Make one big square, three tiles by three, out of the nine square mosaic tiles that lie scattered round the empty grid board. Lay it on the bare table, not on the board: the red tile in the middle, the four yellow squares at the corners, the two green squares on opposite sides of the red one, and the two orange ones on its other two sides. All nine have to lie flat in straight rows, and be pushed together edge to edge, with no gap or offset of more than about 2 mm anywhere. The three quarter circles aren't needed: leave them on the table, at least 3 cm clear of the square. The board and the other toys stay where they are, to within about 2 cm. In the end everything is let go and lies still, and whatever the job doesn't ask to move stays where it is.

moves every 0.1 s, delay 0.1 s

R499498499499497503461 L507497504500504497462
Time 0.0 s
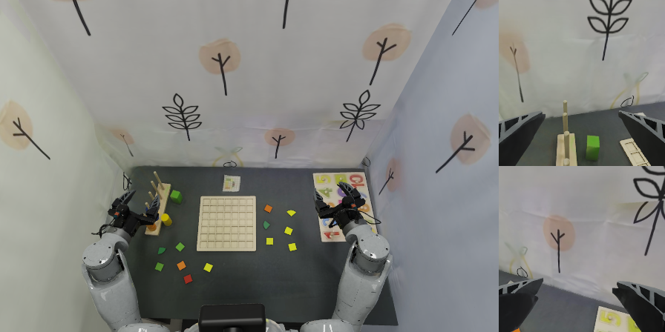C561 R561744367471527592595500530079e557770248 L412749365524530592597497475079e420770243

R498497497497493506461 L514494509501508494461
R499496497495490508475 L523491515500512492475
R498495497495488508493 L529491518499514491494
R500496499497492505500 L520493513500509495500
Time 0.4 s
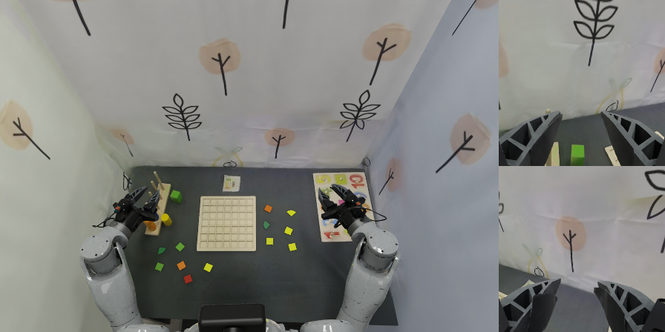C561 R558743366457528586590511541042e562768250 L419746369539528588592489463041e417769248

R498500500495493503500 L520497513497509496500
R491502499493490504500 L528499516494512495500
R492502500494491503500 L525498516495510496500
R488508502493492501500 L526503515494509498500
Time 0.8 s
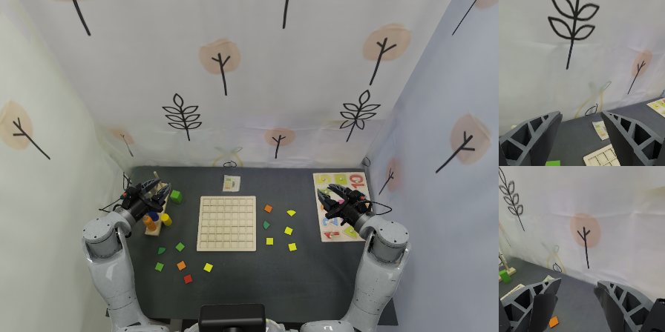C561 R556743365445532578584519551041e570765254 L428745375552529580585480451041e413767258

R481514504491490499500 L530507516491510499500e483487526
R481513504492491498500e522487509 L527507515491509500500e484486525
R481517506492492495500e520487509 L523511513490507503500
R478525507491493492500 L525514513488507504500
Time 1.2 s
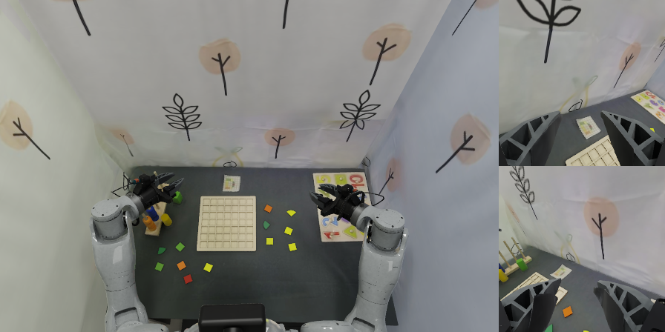C561 R549749367437542565577524559041e578760259 L440748381563537568577471444041e404760268

R479522507492494493500 L520517510489506506500
R479522507493494492500 L518518507489505507500
R481528507492494489500e526474514 L520517506488505507500
R481525506493495490500 L515516506490504507500
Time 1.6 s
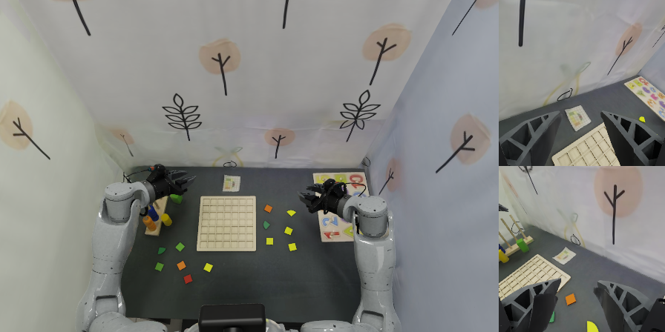C561 R540759370437556554574523563041e586752264 L449754385565552556575467443041e391746276

R483526507493495489500 L514516503490504508500
R481529507493495487500 L515518501488505509500
R486523506495496489500 L510514501491504508500
R487523505495495488500 L508515499490503509500
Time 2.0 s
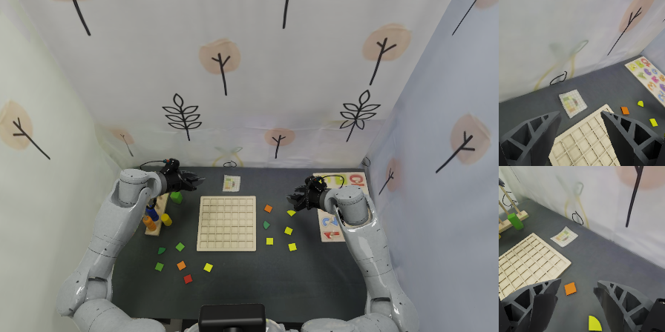C561 R533768372443568546573518565041e593743271 L454760385563564544575466443041e386733284

R485527507493495486500 L509518496487504511500e498450528
R489519505495497490500e506471526 L504512499492503509500
R492517506496496489500 L500511498492502510500
R489523506494495485500 L505514491488503511500
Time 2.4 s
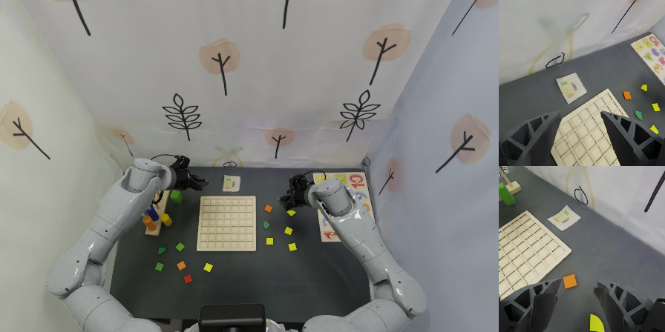C561 R528777373451579537572512568041e594732282 L458765384556576531576466445041e386717293

R486525505493494483500e489458545 L504513488487505515500
R489522507493493482500 L499514486488505516500
R492519506493492483500 L495512484489505516500
R493517505494492483500 L494511480488505515500
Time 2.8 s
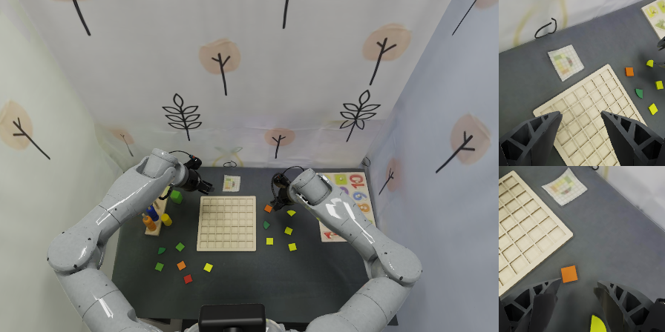C561 R522788374467592523567505574041e589719297 L461771378544589512578469446041e393698303

R495516502493492484500 L491508477489506516500e538445515
R496514500493492484500 L488506475489506517500e543449512
R498511498493492485500 L484505472490507516500
R499509497492491486500 L483505468491508515500
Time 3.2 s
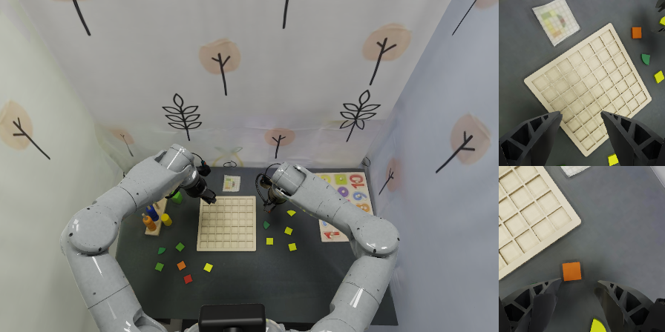C561 R519795373486598510559500581041e576707310 L460774367525596493579475444041e407679309

R501506499495494490500 L488504478495505510500
R502503501498497494500 L489503477497505508500e518480497
R502502498497498496500e483484507 L486505471496507509500e515479495
R501502497497497496500e480482507 L486505467495508510500
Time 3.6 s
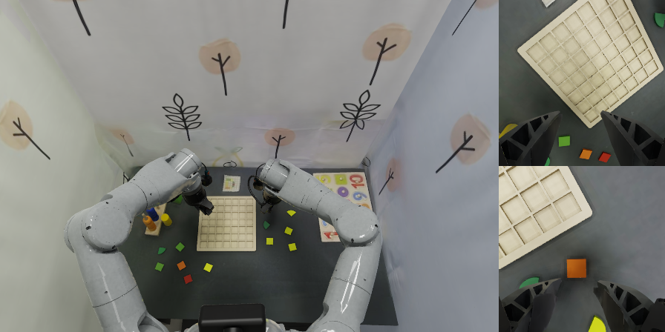C561 R518798371496600500552502585041e565700316 L454777355508598483576483437041e416669308

R503499501500497496500 L487507468497508507500
R503499502 L487508466499508506500
L486509465500508505500e509479490
Re491488502 L492505478499505503500e517481493
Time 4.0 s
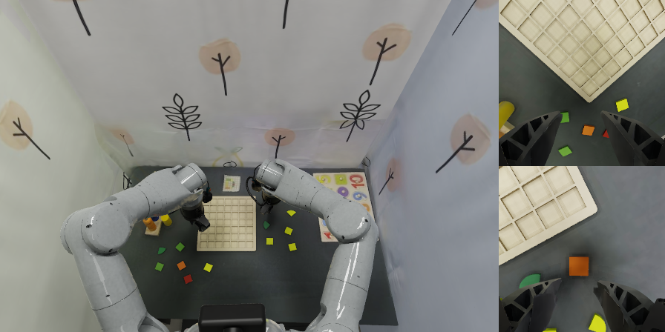C561 R519798371500600500550500587041e561697318 L450780344499598481571488430041e417664306

Re488485502 L489506478500505503500
R504498503 L488511474503507501500
R503499502 L487513465502509501500
L492507478500505501500e508489494
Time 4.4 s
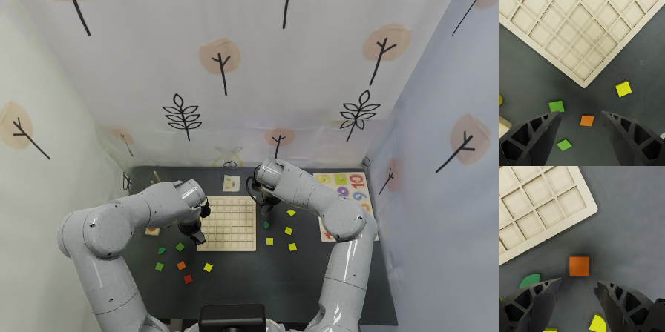C561 R519798371500600500550500587041e559693318 L446783334494598484564491424041e420659303

Re490490501 L493509479502505499500e507490494
Re488488502 L489513475504508499500
R504498503 L487516464503509499500
R502499502 L493509478502505499500
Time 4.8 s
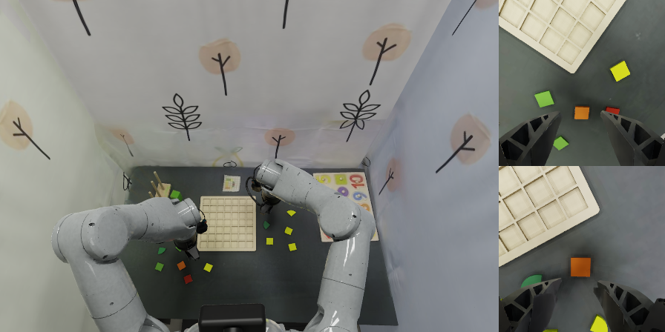C561 R518798371499600500550500587041e556690318 L443788324494599489556494417041e419656301

L494509478502505498500
Re490492501 L494511480504506497500
Re488490501 L493512473502506498500
R504499503 L495510480503505498500e485505497
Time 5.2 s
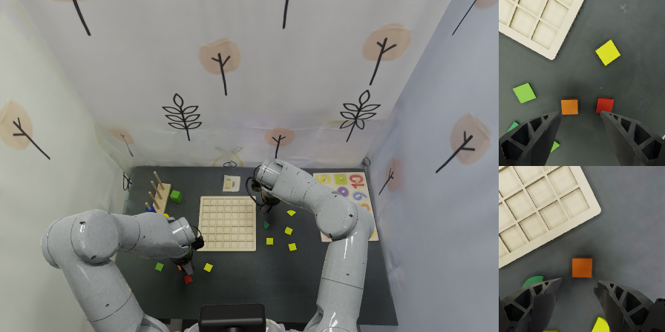C561 R518798371499600499550501587041e555689319 L440793316496600494548497412041e415656299

R502499502 L496507484502504498500e485505497
L498506485501503498500
Re491494500 L498505488
Re490493500 L498505490501502499500
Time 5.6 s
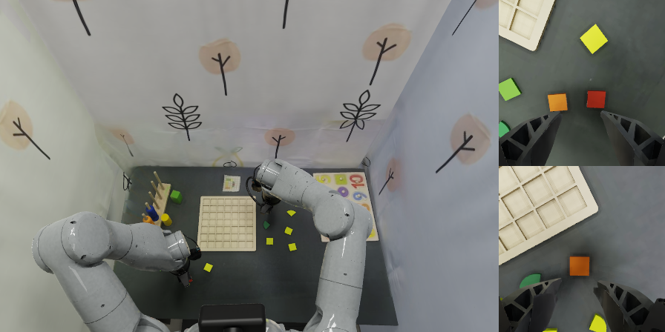C561 R518798371499600500550501586041e553687319 L439795310498600498543499410041e411658298

R503499502 L498504492
R502499501 L498504491500501499500
L499504493501502499500
L499504493
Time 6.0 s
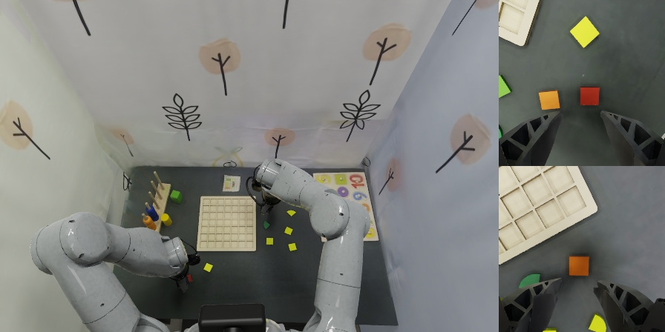C561 R519798371500600500550500587041e550685319 L438797308499600500540500409041e409658298

Re491495500 L499502493500501499500
Re491495500 L499501496
R502500501
hold
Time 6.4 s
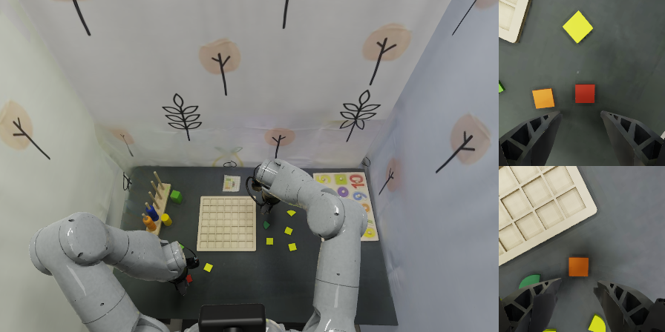C561 R519798371500600500550500587041e549684319 L438798306500600500540500408041e409659298

hold
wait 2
R497506502 L506505501
R494510504 L510510501
R494509503 L510509501
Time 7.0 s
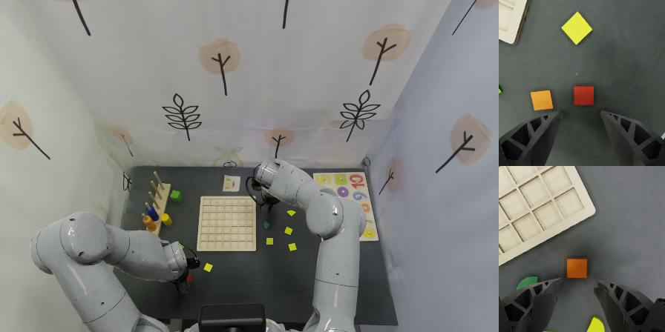C561 R518799372500600501550499587041e548685319 L439799306500600500540500408041e409660299

R496509502 L507509501
R497509502 L505509502
R497508501 L504508501
R498504501e492502501 L503505501
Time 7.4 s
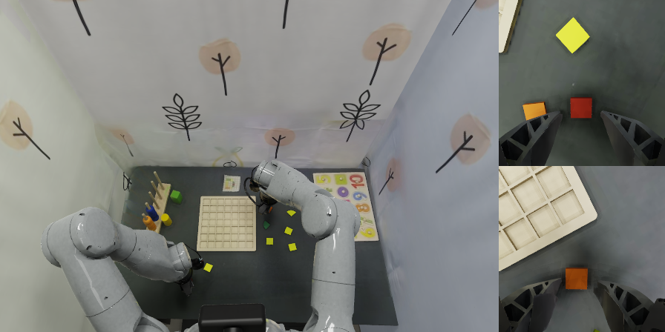C561 R517803373500600500550500587041e546688320 L441802306500600500540500408041e411663303

R499504500e492501501 L502504501
R502504501 L501505501
R501504501 L501505501
R500504501 L501504501
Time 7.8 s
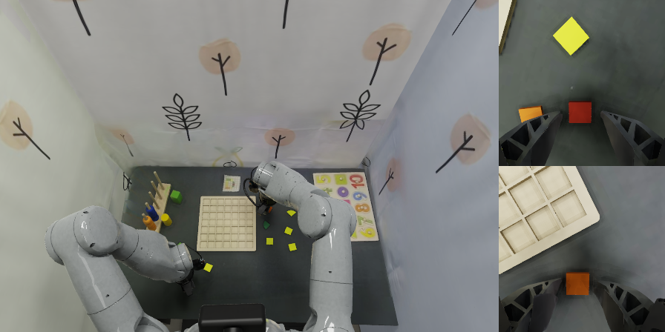C561 R516804373500600500550500587041e544689320 L442804306500600500540500408041e411665304

R500504500 L501504501
R501503501 L501503501
R501502501 L501503501
R501502501 L501502502
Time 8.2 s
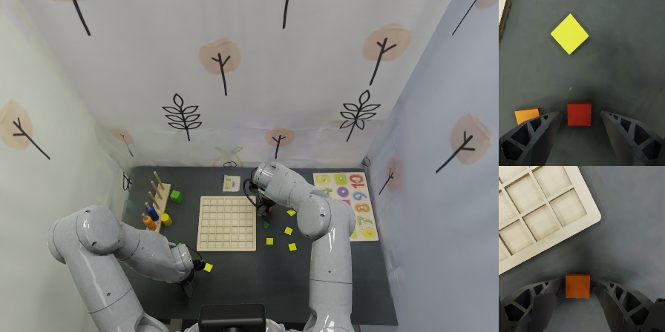C561 R516806373500600500550500587041e544690320 L442805306500600499540499408041e411666305

L501502502
R500502500 L501502502
hold
hold
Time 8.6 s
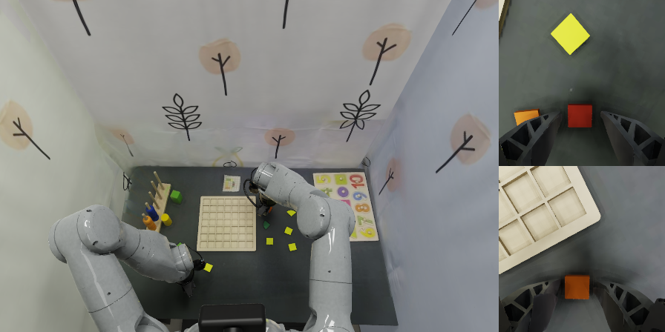C561 R516806373500600500550500587041e544690320 L442806306500600499540499408041e411667305

hold
hold
L500500501
L500499502
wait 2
L500500501500500500474
L500500501500500500474
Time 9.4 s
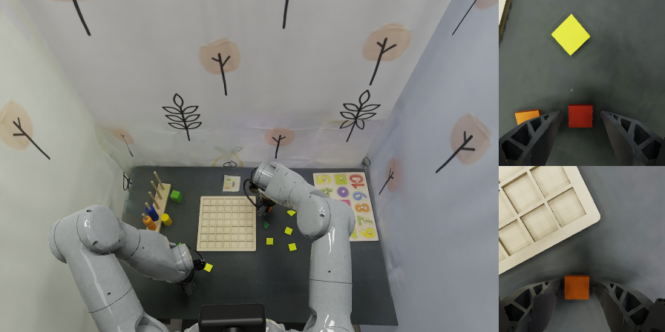C561 R516806373500600500550500587041e544690320 L442806306500600500540500408036e411667305

L500500501501500500486
L500500501501500500493
L500500500500500500493
L500500500500500500493
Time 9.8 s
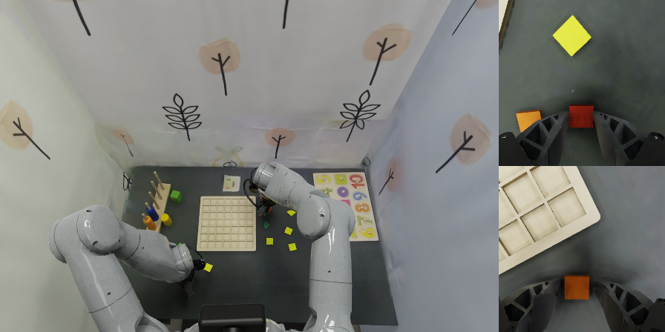C561 R516806373500600500550500587041e544690320 L442806307500600500540500408024e411667305

L500495500
L500491500
L508488500500504500490
L516488500500507500490
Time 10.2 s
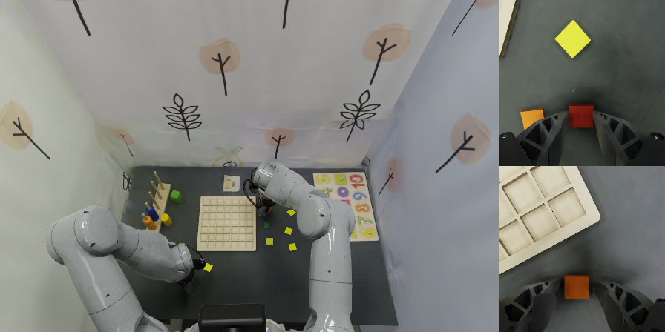C561 R516806373500600500550500587041e544690320 L442803307500600500539500408024e412665304

L529490500500509500490
L535493500500508500490
L534495500500507500490
L534498501500507500490e514508510
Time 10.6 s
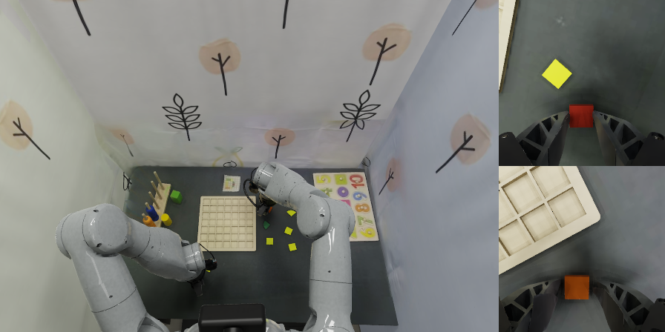C561 R516806373500600500550500587041e544690320 L453800306500600500529500404024e418663306

L537499501500507500490e516511512
L539500500500506499490
L538500500500507499490
L538501500500507500490
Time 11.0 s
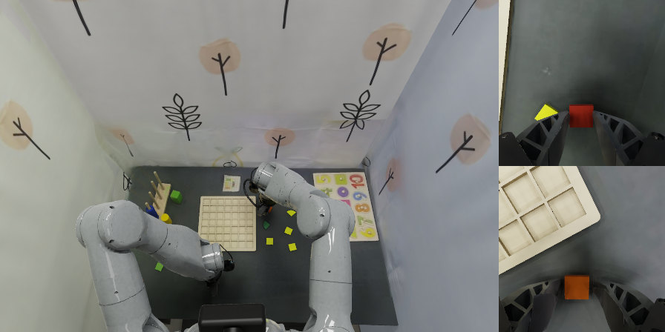C561 R516806373500600500550500587041e544690320 L467799307500600500521500402024e425666310

L537500500500507500490
L536503500501507499490e520514509
L532505500500506499490e517516509
L528506498499504500490
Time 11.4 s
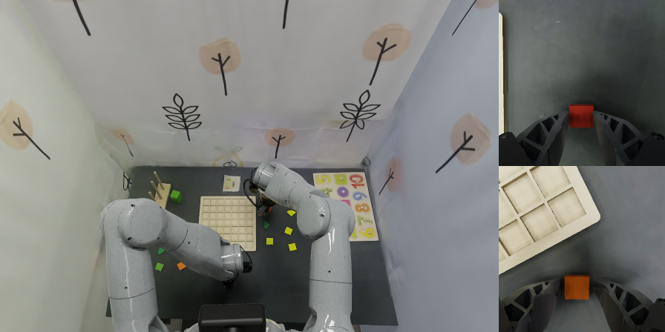C561 R516806373500600500550500587041e544690320 L482800307500600500510500401024e435670313

L522504499500503500490
L516503499500503500490
L512503500500503500490
L511504499
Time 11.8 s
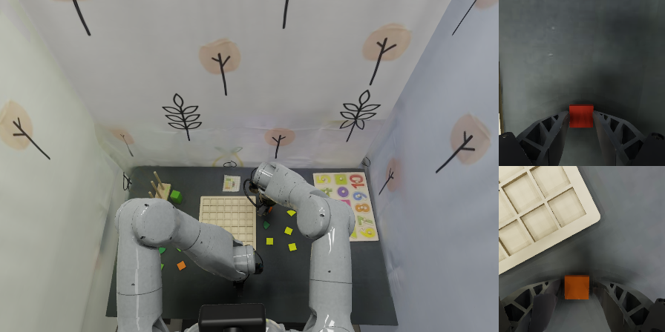C561 R516806373500600500550500587041e544690320 L488802307500600500507500400024e440673314

L510504499500502500490
L508503499
L508503500500502500490
L508503499
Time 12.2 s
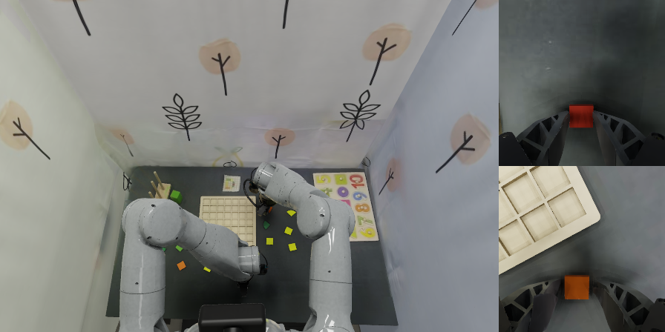C561 R516806373500600500550500587041e544690320 L491803307500600500504500400024e443675315

L508503499500502500490e502507503
L506502499e500506502
L504501499
hold
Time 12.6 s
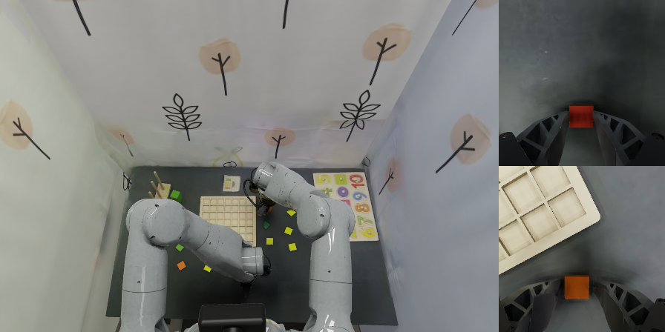C561 R516806373500600500550500587041e544690320 L493804307500600500502500400024e445677316

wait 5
L500502500
L500504500
L499504499
L499503500
R500500500 L499503500
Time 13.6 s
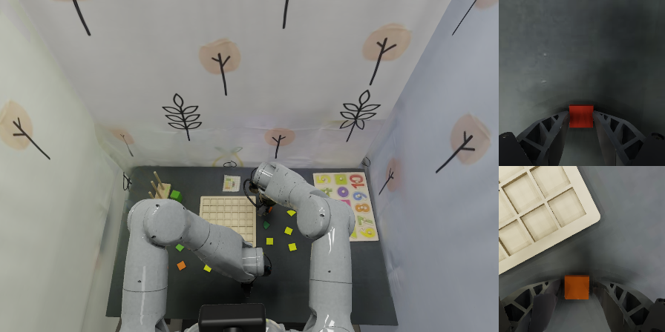C561 R516806373500600500550500587041e543690320 L494805306500600500502500400024e445678316

R499499500500499500500 L499503500
L499502500
hold
R500500500499500500475 L499501501500500500514
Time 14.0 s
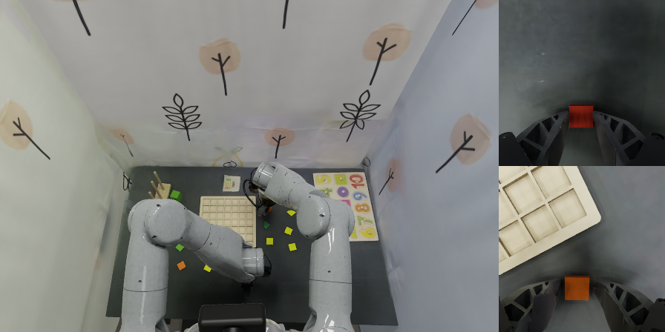C561 R516806373500600500549500587041e543690320 L494805306500600500502500400024e445678316

R500500500499500500475e495498500 L499501501500500500506
R500500501500500499485
R501500500501500499493
R501500500500500500493
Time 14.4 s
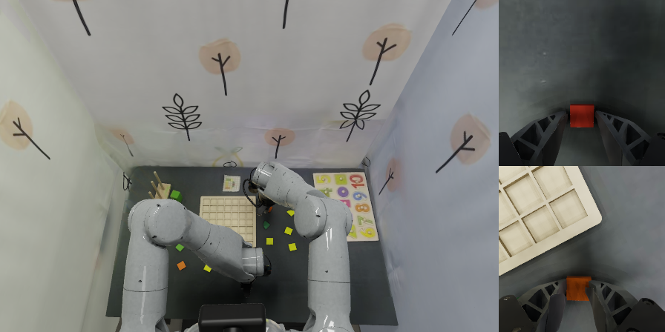C561 R516806373500600500549500587024e542690321 L494805307500600500502500400030e445678316

R500500499500500500492
hold
R501495500 L500495500
R501490500 L500490500
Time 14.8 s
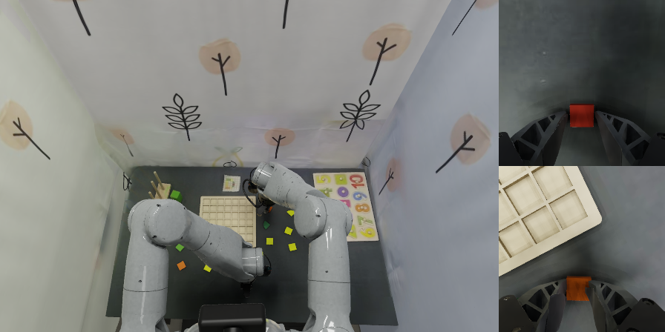C561 R515806373500600500549500587024e542690320 L493805307500600500502500400029e445678316

R501488501 L492487502500496500500
R500488500 L483487503500491500500
R498491494500497500490 L472490506500491500511
R495492488500494501490 L466493507500492500511
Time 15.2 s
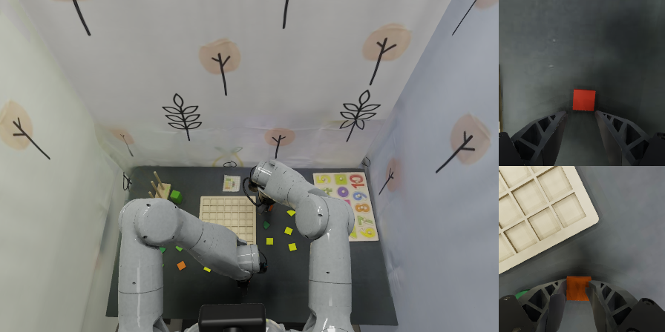C561 R516802372501600500549500587024e542687320 L489801307500600500510500400031e439675315

R495493487500493501490 L465495507500493500507
R493494481500493500490 L465497506500493500500e464497494
R491495475500493500490 L464498506500493500500e463499493
R488496470499492500490 L462499506500492501500
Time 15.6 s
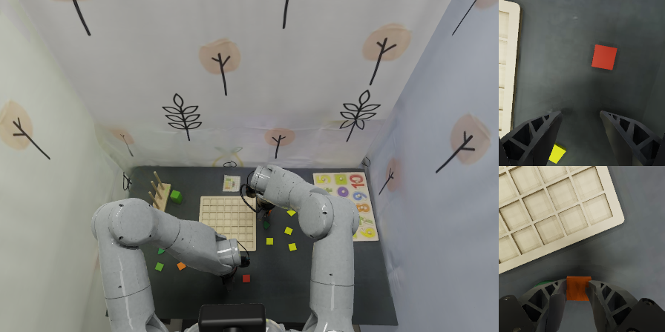C561 R513801366500600500540500592023e544682319 L475800311501600500520500402040e426672312

R488496469500493500490 L462500506500492501500
R488497469500493500490e510491496 L463500507500493500500
R488498468499493501490e510493497 L463499507500492500500
R492499480500496501490 L477499504500495500500e477501490
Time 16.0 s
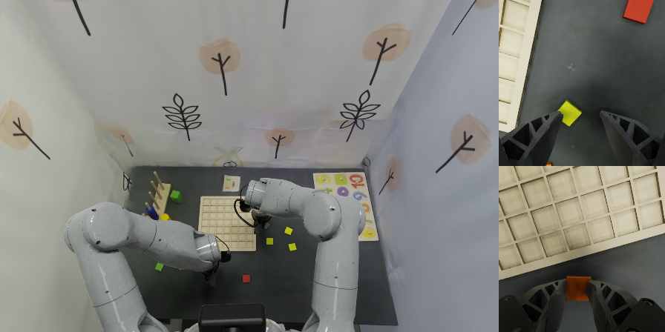C561 R508800352500600500529500596023e546677317 L459800314500600500532500405040e413671308

R493499481500496500490 L478500504500495500500e477503490
R491498477500494500490 L471501504500494500500
R489498471499493500490 L463501506500493501500
R488498470500493500490 L463504506500491501500
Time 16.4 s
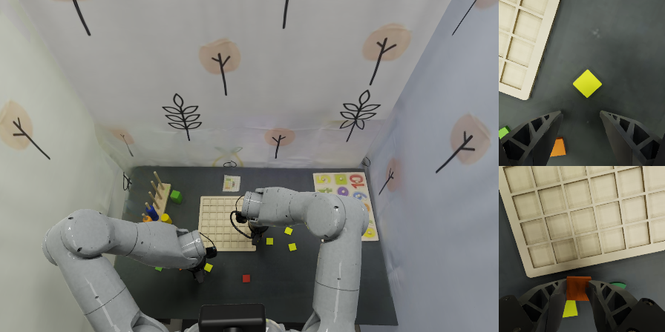C561 R506800345501600500523500597023e547675316 L449800315500600500537500407040e404671303

R487499468500493500490e504498499 L464507508500490500500e474507484
R491499475499494501490e504499499 L475506506500493500500e480507488
R491500476499495501490 L483505504500494500500
R491500473500494500490 L486505502500495500500
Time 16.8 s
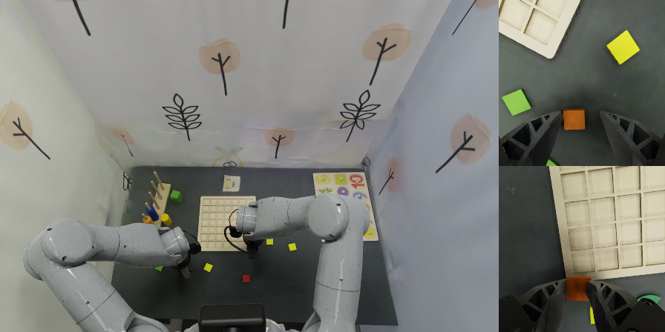C561 R502800334500600500515500599023e547674316 L438802318500600500547500412040e396672298

R489501470500493500490 L490506502500497500500
R490503473500493500490 L497505501
R494502484500496500490 L500503500
R495503486499497500490 L500503500
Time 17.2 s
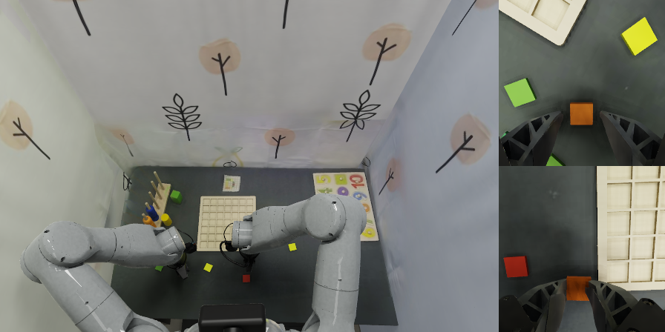C561 R498801324500600500507500600023e545674316 L435804318500600500550500414040e394674298

R495504487500497500490 L500502500
R495504486500497500490 L500502500
R496504488499497500490
R496504491 L500501501
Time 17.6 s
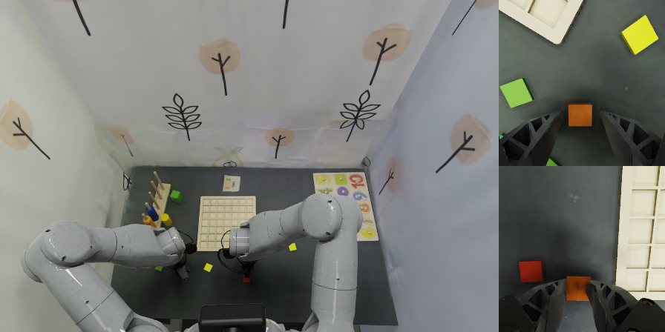C561 R497802320500600500503500600023e543674316 L435805318501600500550499414040e395674298

R497503492500498500490 L500501502
R498502493
R498502493 L500501501
R497502494500498500490
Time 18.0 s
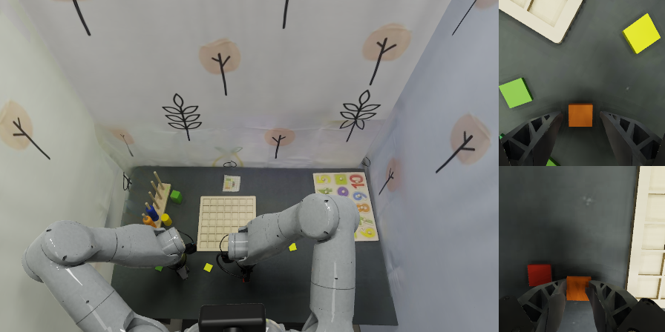C561 R496803317501600500501500600023e542675317 L435806318500600500550499414040e395675298

R497502494 L500501501
R498502495 L501501501
R499502496 L501502501
R499501497 L500502501
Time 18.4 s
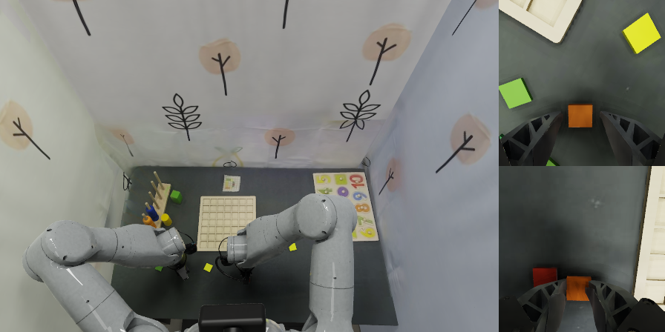C561 R495804316501600500499500600024e541676317 L435806318500600500550500414040e395675298

hold
L501501501
L501501501
L500502501
L500502501
L501501501
L501501501
L500502501
L500502501
L501501501
L501501501
L500502501
L500502501
L501501501
R498501500
R496503500 L500502501
R495503500 L500502501
R496503501 L501501501
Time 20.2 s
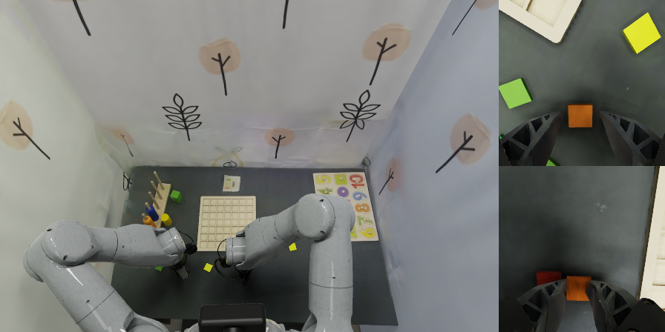C561 R494805314500600500499500600024e540677317 L435806318500600500550500413040e395675298

R498502502 L500500501
R500502502 L500499501
hold
L500500501
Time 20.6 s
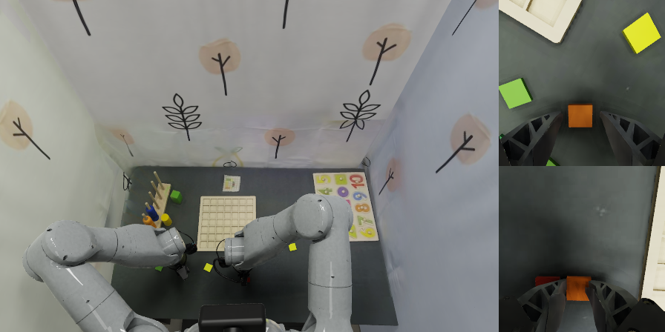C561 R493806314500600500499500600024e539678318 L435806318500600500550500413040e395675298

R500500501500499500514 L500500501500500500476
R500500501500499500507 L500500501500500500476
L500500501500499500486
L500500500500500500493
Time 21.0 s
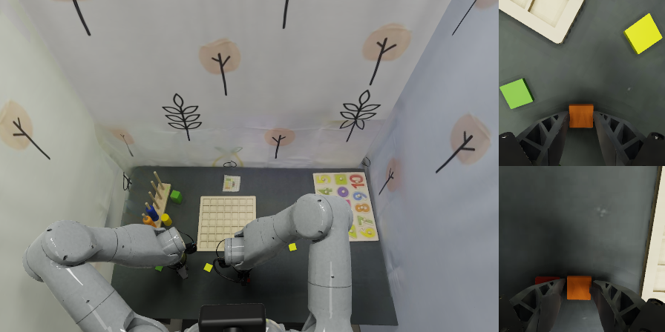C561 R493806315500600500498500600031e539678318 L435806318500600500550500414024e395675298

L501500500500500500492
L501500500500500500492
hold
R500496500 L500495500
R500491500 L500491500
R506487506500501500500 L508488498501504500490
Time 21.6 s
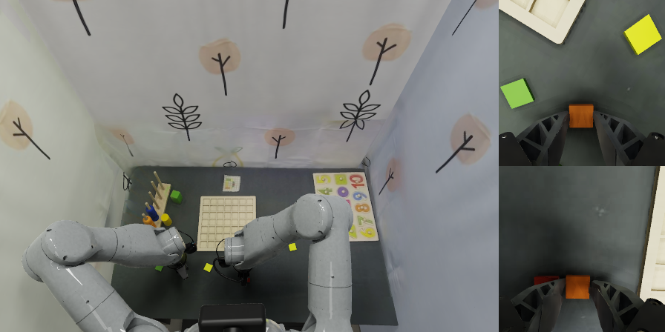C561 R493805315500600500498500600030e540677317 L435805319500600500550500414024e395674298

R511487511500502501500 L515487494500508500490
R518489521500503500510 L526488491500510500490
R523492525500503500510 L533490490501509500490
R521494525501502500506 L531493490500508500490
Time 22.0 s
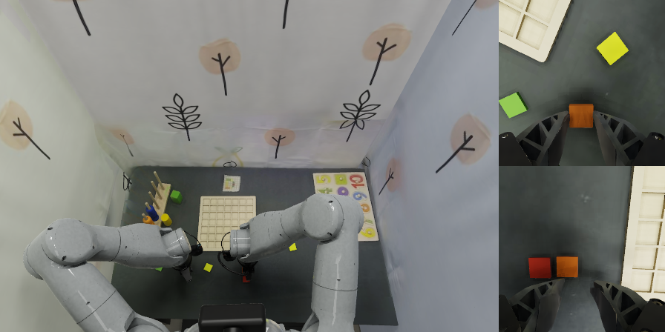C561 R498801320500600499500501600036e544673316 L441801316500600500542500409024e398671299

R521498524501502500500 L531497488500507500490
R523501527e519503498 L534499489500507500490e517508515
R523502527500503500500e519505499 L534500487499508500490e517509515
R520505522500504500500 L534500488500508499490
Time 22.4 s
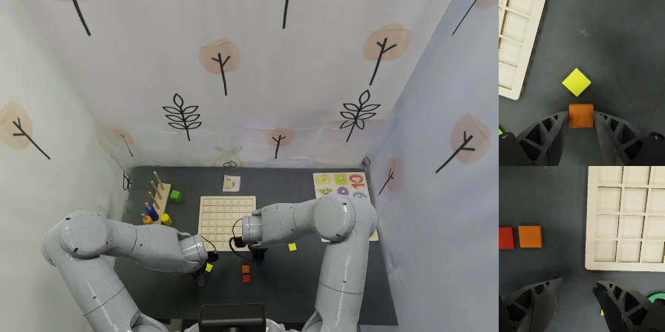C561 R508800332500600500502500600039e551672315 L455800311500600500532500405024e406673305

R518508520 L535499487500508499490
R517508517 L532499488500508500490
R513507513500502500500 L533499489500508500490
R510506510 L534499488500508500490
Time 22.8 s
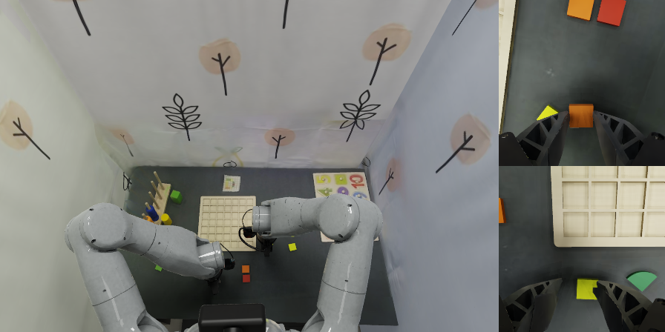C561 R514802338500600500504500600039e553674315 L467800307500600500523500403024e414675310

R506505506 L526499491500506499490
R503505502 L525501492500506500490
R500505500 L528502491501507500490
R500504499 L522501493501505499490
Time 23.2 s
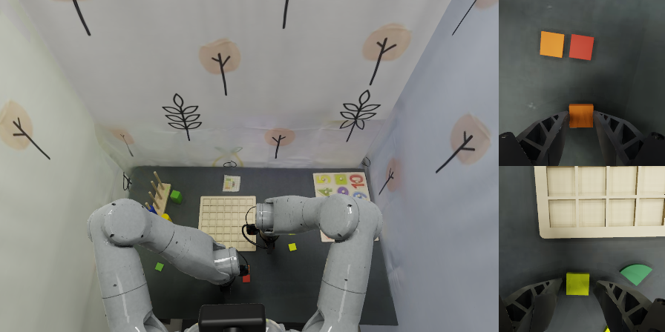C561 R516804340500600500505500600039e554676315 L479800303500600500513500401024e425677314

R500503500 L517502494500504500490
R500503500 L518504495500504500490e522502503
R500503500 L517503495500504500490
R500502501 L513503496500503500490
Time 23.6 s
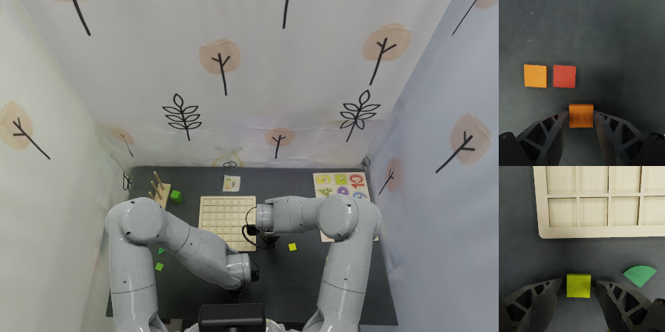C561 R516805340500600500505500600039e554676316 L485801301500600500508500400024e432679316

R500502501 L511503496
L510503496500502500490
L508502498
R499501500 L507502498500502500490
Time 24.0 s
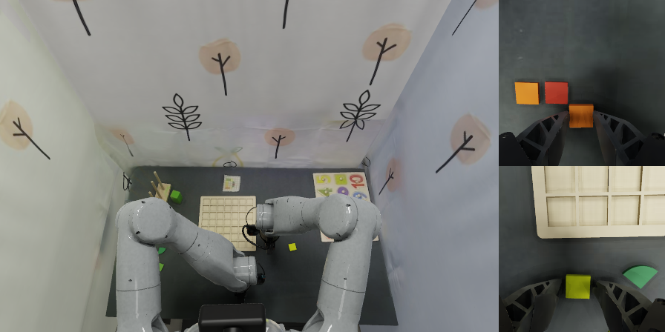C561 R516806340500600500505500600039e554677316 L489803299500600500505500400024e437680317

R499502500 L506502498
Re504504500 L506502498500502500490e511498499
Re504504500 L505502498e510497499
R500502500 L503502500
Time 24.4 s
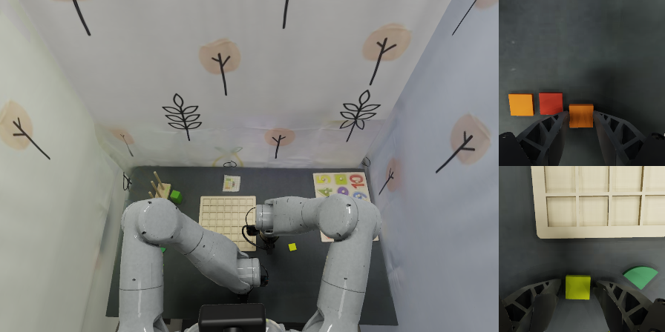C561 R516806340501600500505500600040e554677316 L491804298500600499503499400024e440681317

R500502500 L503501500500501500490
R500502500
R499502500
R499502500
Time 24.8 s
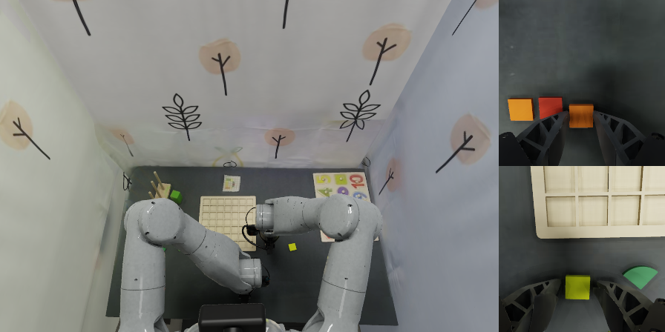C561 R516806340500600500505500600040e555678316 L492804298500600500502500400024e442681317

R500502500
R500502500
R499502499
R499502499
R500502500
R500502500
R499502499
R499502499
R500502500
R500502500
R499502499
R499502499
R500502500 L502502500
R500502500 L503504500
R499502500 L503503500
R499502499 L502502500
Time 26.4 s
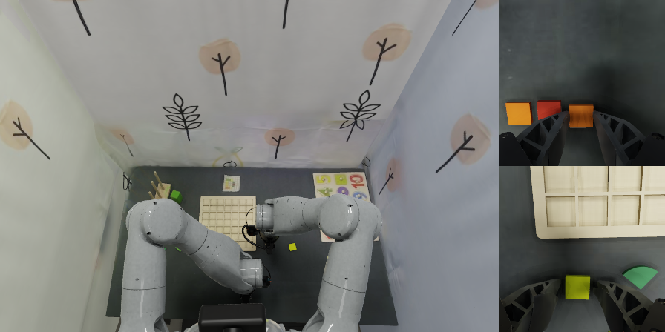C561 R516806340501600500505500600040e555678316 L493805298500600499502499400024e443681317

R499500499 L501502500
R499499499 L500502500
hold
hold
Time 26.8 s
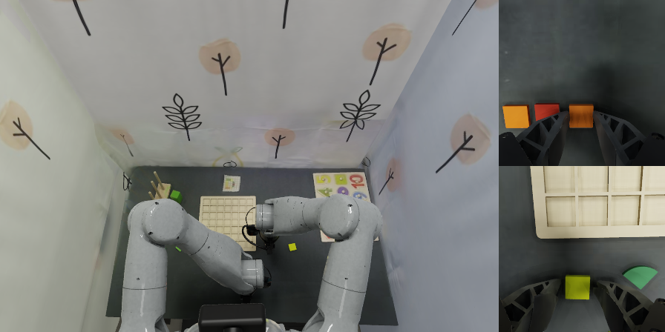C561 R516806340501600500505500600040e555678316 L493805298500600499501499400024e443682317

R500500499499501500475 L500501501501500500514
R500500499499501500475 L500501501501500500506
R500500500500501500486
R500500500500500500493
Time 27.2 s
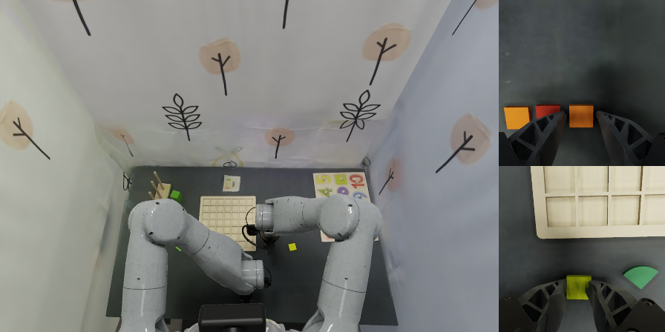C561 R516806340500600500506500600023e555678316 L494806298500600500501500400031e443682317

R499500500500500501493
R499500500500500501493
hold
R500495499 L500495500
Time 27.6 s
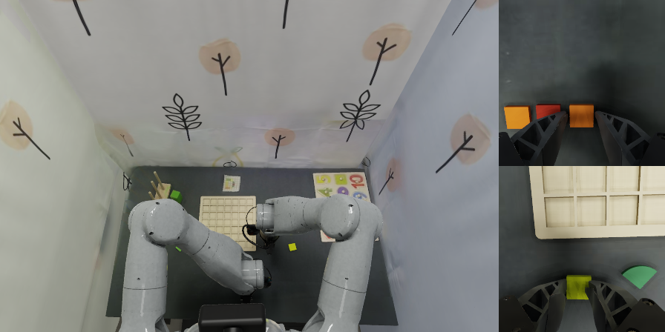C561 R516806340500600500506500600023e555678316 L494806298500600500501500400029e443682317

R500491499 L500491500
R500488500 L501492496500500500471
R499489500 L501496491500500500471
R499493500 L501500487500500500485
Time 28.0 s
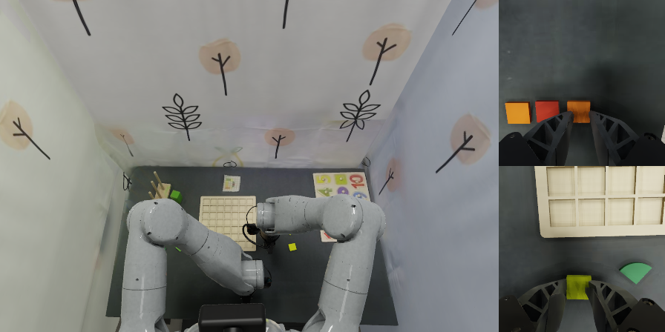C561 R516802340500600500506500600024e556676315 L493804296500600500502500400000e444681317

R500497499 L501502486
L501504491
L501505496
L500504504
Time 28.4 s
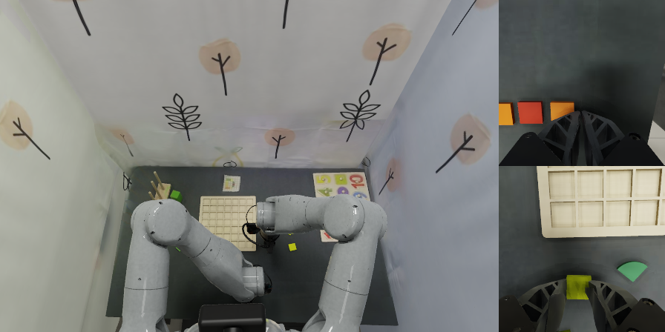C561 R516802340500600500506500600024e556675314 L493805293500600500502500400000e445682317

L500502510
L500500513
L500500514
L499500512
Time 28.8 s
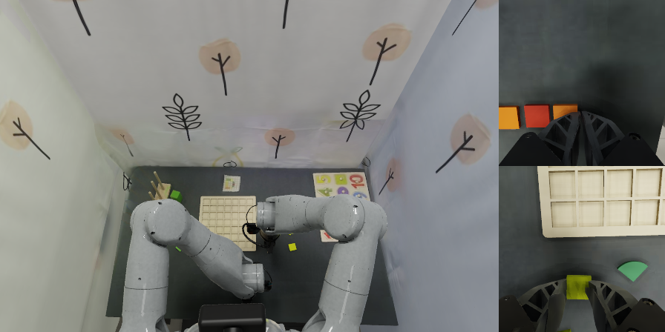C561 R516802340500600500506500600024e556675314 L494806295500600499502499400000e444682317

L499500511
L499500508
L499500506
L499496500
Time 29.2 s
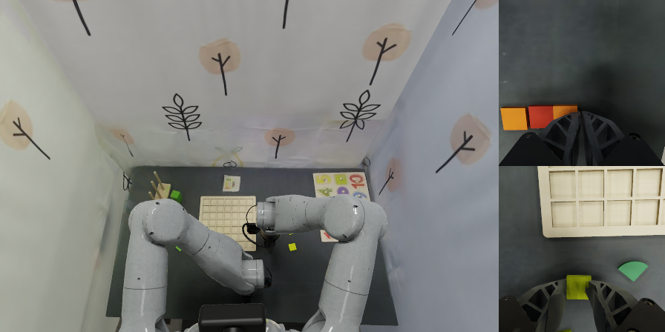C561 R516802340500600500506500600024e556675314 L494806297500600499502499400000e443682317

L499492495
L492488496500503500500
L486487503500505499500
L474489508501504500540
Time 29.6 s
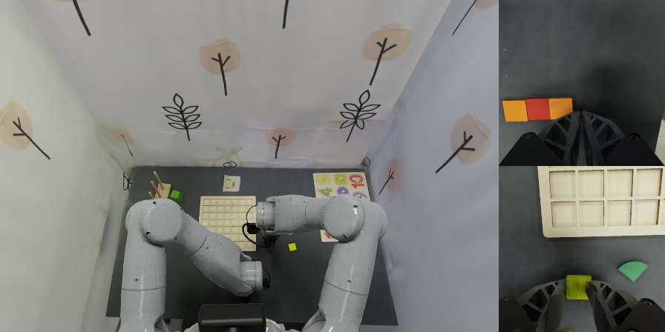C561 R516802340500600500506500600024e556675314 L492803297500600500499500400000e441680317

L466492509500504500540
L468493508500503501530
L467496509500502501510
L465498509500504500500
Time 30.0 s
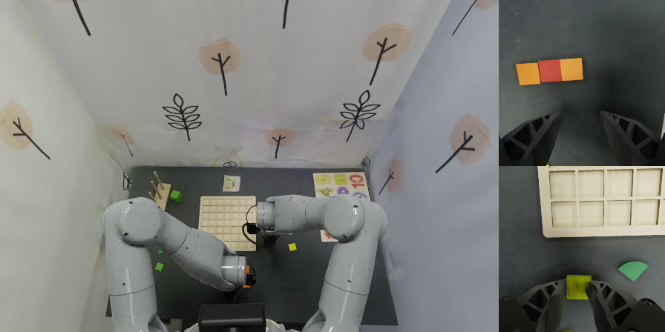C561 R516802340500600500506500600024e556675314 L480800300500600500494500400039e430674314

L465500509500503500500
R496498495 L465499508500502501500
R493496490500498500490 L464499509500503501500
R491495489 L466499509
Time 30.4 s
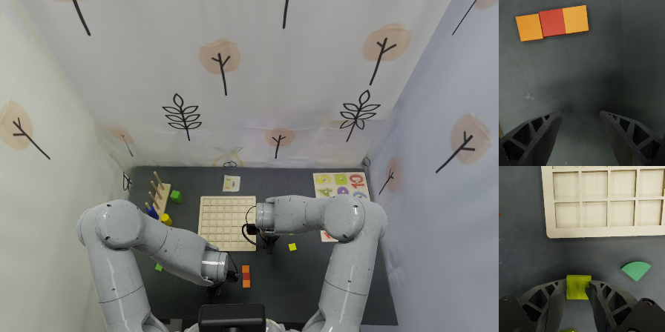C561 R515801338500600500506500600024e556674314 L467800304501600500488500401040e421670310

R488496483500498500490 L465499509500502501500
R484497476500497500490 L464499509500503500500
R483497474500497500490e501503501 L465499509500503500500e476493485
R485500476e501506502 L464499509500503501500e477494485
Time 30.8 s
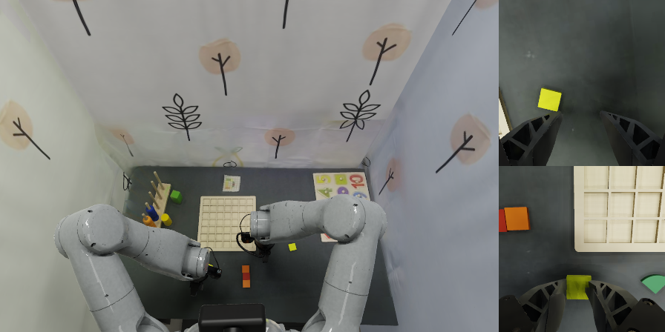C561 R511800331500600500503500600024e555673314 L453800307501600500483500401040e413666305

R484504477500498501490 L464500509500502500500
R487505479 L465499510500502501500
R488505481 L464499511500502501500
R490506484500498500490 L464499512501503500500
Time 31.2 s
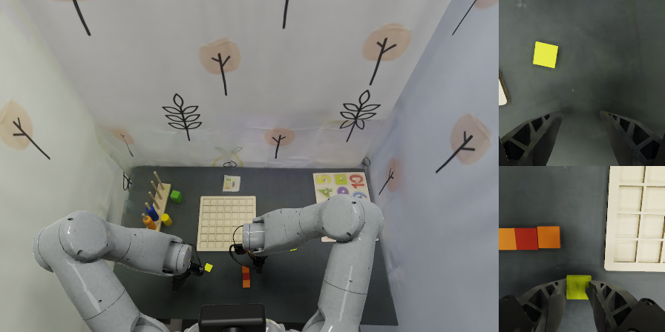C561 R505801323500600500501500600024e554675315 L440800310501600499478500403040e406663300

R491507485 L464500511501502501500
R493506488 L467503509500502501500
R494505491e489501502 L471505508e487503493
R495504494e489499502 L474505507500501501500e487505494
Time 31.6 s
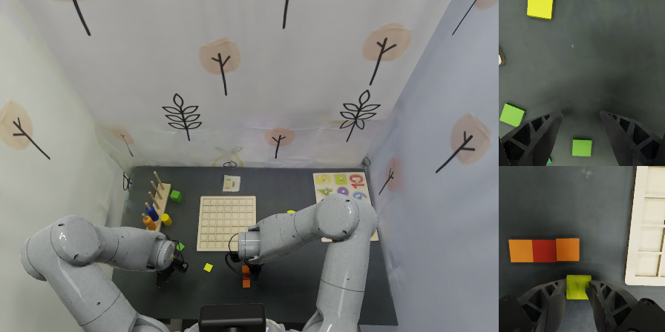C561 R502803317500600500500500600024e552677316 L427801314500600500473500404040e403661296

R498503496500498499490 L480504506500502500500
R498502497 L486503505
R498502498 L488503504
R499502499 L490504503500501500500
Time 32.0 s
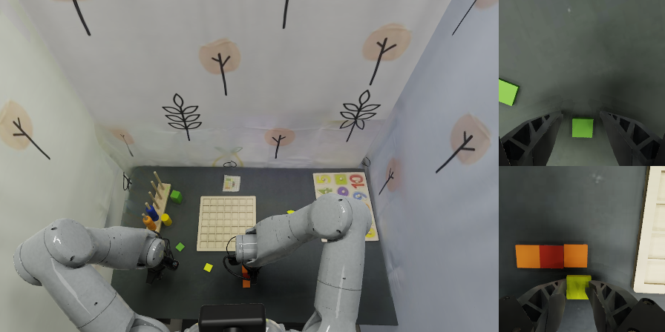C561 R501804316500600500499500600024e549677317 L420802316500600500471500404040e400663295

R499501499 L491504502
L493504501
R499501499 L494503501500501500500
R499501499 L494503501
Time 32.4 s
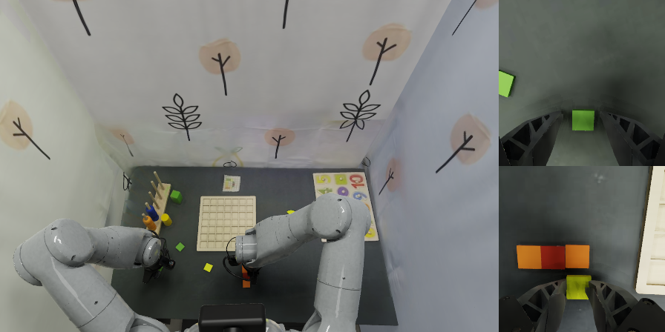C561 R501804315500600500499500600024e549677317 L417804317500600500470500405040e399664295

R498501499 L493503502
R498501499e495497500 L494503502
Re495497500 L497501501
hold
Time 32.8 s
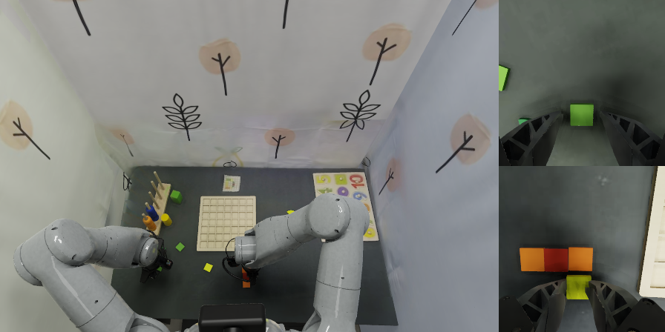C561 R500804315500600499499501600024e548677317 L415805317500600500470500405040e399664295

hold
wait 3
R500502500 L500501500
R501505499
R499504498 L500502501
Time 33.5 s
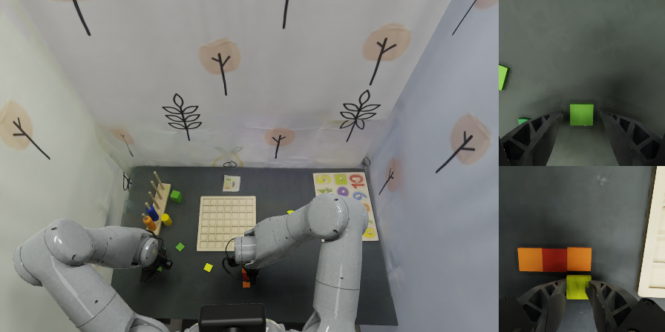C561 R501805315500600500498500600024e547677317 L415805317500600500470500405040e399664295

R497503499 L500502501
R497502500 L500502501
R498502500
L501501501
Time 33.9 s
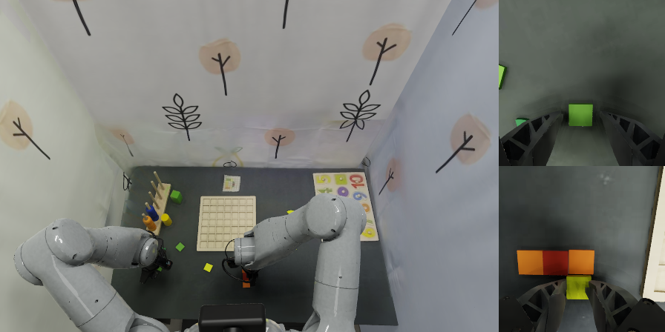C561 R500806314501600500498500600024e547678317 L414806317500600499470500405040e399665296

hold
R499500501500500501514 L501501501500501500476
R499500501500500501507 L501501501500501500476
L501500501501501500486
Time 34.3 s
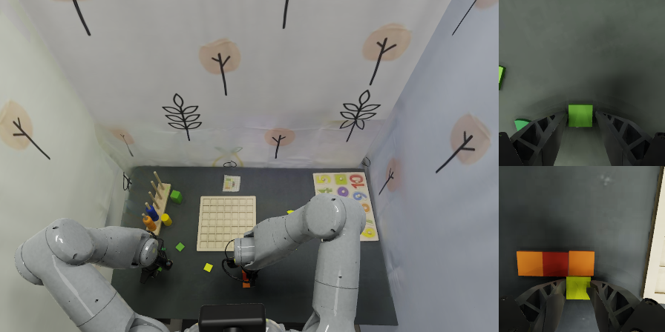C561 R500806314500600500498500600029e546678317 L414806317500600499469500405027e399665296

L501500501501500500493
L501500501500500500493
L501500501500500500493
hold
R500495500 L501495501
R500490500 L501490501
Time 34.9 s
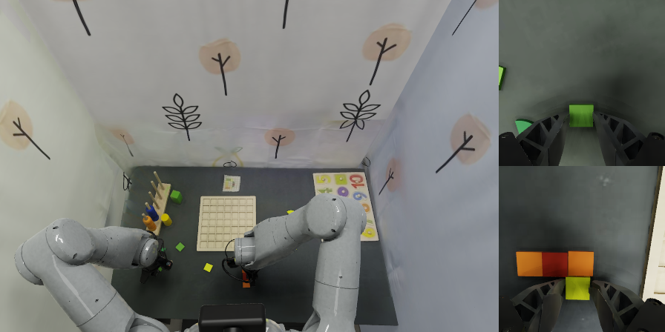C561 R500806314500600499498501600031e547677317 L414805318500600500469500405024e399665296

R508487504501498500500 L509488499500498500490
R515487508500495499500 L516488497500495500490
R525490513500495499510 L528489496500495500490
R530492518501496500510 L535491495500496500490
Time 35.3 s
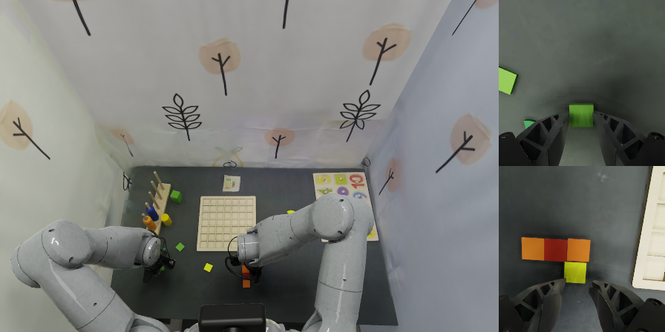C561 R503801316500600499493501600032e550674315 L419802317500600500474500403024e400662294

R530494516501498500506 L535494495500498499490
R528496515500498499500 L535497495500498499490
R528498514500497499500 L536499494500497500490e501511509
R527499516501498500500e519498493 L537500493500497500490e501513511
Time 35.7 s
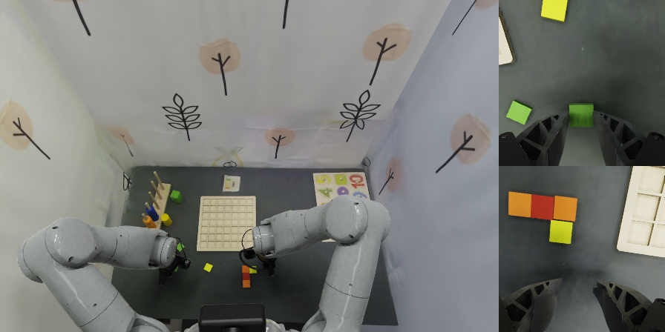C561 R515800322500600499488501599039e556670312 L431799315499600500480500402024e402663296

R525500514501498500500e519500494 L539500493500497499490
R523502512 L539500493500497499490
R522502512500498500500 L538500493499497499490
R520503512 L538500493499498499490
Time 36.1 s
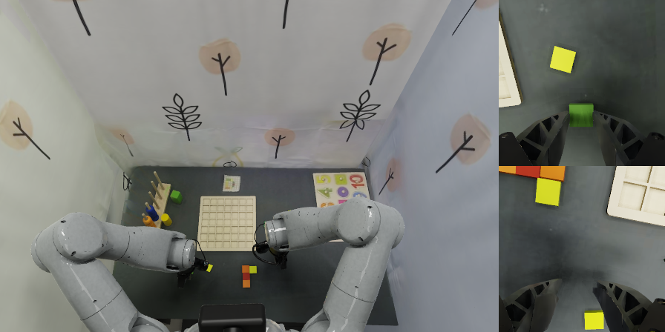C561 R524800327499600500484500599039e562669310 L446799313500600500486500401024e404668301

R519504511500499499500 L538500494500498499490
R517504509500498499500 L537500495500497500490e512518515
R514505508 L537500494500497500490e515517516
R513506507500499500500 L540500494500497499490
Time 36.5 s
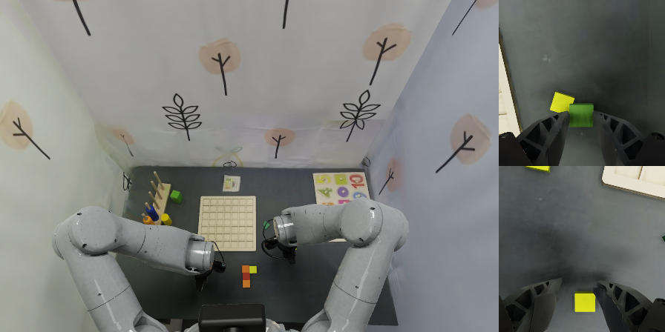C561 R531802331500600500481500598039e564669309 L459799310499600500491500400024e409673307

R512506506e508506500 L537500494500497499490
R510505504e507505499 L535503495500497499490
R506504503500500500500 L532505495500498499490e533504512
R505503502 L527505495500498500490e534499509
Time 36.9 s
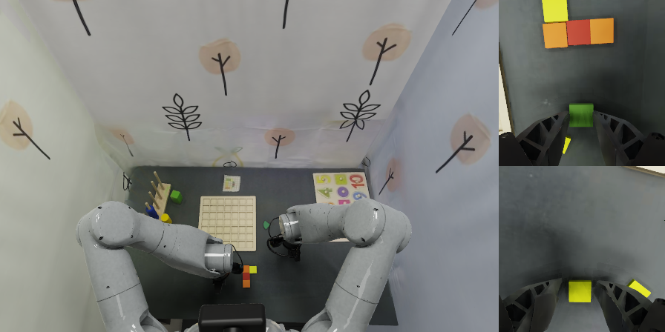C561 R535804334500600500480500598039e566671309 L473800308500600500497500400024e417678313

R505502502 L520503499
R503502501 L515502500501499500490
R502501501500499500500 L512503498
R502501501 L511504497500499500490e518497502
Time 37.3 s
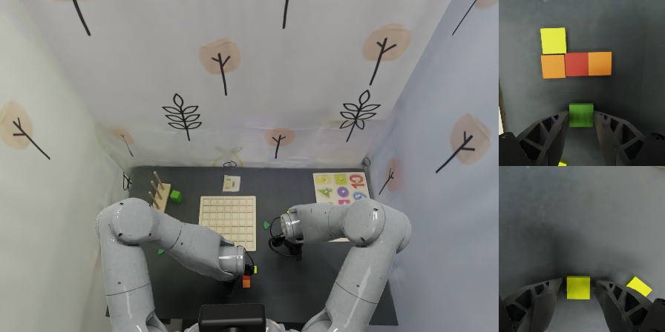C561 R536804334500600500480500598039e566671309 L481802307500600500499500400024e427679315

R502501501 L510504498e519495501
L506503501500499500490
R501500501 L505502501
R501500501 L506502500
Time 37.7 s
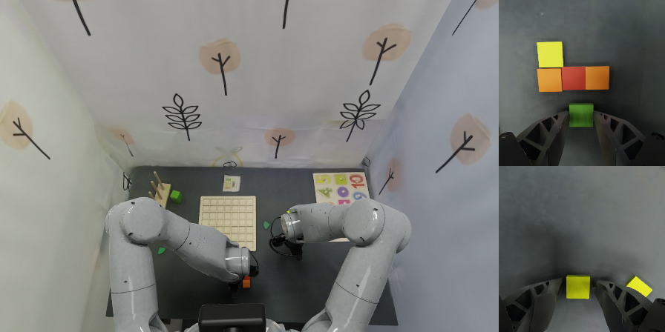C561 R536805334500600500479500598039e566672309 L484803306500600500500500400024e432679316

R502501501 L507503498500499500490e512499501
L507502498e512497500
L503501500
hold
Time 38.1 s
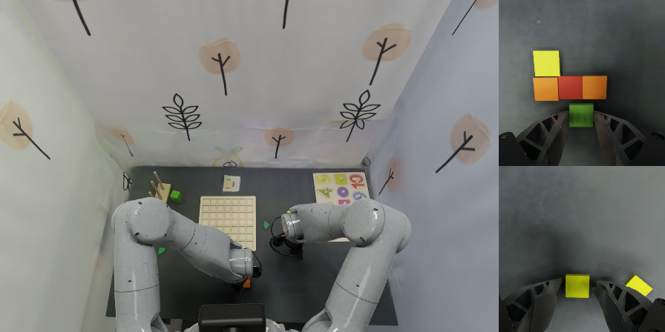C561 R537805335500600500479500598039e566672309 L486804306500600500502500400024e436679316

hold
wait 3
L500502500
R500501499 L500504500
R500502499 L501503500
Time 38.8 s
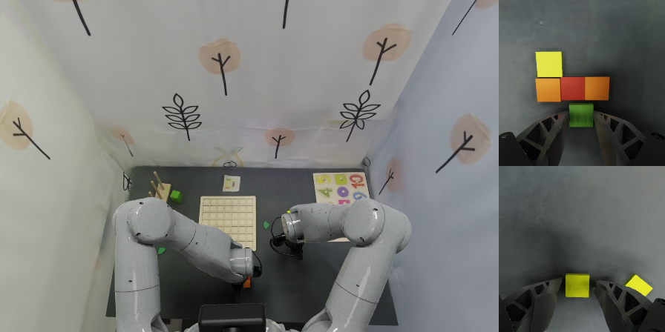C561 R537805335500600500479500598039e566672309 L486804306500600500502500400024e436679316

L503502499
R500501500 L502502499
R500501501 L501502499
R500502501
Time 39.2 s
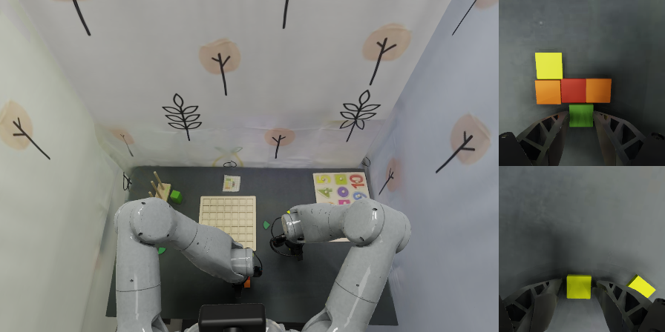C561 R537806334500600499479501598039e566672310 L487805306500600500502500400024e437679317

hold
R499500500501500500476 L501500499500500500514e505497499
R499500500501500500476 L501500499500500500506e505497499
R499500499500500500485
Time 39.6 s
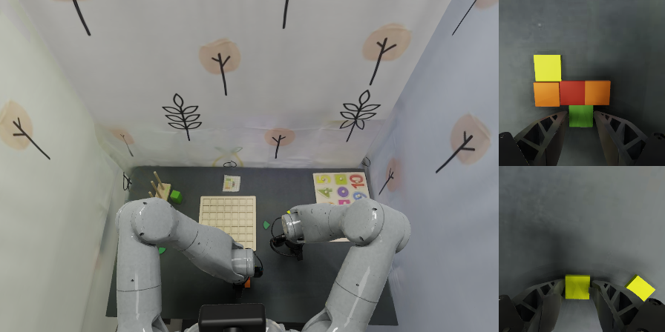C561 R537806335500600500479500598027e566672310 L487806306500600500502500400029e437679317

R500500499500500500492
R500500499500500500493
R499500499500500500493
hold
R500495499 L500496499
R500491499 L500491499
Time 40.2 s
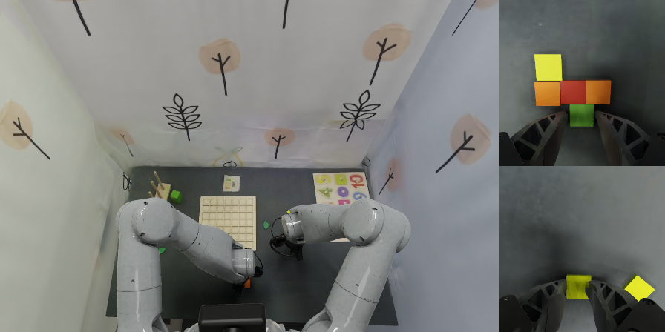C561 R537806335500600500479500598024e566672310 L487805306500600500502500400029e438678316

R500488500 L493488504500506500500
R500489500 L486487509500513500500
R500493500 L475490514500512500511
R500497499 L468493516500510500511
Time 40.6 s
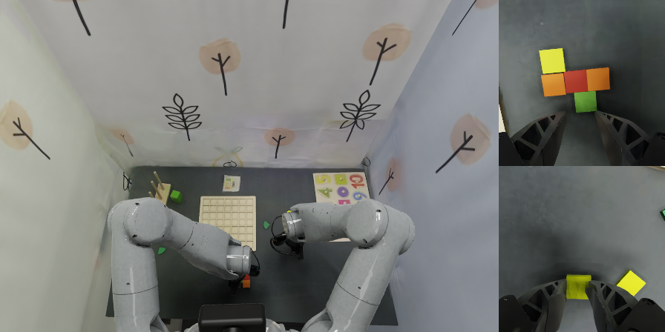C561 R537802335500600501479499598024e567670308 L482801309501600500488500401033e433673314

R500499498 L469496516500508500507
R493498495499502500490 L469498516500508501500
R487496493499503500490 L468499517500509501500
R483494493500502500490 L467499517501509501500
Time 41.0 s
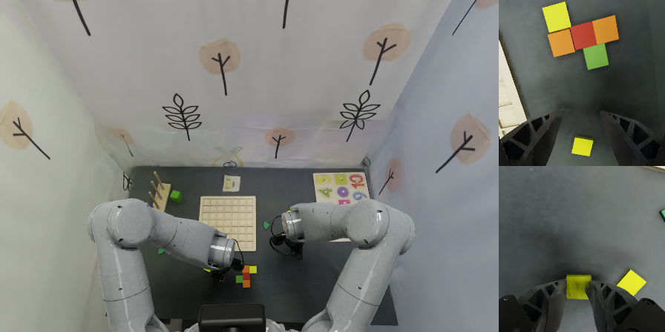C561 R535801334500600500482500598024e566669308 L470800315500600499474499403040e426668311

R476495491500502500490 L467500519501509500500e481494492
R468496488500503500490 L466500518500509500500e480496492
R465498486e496509507 L467500518500507500500
R465499484500502500490e496512508 L468499518501508501500
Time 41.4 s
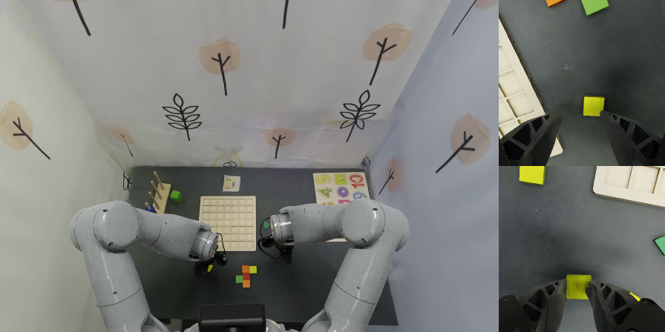C561 R526800331501600500486500599024e564670309 L459800321501600499462500407040e421665308

R463500484500503501490 L468500518501509501500
R462500483499502501490 L467500518500508500500
R477500489 L479500512500504500500e488501496
R477500489499500500490 L481502512501504501500e489503498
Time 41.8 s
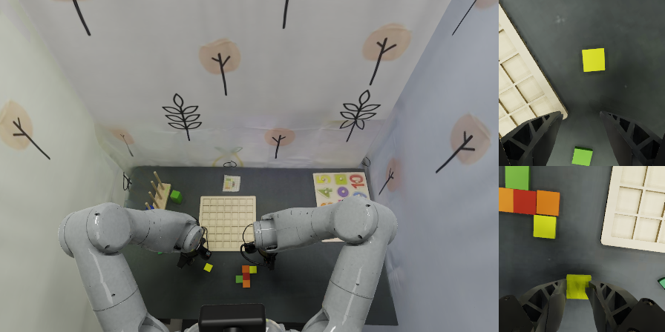C561 R513799325500600500490500600024e560674313 L447800327500600499451500413040e417664306

R471500488500502500490 L479505513500508500500
R463500485500502501490 L473507514500508500500
R478501491 L482505508500504500500
R479503491500501500490 L488506505500503500500
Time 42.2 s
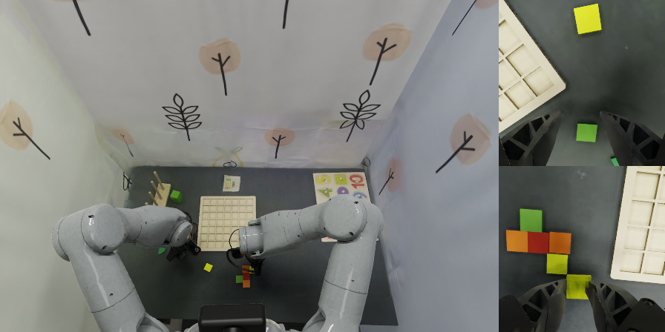C561 R503799321500600500493500600024e555677315 L439801332500600500443500418040e414665305

R476505491e476504506 L489507506500504500500
R473505488499501500490e472502505 L488507506500503500500
R480504492 L491505505500503500500
R485503495 L494504503
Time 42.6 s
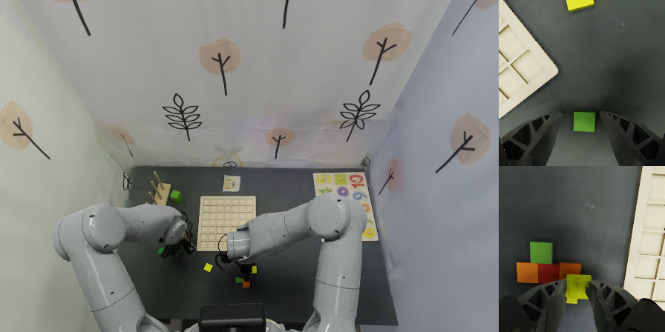C561 R494801317500600500496501600024e547679318 L434803334500600500438500421040e413666306

R488504495500501500490 L496503503
R490504496e483497500 L497503502
R492504496e482494499 L497503501500501500500
R495502499 L498502501
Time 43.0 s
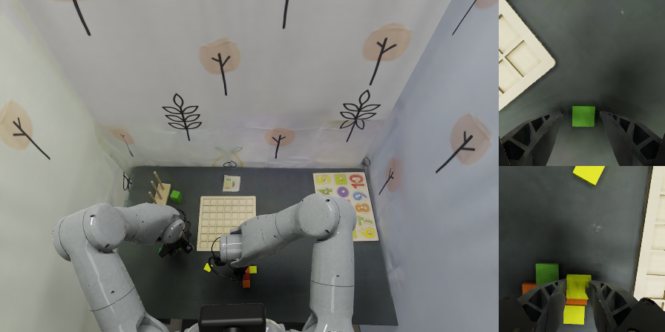C561 R489803315500600499497501600024e542680318 L433804335500600500437500422040e413667306

R495502499501501500490 L499502501
R494502498 L499502501501501500500
R493503497e488498499 L498502501
R494503497e487497499 L498502500
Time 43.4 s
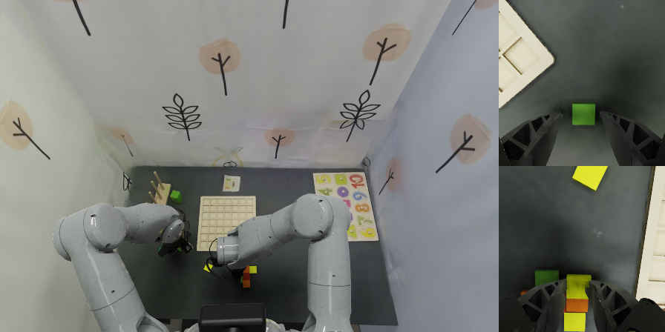C561 R487804315500600500498500600024e538680318 L432804336500600500436500423040e413667306

R498501500
hold
hold
hold
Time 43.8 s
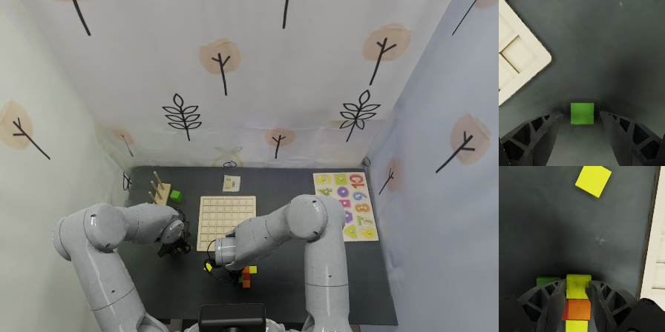C561 R486805314500600500498500600024e536679318 L432805336500600500436500423040e413667306

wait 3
R502502500
R503504500 L500501500
R504503499 L500502500
R505502499
R503502499 L500501501
R502502499 L500501501
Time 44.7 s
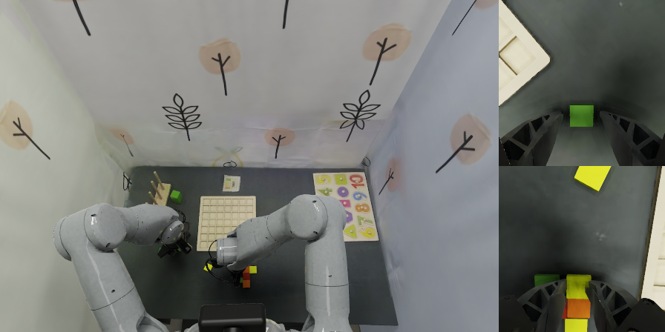C561 R487805314500600500498500600024e536679318 L432805335500600500436500423040e413668307

L500501501
R500501499 L500501500
R500501499500501500514e495497499 L500501500500501500476
R500501499500501500507e495497499 L500500500500501500476
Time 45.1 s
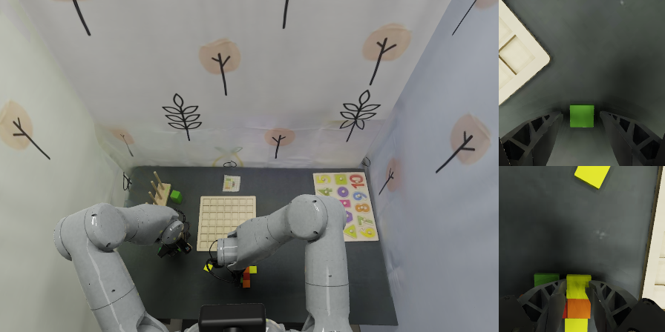C561 R487806314500600500498500600025e536679318 L432806336500600500436500423035e413668307

L500500500500500500486
L500500500500500500492
L500500500500500500492
L500500500500500500492
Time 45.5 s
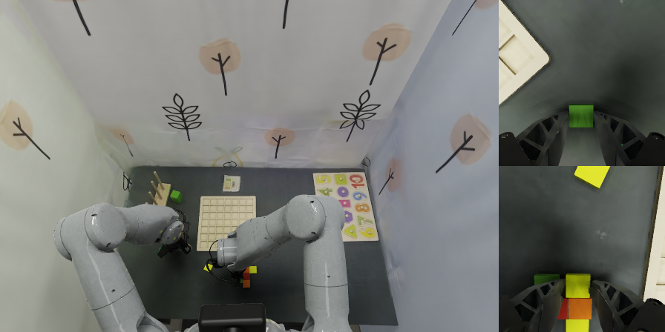C561 R488806314500600500499500600030e535679318 L432806336500600500436500423024e413668307

hold
R500495500 L500495500
R500490500 L500490500
R506488504500503500500 L500488500
R512488509500507500500 L501489500
R521490516500508500510 L507491497499495500490
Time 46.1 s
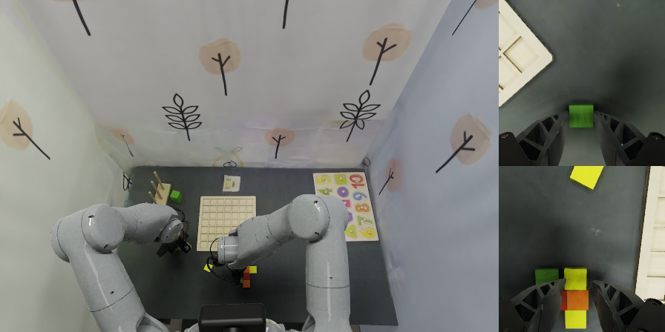C561 R489802315500600500502500600030e537676317 L432803336500600500436500423024e413666305

R527492520500508500510 L514493494500491500490
R525494518500507500506 L516494495500493500490
R524497518500506500500 L524495491500494499490
R526499519499506500500 L531496488500492500490e501502501
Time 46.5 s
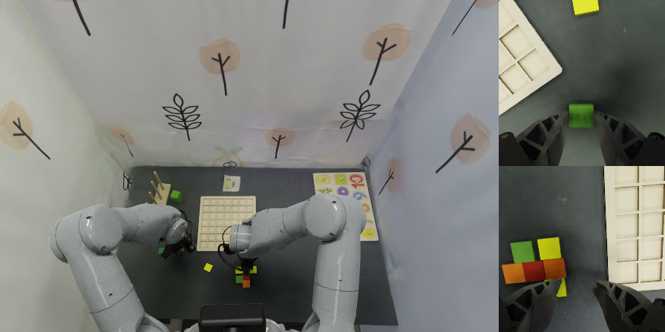C561 R498800322500600500512500599039e546673315 L436801334500600500445500417024e413665305

R527499521500507500500 L534497486500493500490e501504503
R526499521500507500500 L535498484499493499490
R526500521500506500500 L536499484500493499490
R527500522501506500500 L536500485500493499490
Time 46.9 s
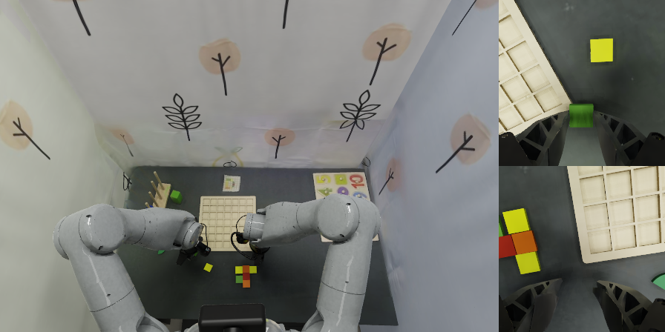C561 R508800330500600500520500598039e553672314 L448799329499600500455500410024e415666306

R527500521500507500500e521504496 L536500484499493499490
R526500520500507500500e521506496 L537500484500493499490
R525501519500507500500 L537499484500493499490
R523503516500506500500 L536499483499493499490e504518510
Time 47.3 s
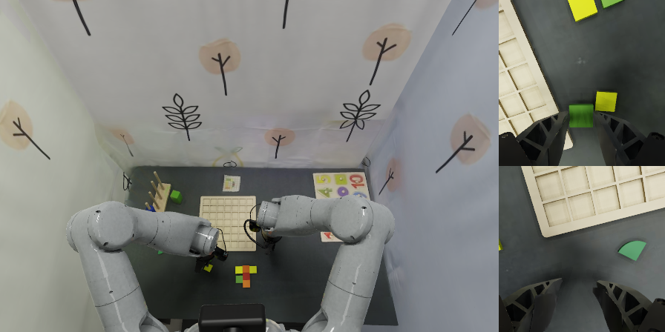C561 R519799339500600500529500596039e560673313 L462800323500600501467500406024e418669309

R522504516500506500500 L537500484499493500490e505520511
R520505514499505500500 L538500483499493499490
R517506512500504500500 L537499484500493499490
R515507511500504500500 L536499485500492499490
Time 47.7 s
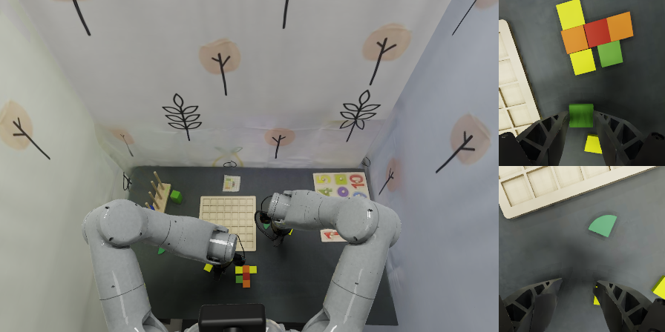C561 R527801345500600500536500593039e563675312 L475800317499600500478500402024e422676313

R514507509500504500500 L537500485500493499490e527508508
R511507508500503500500 L535502485500493499490e533504507
R508506505499502500500e507509500 L530504488500494499490
R506505503e506508500 L525504491500495499490
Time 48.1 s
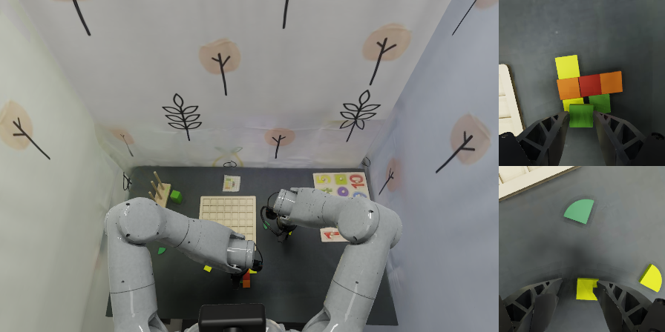C561 R532803348500600500540500592039e564677312 L488800311500600500490500401024e432680316

R504503502500502500500 L521504492500496500490e527498501
R503502502 L516502493500497500490e527491498
R502502501 L510502498501498500490
R502502501 L508503499501497500490
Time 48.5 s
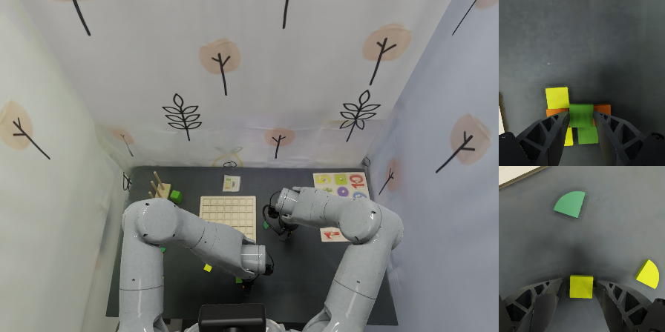C561 R533804349500600500541500591039e566679312 L496802308500600500495500400024e441680317

R501501500 L508503498e516497498
R501501501 L508503496499498500490e517494497
L505502499
R501501500 L505502499500498500490
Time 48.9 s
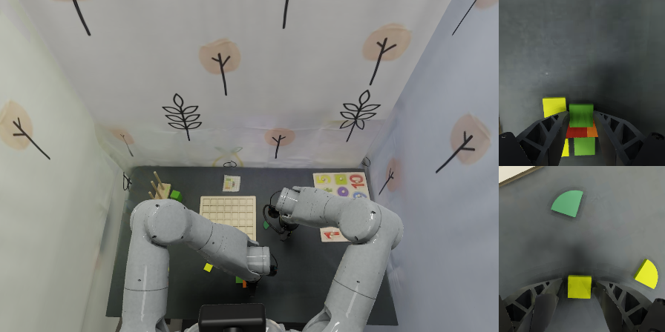C561 R533804350500600501541499591039e566679313 L499803307500600500499500400024e446680316

R502502500499501500500 L506502498500498500490
R502502500 L506502497
L505501498e508497498
L503500498e506496498
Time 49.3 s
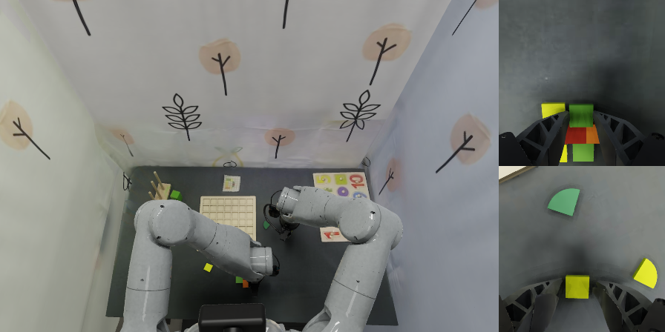C561 R534805350500600500542500591039e566679313 L500804306500600500501500400024e448680316

hold
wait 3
L499501500
L499503500
L497503499
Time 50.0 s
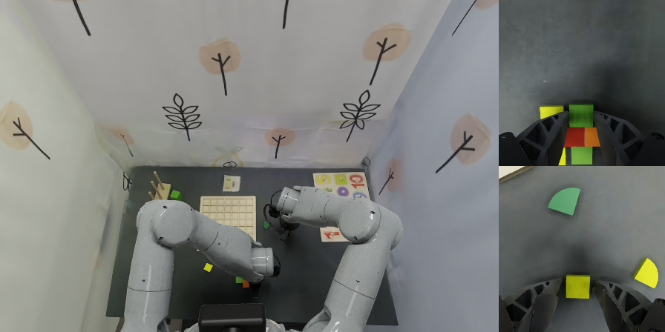C561 R534805350500600500542500591039e566679313 L501804306500600500501500400024e449680316

L495502499
L496502499
L498502499
L501501499
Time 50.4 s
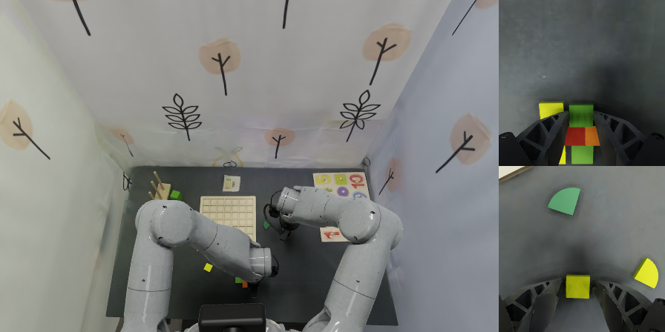C561 R534805350500600500542500591039e566679313 L499805306500600500501500400024e449680316

hold
L501501499500499500514
L501501500500499500507
hold
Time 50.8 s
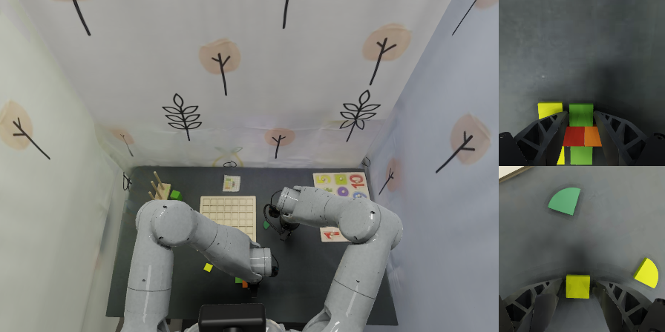C561 R534805350500600500542500591039e566679313 L499805306500600500502500400029e449680316

hold
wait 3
L500495499
L500490500
L492487502500506500500
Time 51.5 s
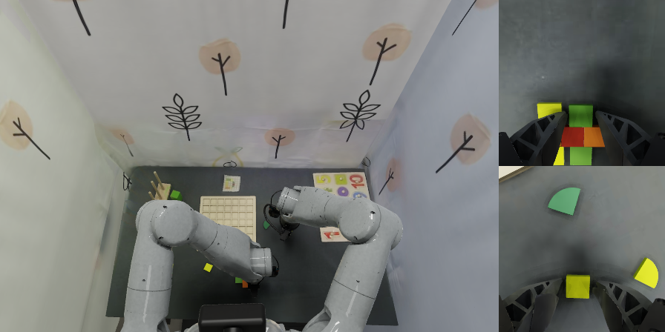C561 R534805350500600500542500591039e566679313 L499805306500600500502500400030e448679316

L483487505500511500500e488481495
L472490507500511500510e481480494
L465493510501509500510
L464495508500507501506
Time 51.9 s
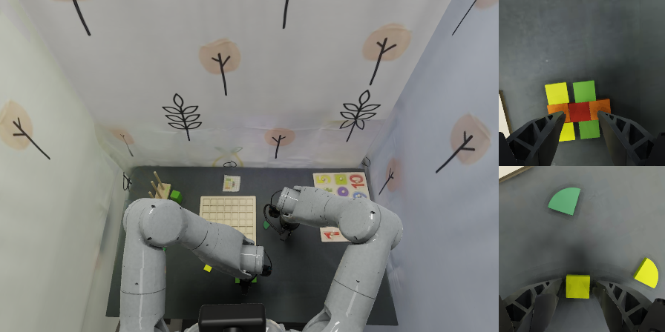C561 R534805350500600500542500591039e566679313 L492800308501600500488500401036e443673314

L465497508500507501500
L464499509500508500500
L462500509500507501500e473493494
L463503508500507501500e475496496
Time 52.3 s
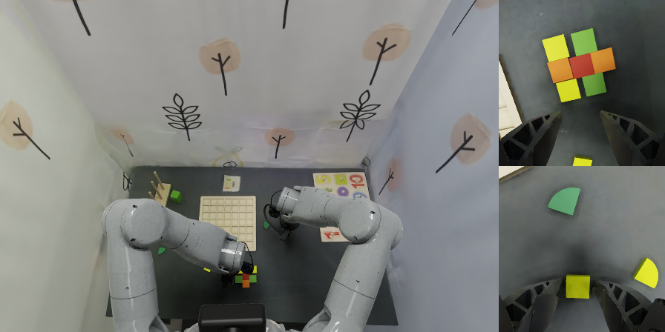C561 R534805350500600500542500591039e566679313 L479800312501600500476500403039e434669312

L469506506499506500500
L473506505499505501500
L477504505500504501500
L484502504
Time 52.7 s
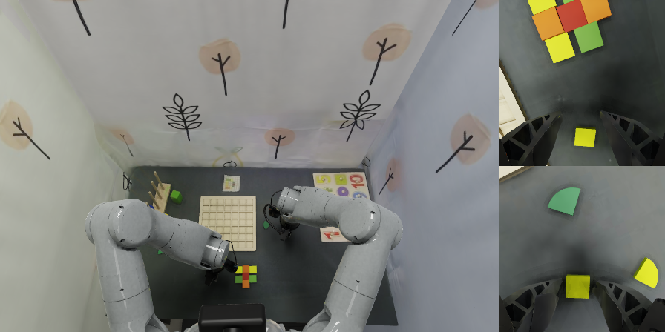C561 R534805350500600500542500591039e566679313 L467802315500600500467500406039e428668311

L487503502500502500500
L490504502500503500500
L490504501500503500500
L492503501
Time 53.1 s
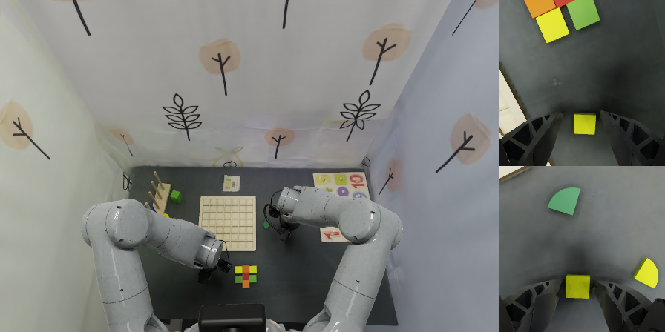C561 R534805350500600500542500591039e566679313 L463803316501600500463500407039e426667310

L492503501500501501500
L493503501500502501500
L493503502499502500500e494503500
L494503501e493503500
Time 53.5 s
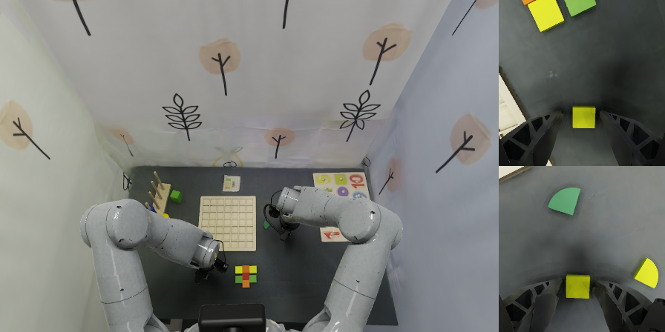C561 R534805350500600500542500591039e566679313 L460804317500600500460500408039e426667310

L497502501
hold
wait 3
L499502499500501500500
L499503499
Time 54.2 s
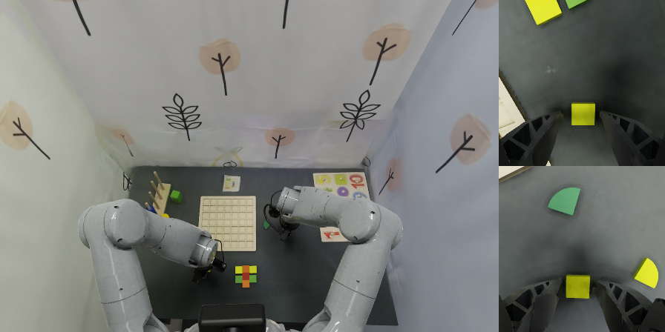C561 R534805350500600500542500591039e566679313 L459805317500600500459500409039e424668310

L500503499
hold
L500500501501500500476
L500500501501500500476
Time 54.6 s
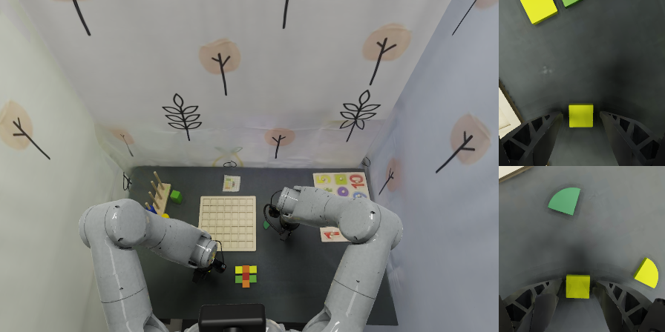C561 R534805350500600500542500591039e566679313 L459806317500600500459500409035e424669311

L500500500500500500486
L500500500500500500492
L500500500500500500492
L500500500500500500492
L500495500
L500491500
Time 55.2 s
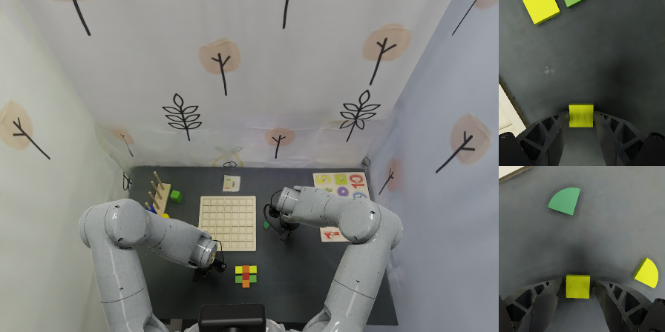C561 R534805350500600500542500591039e566679313 L459806317500600500459500409024e424669311

L508487495500494500490
L516486489500487500490
L526489484501487500490
L531492481501489499490
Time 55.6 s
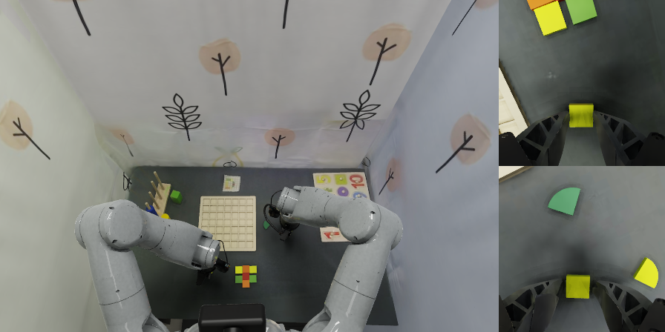C561 R534805350500600500542500591039e566679313 L462801314499600500471500404024e423668310

L533495477500491499490e500516508
L532499477499491499490e505521511
L532503478499492499490
L526504482500494500490
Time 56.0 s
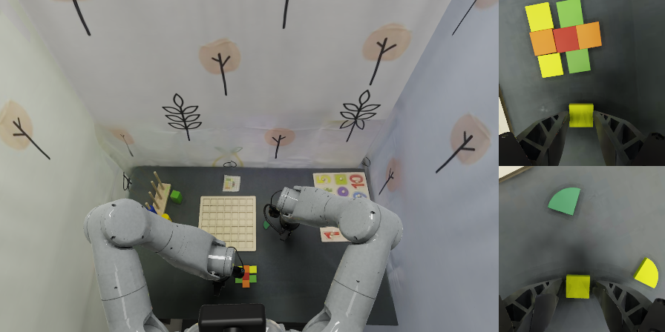C561 R534805350500600500542500591039e566679313 L474800306500600500487500401024e425673313

L521503486500495499490
L514502490500497499490
L511503492500497500490e516501502
L510504494500496500490e518500502
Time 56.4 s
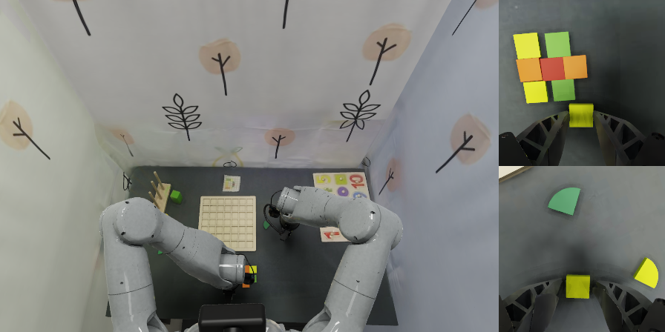C561 R534805350500600500542500591039e566679313 L482802300500600499495499400024e430678316

L509504496
L507503498501498500490
L506502496500497500490
L506502496
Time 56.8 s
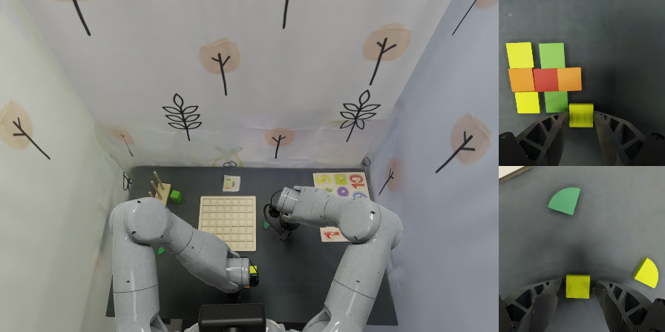C561 R534805350500600500542500591039e566679313 L484803299500600500499500400024e435678316

L507502496500498500490
L507502496
L505501498
L502500499
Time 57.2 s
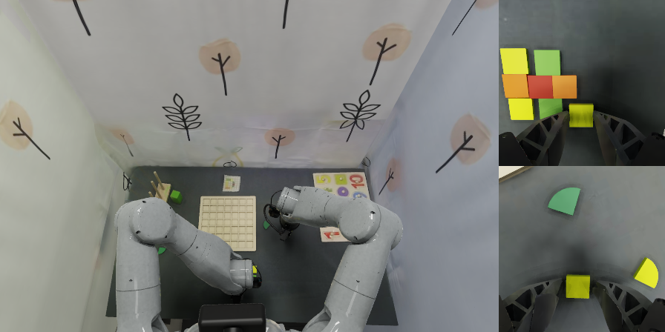C561 R534805350500600500542500591039e566679313 L486804297500600500501500400024e437680317

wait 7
L501502500
R500501499 L501504499
L501504499
R500502499 L502502500
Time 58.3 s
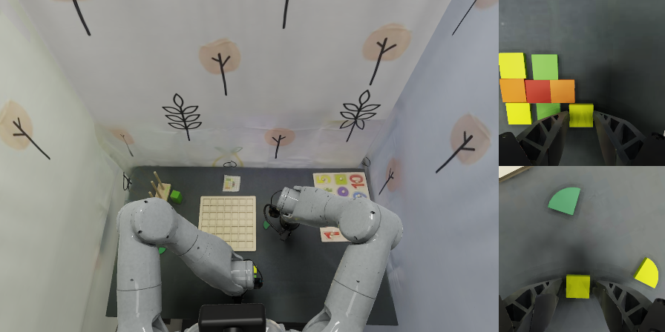C561 R534805350500600500542500591039e566679313 L487805297500600500501500400024e437681317

R500502500 L501502501
R500502500 L500502501
hold
R499501501
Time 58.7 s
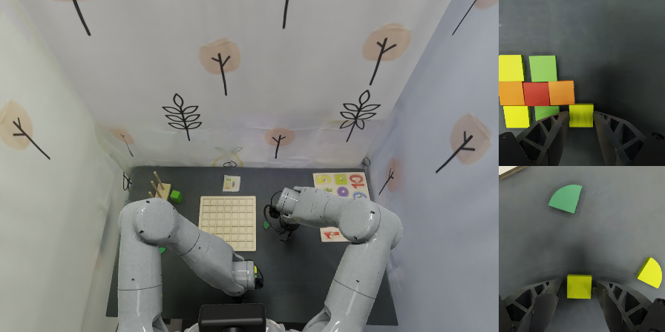C561 R534806349500600499542501591039e566680313 L487805297500600500501500400024e438681317

R499501501501500500476 L500501501500499500514
R500501501501500500476 L500501501500499500507
R499500500500500501486
R499500499500500501493
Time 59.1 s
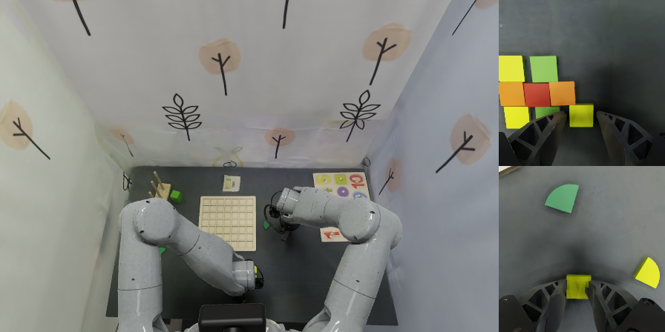C561 R534806350500600500542500591024e566680313 L487805297500600500502500400032e438682317

R499500499500500500493
R499500499500499500492
hold
R499496500 L499495500
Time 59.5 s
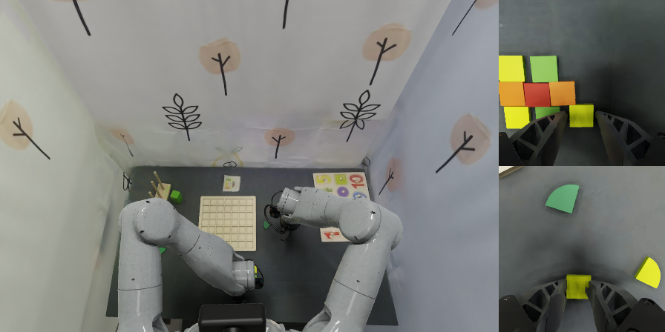C561 R534806350500600500543500590024e566680313 L487805297500600500502500400030e438681317

R499491500 L499491500
R500488500 L500492495501500500470
R500489500 L500496489500501500470
R500494499 L501500486500501499484
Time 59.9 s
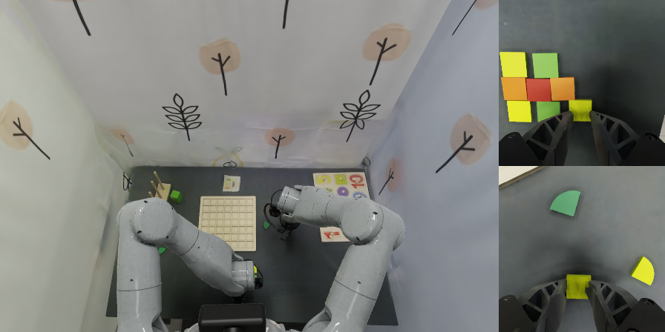C561 R534802350500600500542500591024e567678312 L487804295500600500502500400000e438680317

R500498499 L501502487
L500504490
L500506495
L500504503
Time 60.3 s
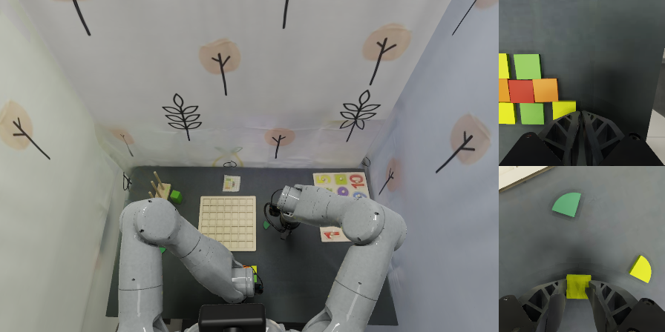C561 R534802350500600500542500591024e567677312 L487805292501600500502500400000e439681317

L500502509
L499500512
L499500514
L499500512
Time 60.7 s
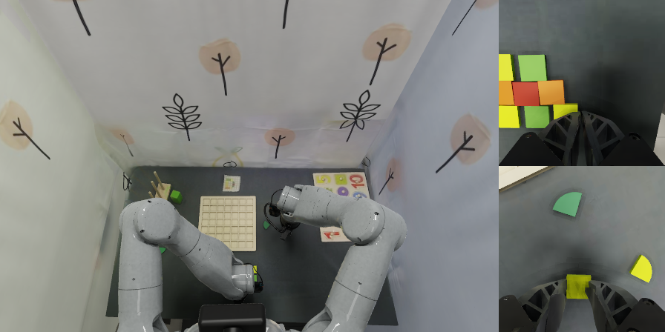C561 R534802350500600500542500591024e567677312 L487806295501600500502500400000e438682317

L499499510
L499499505
L500499503
L499496496
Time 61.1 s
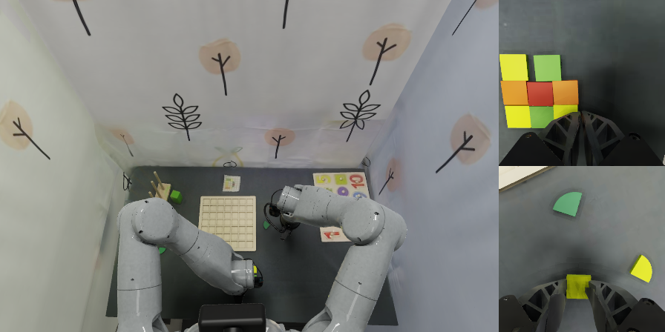C561 R534802350500600500542500591024e567677311 L487806298501600500502500400000e437681317

L499492491
R495497493500497500490 L496486495
R490494485500493500490 L492481502
R484494476500491500490 L485477508500501500540
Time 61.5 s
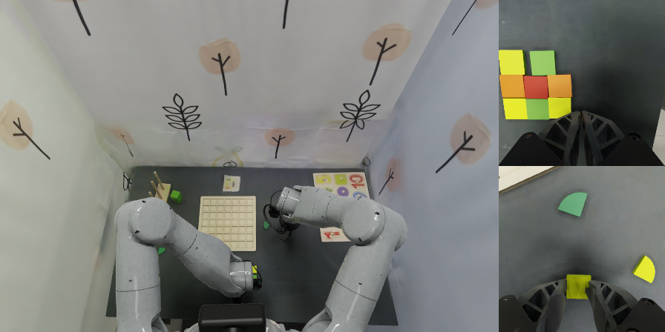C561 R533801348500600500539500592024e567676311 L486802296500600500502500400000e435678316

R480495472500492500490 L480474510500501500540
R480497472500494500490e504499498 L480476510501500500540
R480498472500494500490e503501499 L476484511501500500540
R479500470499493501490 L471491512500500501536
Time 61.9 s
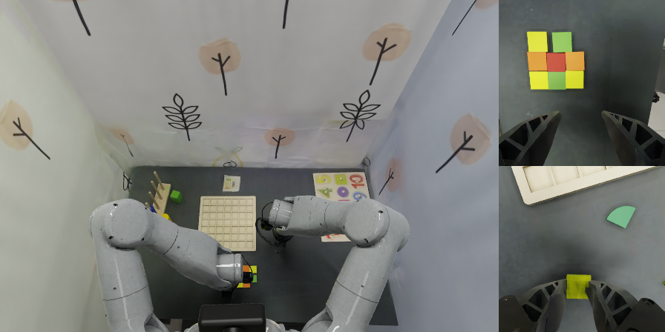C561 R527799338501600501530499595024e567674310 L478793300501600500502500400051e425670311

R479500469499493501490 L468494513500499501521e477484485
R479500469500494501490 L468496513500500500507e479485484
R479500468500493500490 L466498514
R480500469499493500490 L467499513
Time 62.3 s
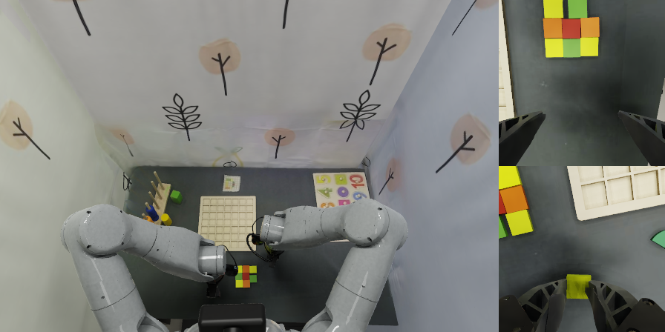C561 R519799326500600501521499598024e566674311 L466791305501600500501500400078e415665306

R479500469499493500490 L468499513
R479501468499493500490 L467499514
R480501468499493501490 L468499514
R481503470499493501490 L467499515
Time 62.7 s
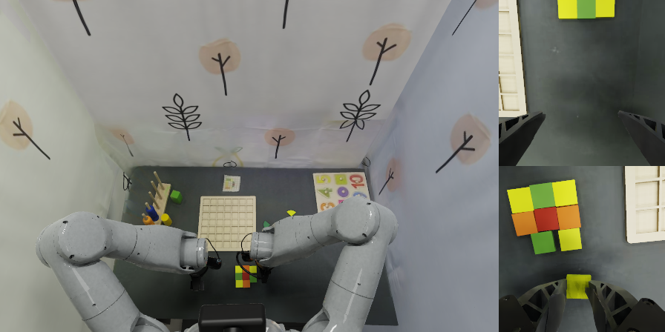C561 R511799314500600501512499599024e561675313 L454791310501600500500500400078e407662300

R481506471499493500490e477505509 L466499515
R482506473499494500490e476506509 L468500515e483499486
R486506479500495500490 L470500514e484501488
R489506484500496501490 L474499512
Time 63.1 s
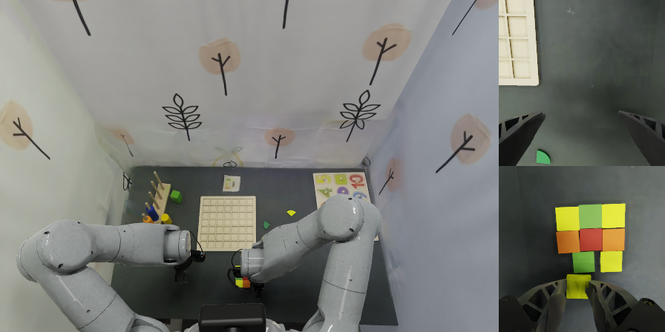C561 R505801304501600500504500600024e554677316 L441791316501600500501500400078e401661294

R492506487499497501490 L477499510
R494505490 L481499509
R495503493500499500490 L486499506
R495502494 L489499505
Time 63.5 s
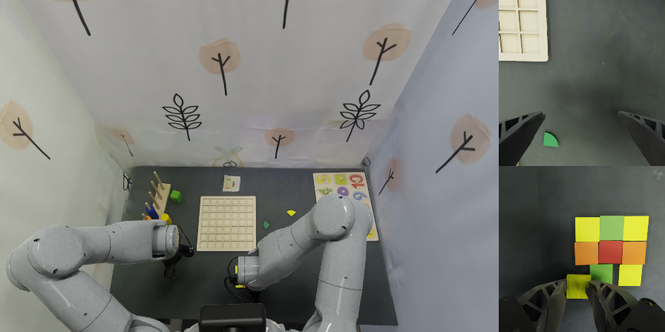C561 R502803300500600500501500600024e550679317 L433791320501600500501500400078e398660291

R496502495 L490499505
R497502496499499500490 L491499505
R498502497 L492499504
R497501498 L493499503
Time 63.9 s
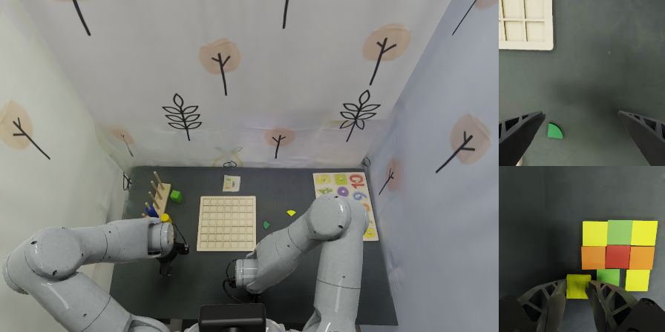C561 R501804298500600500499500600024e549680318 L429791321501600500501500400078e397660290

R497501499 L494499503
R497501499 L494499503
R498501499 L495499502
L497500501
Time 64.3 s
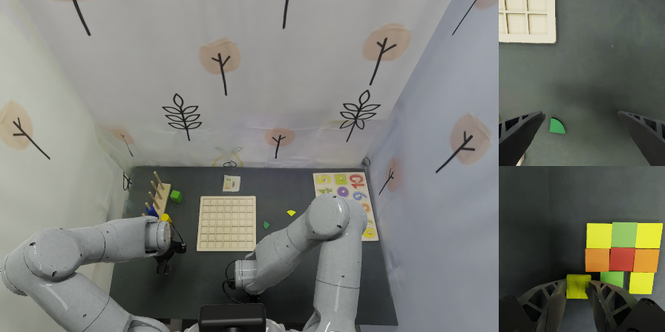C561 R501804297501600500499500600024e548681318 L427791322501600500501500400078e397660290

Re496497500
Re496497500
hold
hold
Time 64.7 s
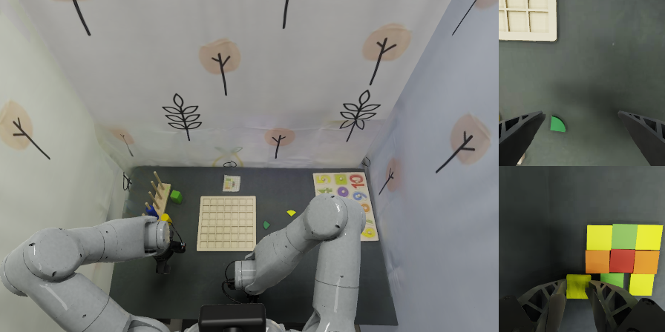C561 R501804297500600500499500600024e547680318 L427791323501600500501500400078e397660289

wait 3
R501500501
R502500501
R502502501
R501504501
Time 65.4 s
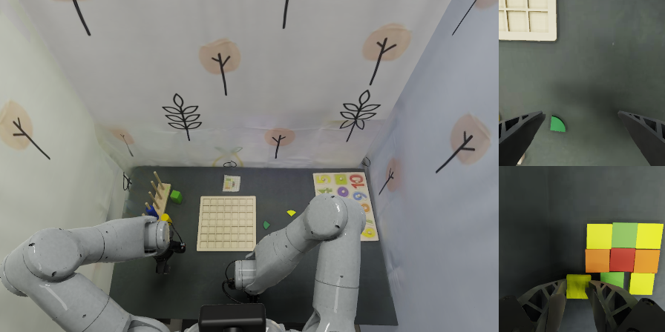C561 R501804297500600500499500600024e547680318 L427791323501600500501500400078e397660289

R499504500
R497503500
R497502500
R498501500
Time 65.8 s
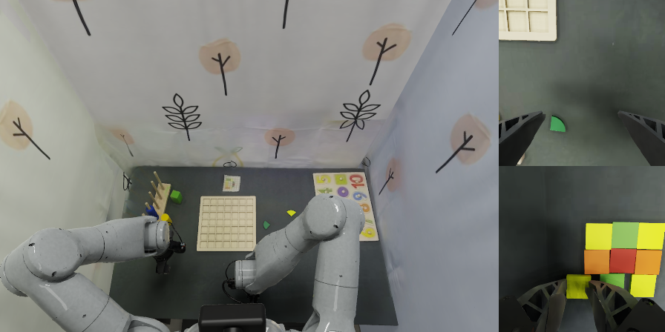C561 R501806298501600500499500600024e547681318 L427791323501600500501500400078e397660289

hold
hold
R499501500501499501514
R499501500501499500507
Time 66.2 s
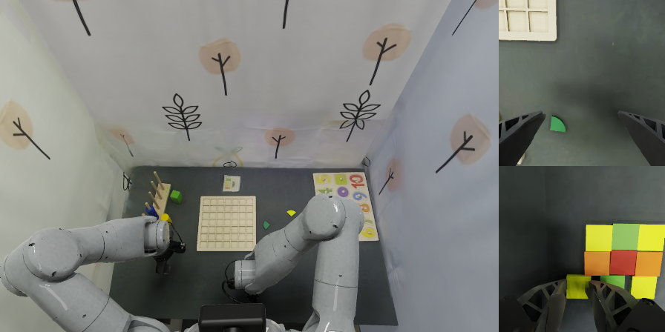C561 R500806298500600500499500600026e546681318 L427791323501600500501500400078e397660289

hold
hold
hold
hold
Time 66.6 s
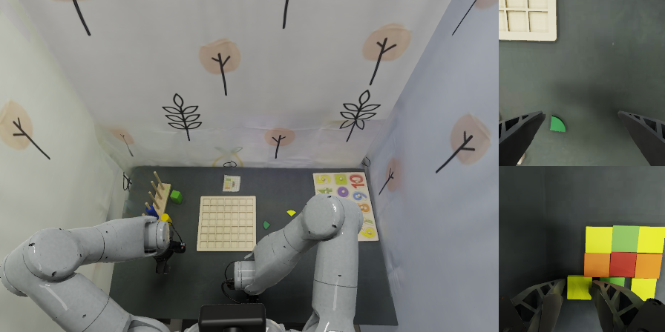C561 R500806298500600500499500600030e546681318 L427791323501600500501500400078e397660289

hold
R501495499
R501491500
R500492495500500501470
R499496490499500501470
R499501487499500500484
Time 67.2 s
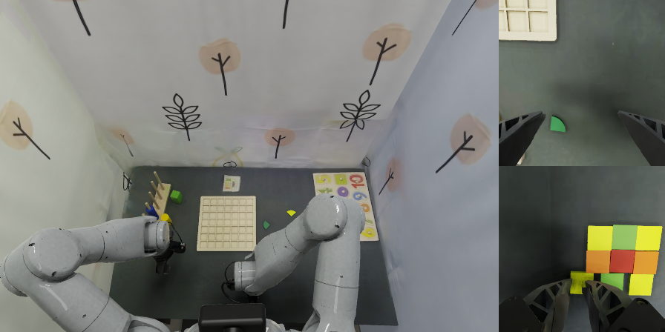C561 R500804296500600500498500600009e547680318 L427791323501600500501500400078e397660289

R499503487
R499505490
R499506495
R500505503
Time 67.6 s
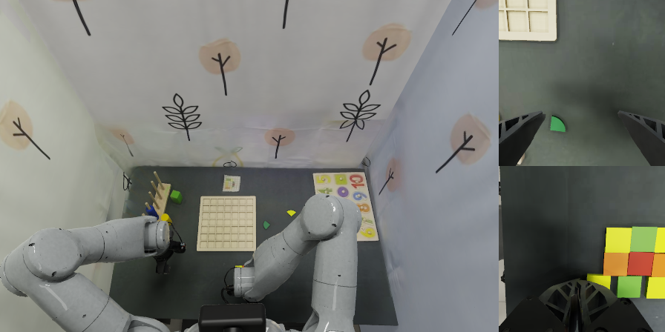C561 R500805292500600500498500600000e545682318 L427791323501600500501500400078e397660289

R500502509
R500501513
R500500515
R501500513
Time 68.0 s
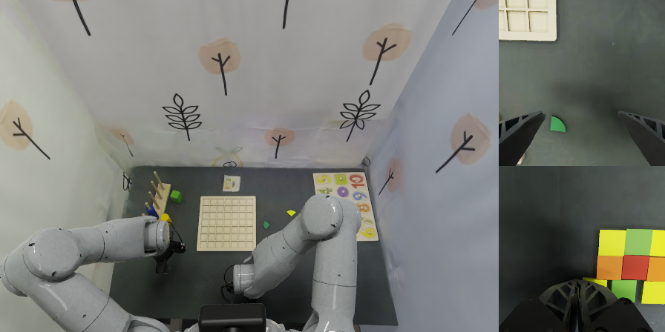C561 R500806296500600499498501600000e545682319 L427791323501600500501500400078e397660289

R501500510
R501500506
R501500503
R501496497
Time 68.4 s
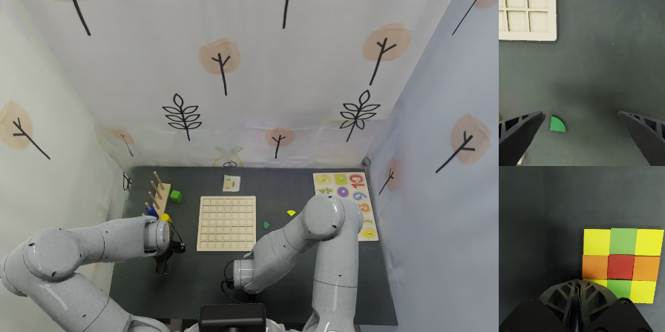C561 R500806298500600500498500600000e546681318 L427791323501600500501500400078e397660289

R501492492
R490487500
R479484511
R471491521501500501523
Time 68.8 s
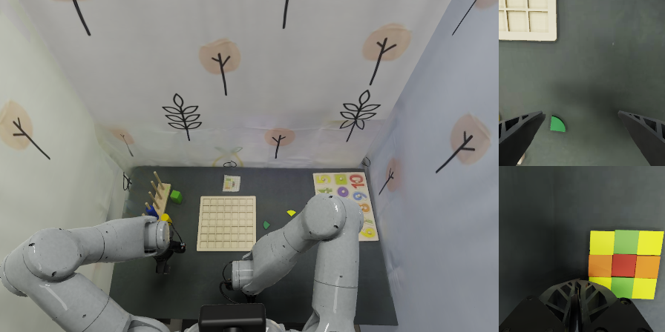C561 R498802297501600499498501600000e545680318 L427791323501600500501500400078e397660289

R469500523501500501523
R468505522501500500516
R479504513
R485506509
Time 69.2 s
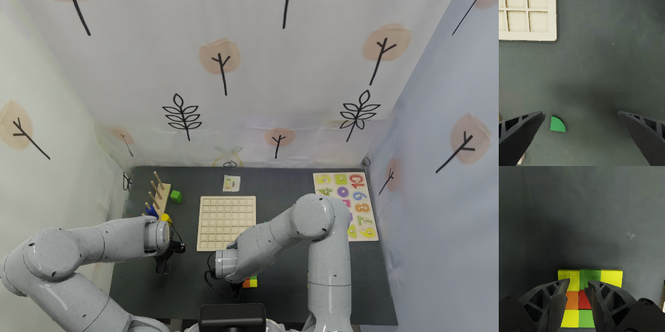C561 R486802306500600501498499600022e538680318 L427791323501600500501500400078e397660289

R486509509e481502499
R489509507e482500499
R497508504
R504505501
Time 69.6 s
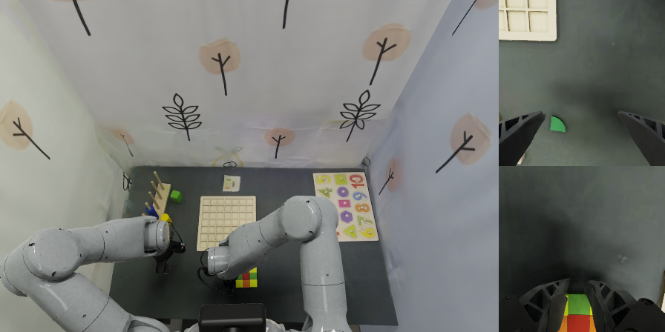C561 R481805308500600500498500600022e532682318 L427791323501600500501500400078e397660289

R506502501
R505500500
R504500500e498493498
R503500500e497494498
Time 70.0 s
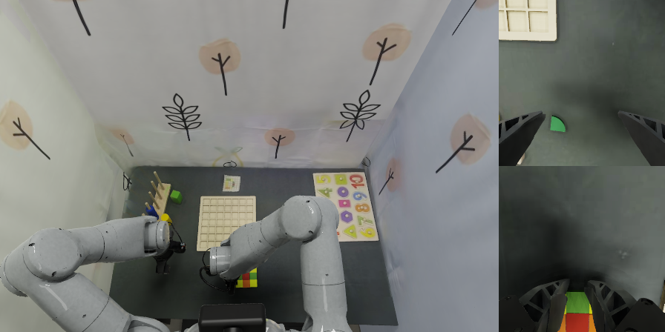C561 R483806308500600500498500600022e533682319 L427791323501600500501500400078e397660289

R503500500
R497496499
R492492500
R498486501
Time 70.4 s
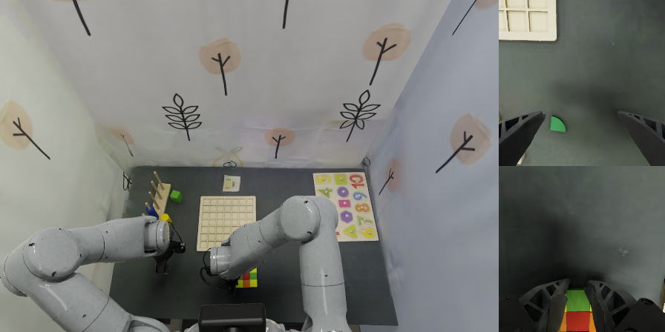C561 R483805308501600500498500600022e532680318 L427791323501600500501500400078e397660289

R506483502
R507488501
R503495500
hold
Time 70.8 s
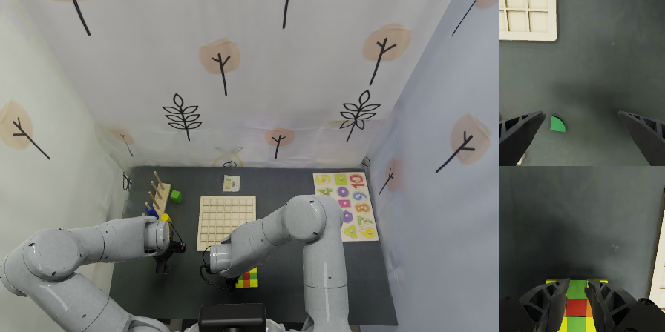C561 R484800309500600501498499600022e534676317 L427791323501600500501500400078e397660289

hold
hold
hold
R512486500499500500540
R524472500499500500540
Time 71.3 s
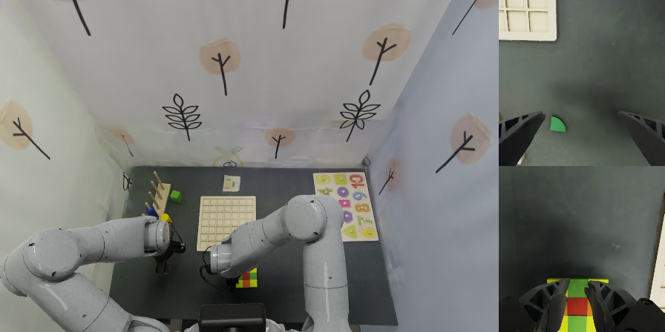C561 R485799308500600500498500600029e535675316 L427791323501600500501500400078e397660289

R530471503501500501540
R532478503501500501524
R528485501500501500512
R526492502e517485489
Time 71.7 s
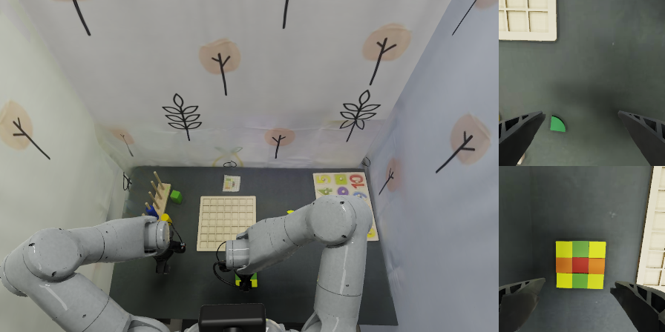C561 R497789308500600500498500600078e548666312 L427791323501600500501500400078e397660289

R525497501e514488490
R525499501
R520500501
R514500500
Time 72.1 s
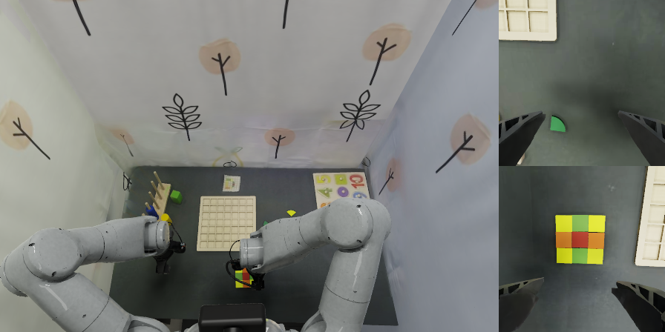C561 R505788309500600500498500600078e554662309 L427791323501600500501500400078e397660289

R511500500
R509500500
R509500500
R508500500
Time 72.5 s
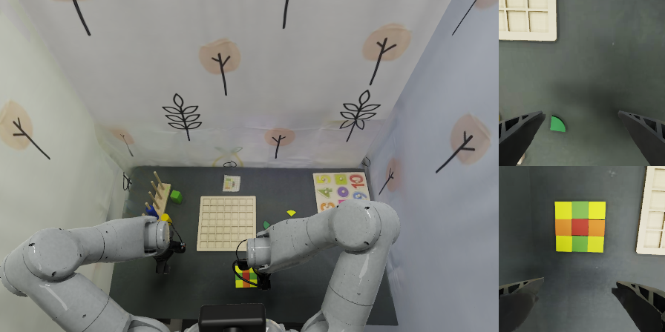C561 R510788309500600500499500600078e557662307 L427791323501600500501500400078e397660289

R507500500
R507500500
R507500500
R505500500
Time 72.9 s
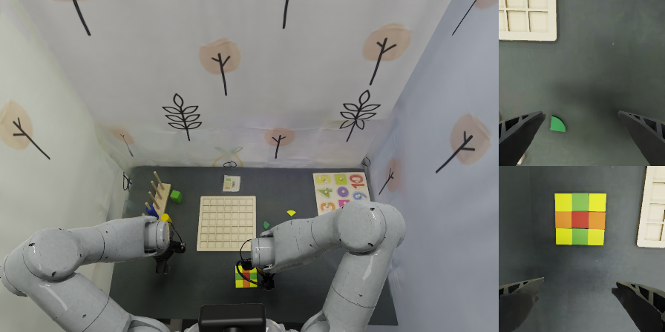C561 R512788309500600500499500600078e559661306 L427791323501600500501500400078e397660289

hold
hold
hold
hold
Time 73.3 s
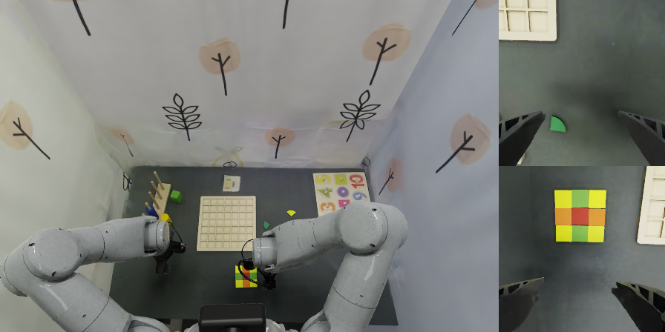C561 R513788309500600500499500600078e560661306 L427791323501600500501500400078e397660289

hold
hold
hold
hold
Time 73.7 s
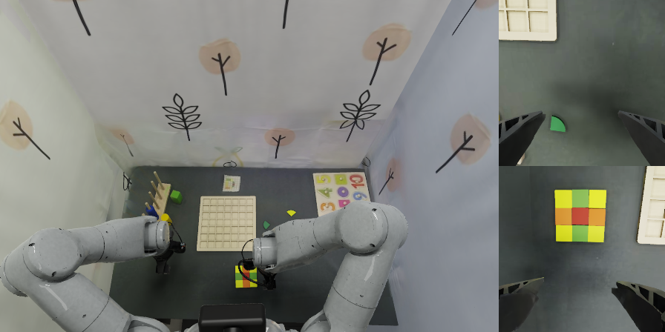C561 R513788309500600500499500600078e560661306 L427791323501600500501500400078e397660289

hold
hold
hold
hold
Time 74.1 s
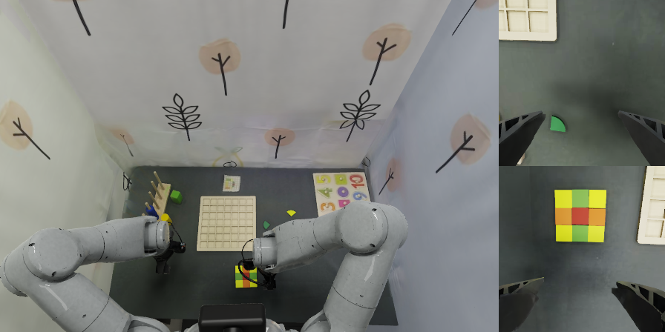C561 R513788309500600500499500600078e560661306 L427791323501600500501500400078e397660289

hold
hold
hold
hold
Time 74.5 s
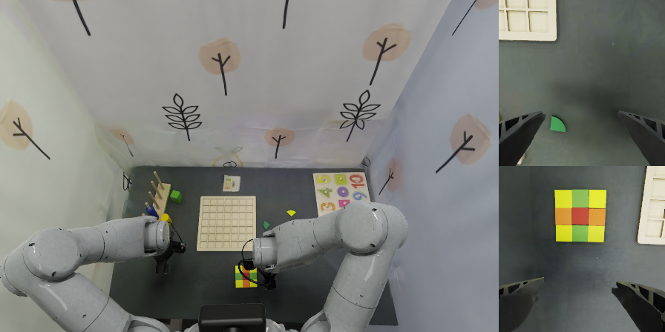C561 R513788309500600500499500600078e560661306 L427791323501600500501500400078e397660289

done
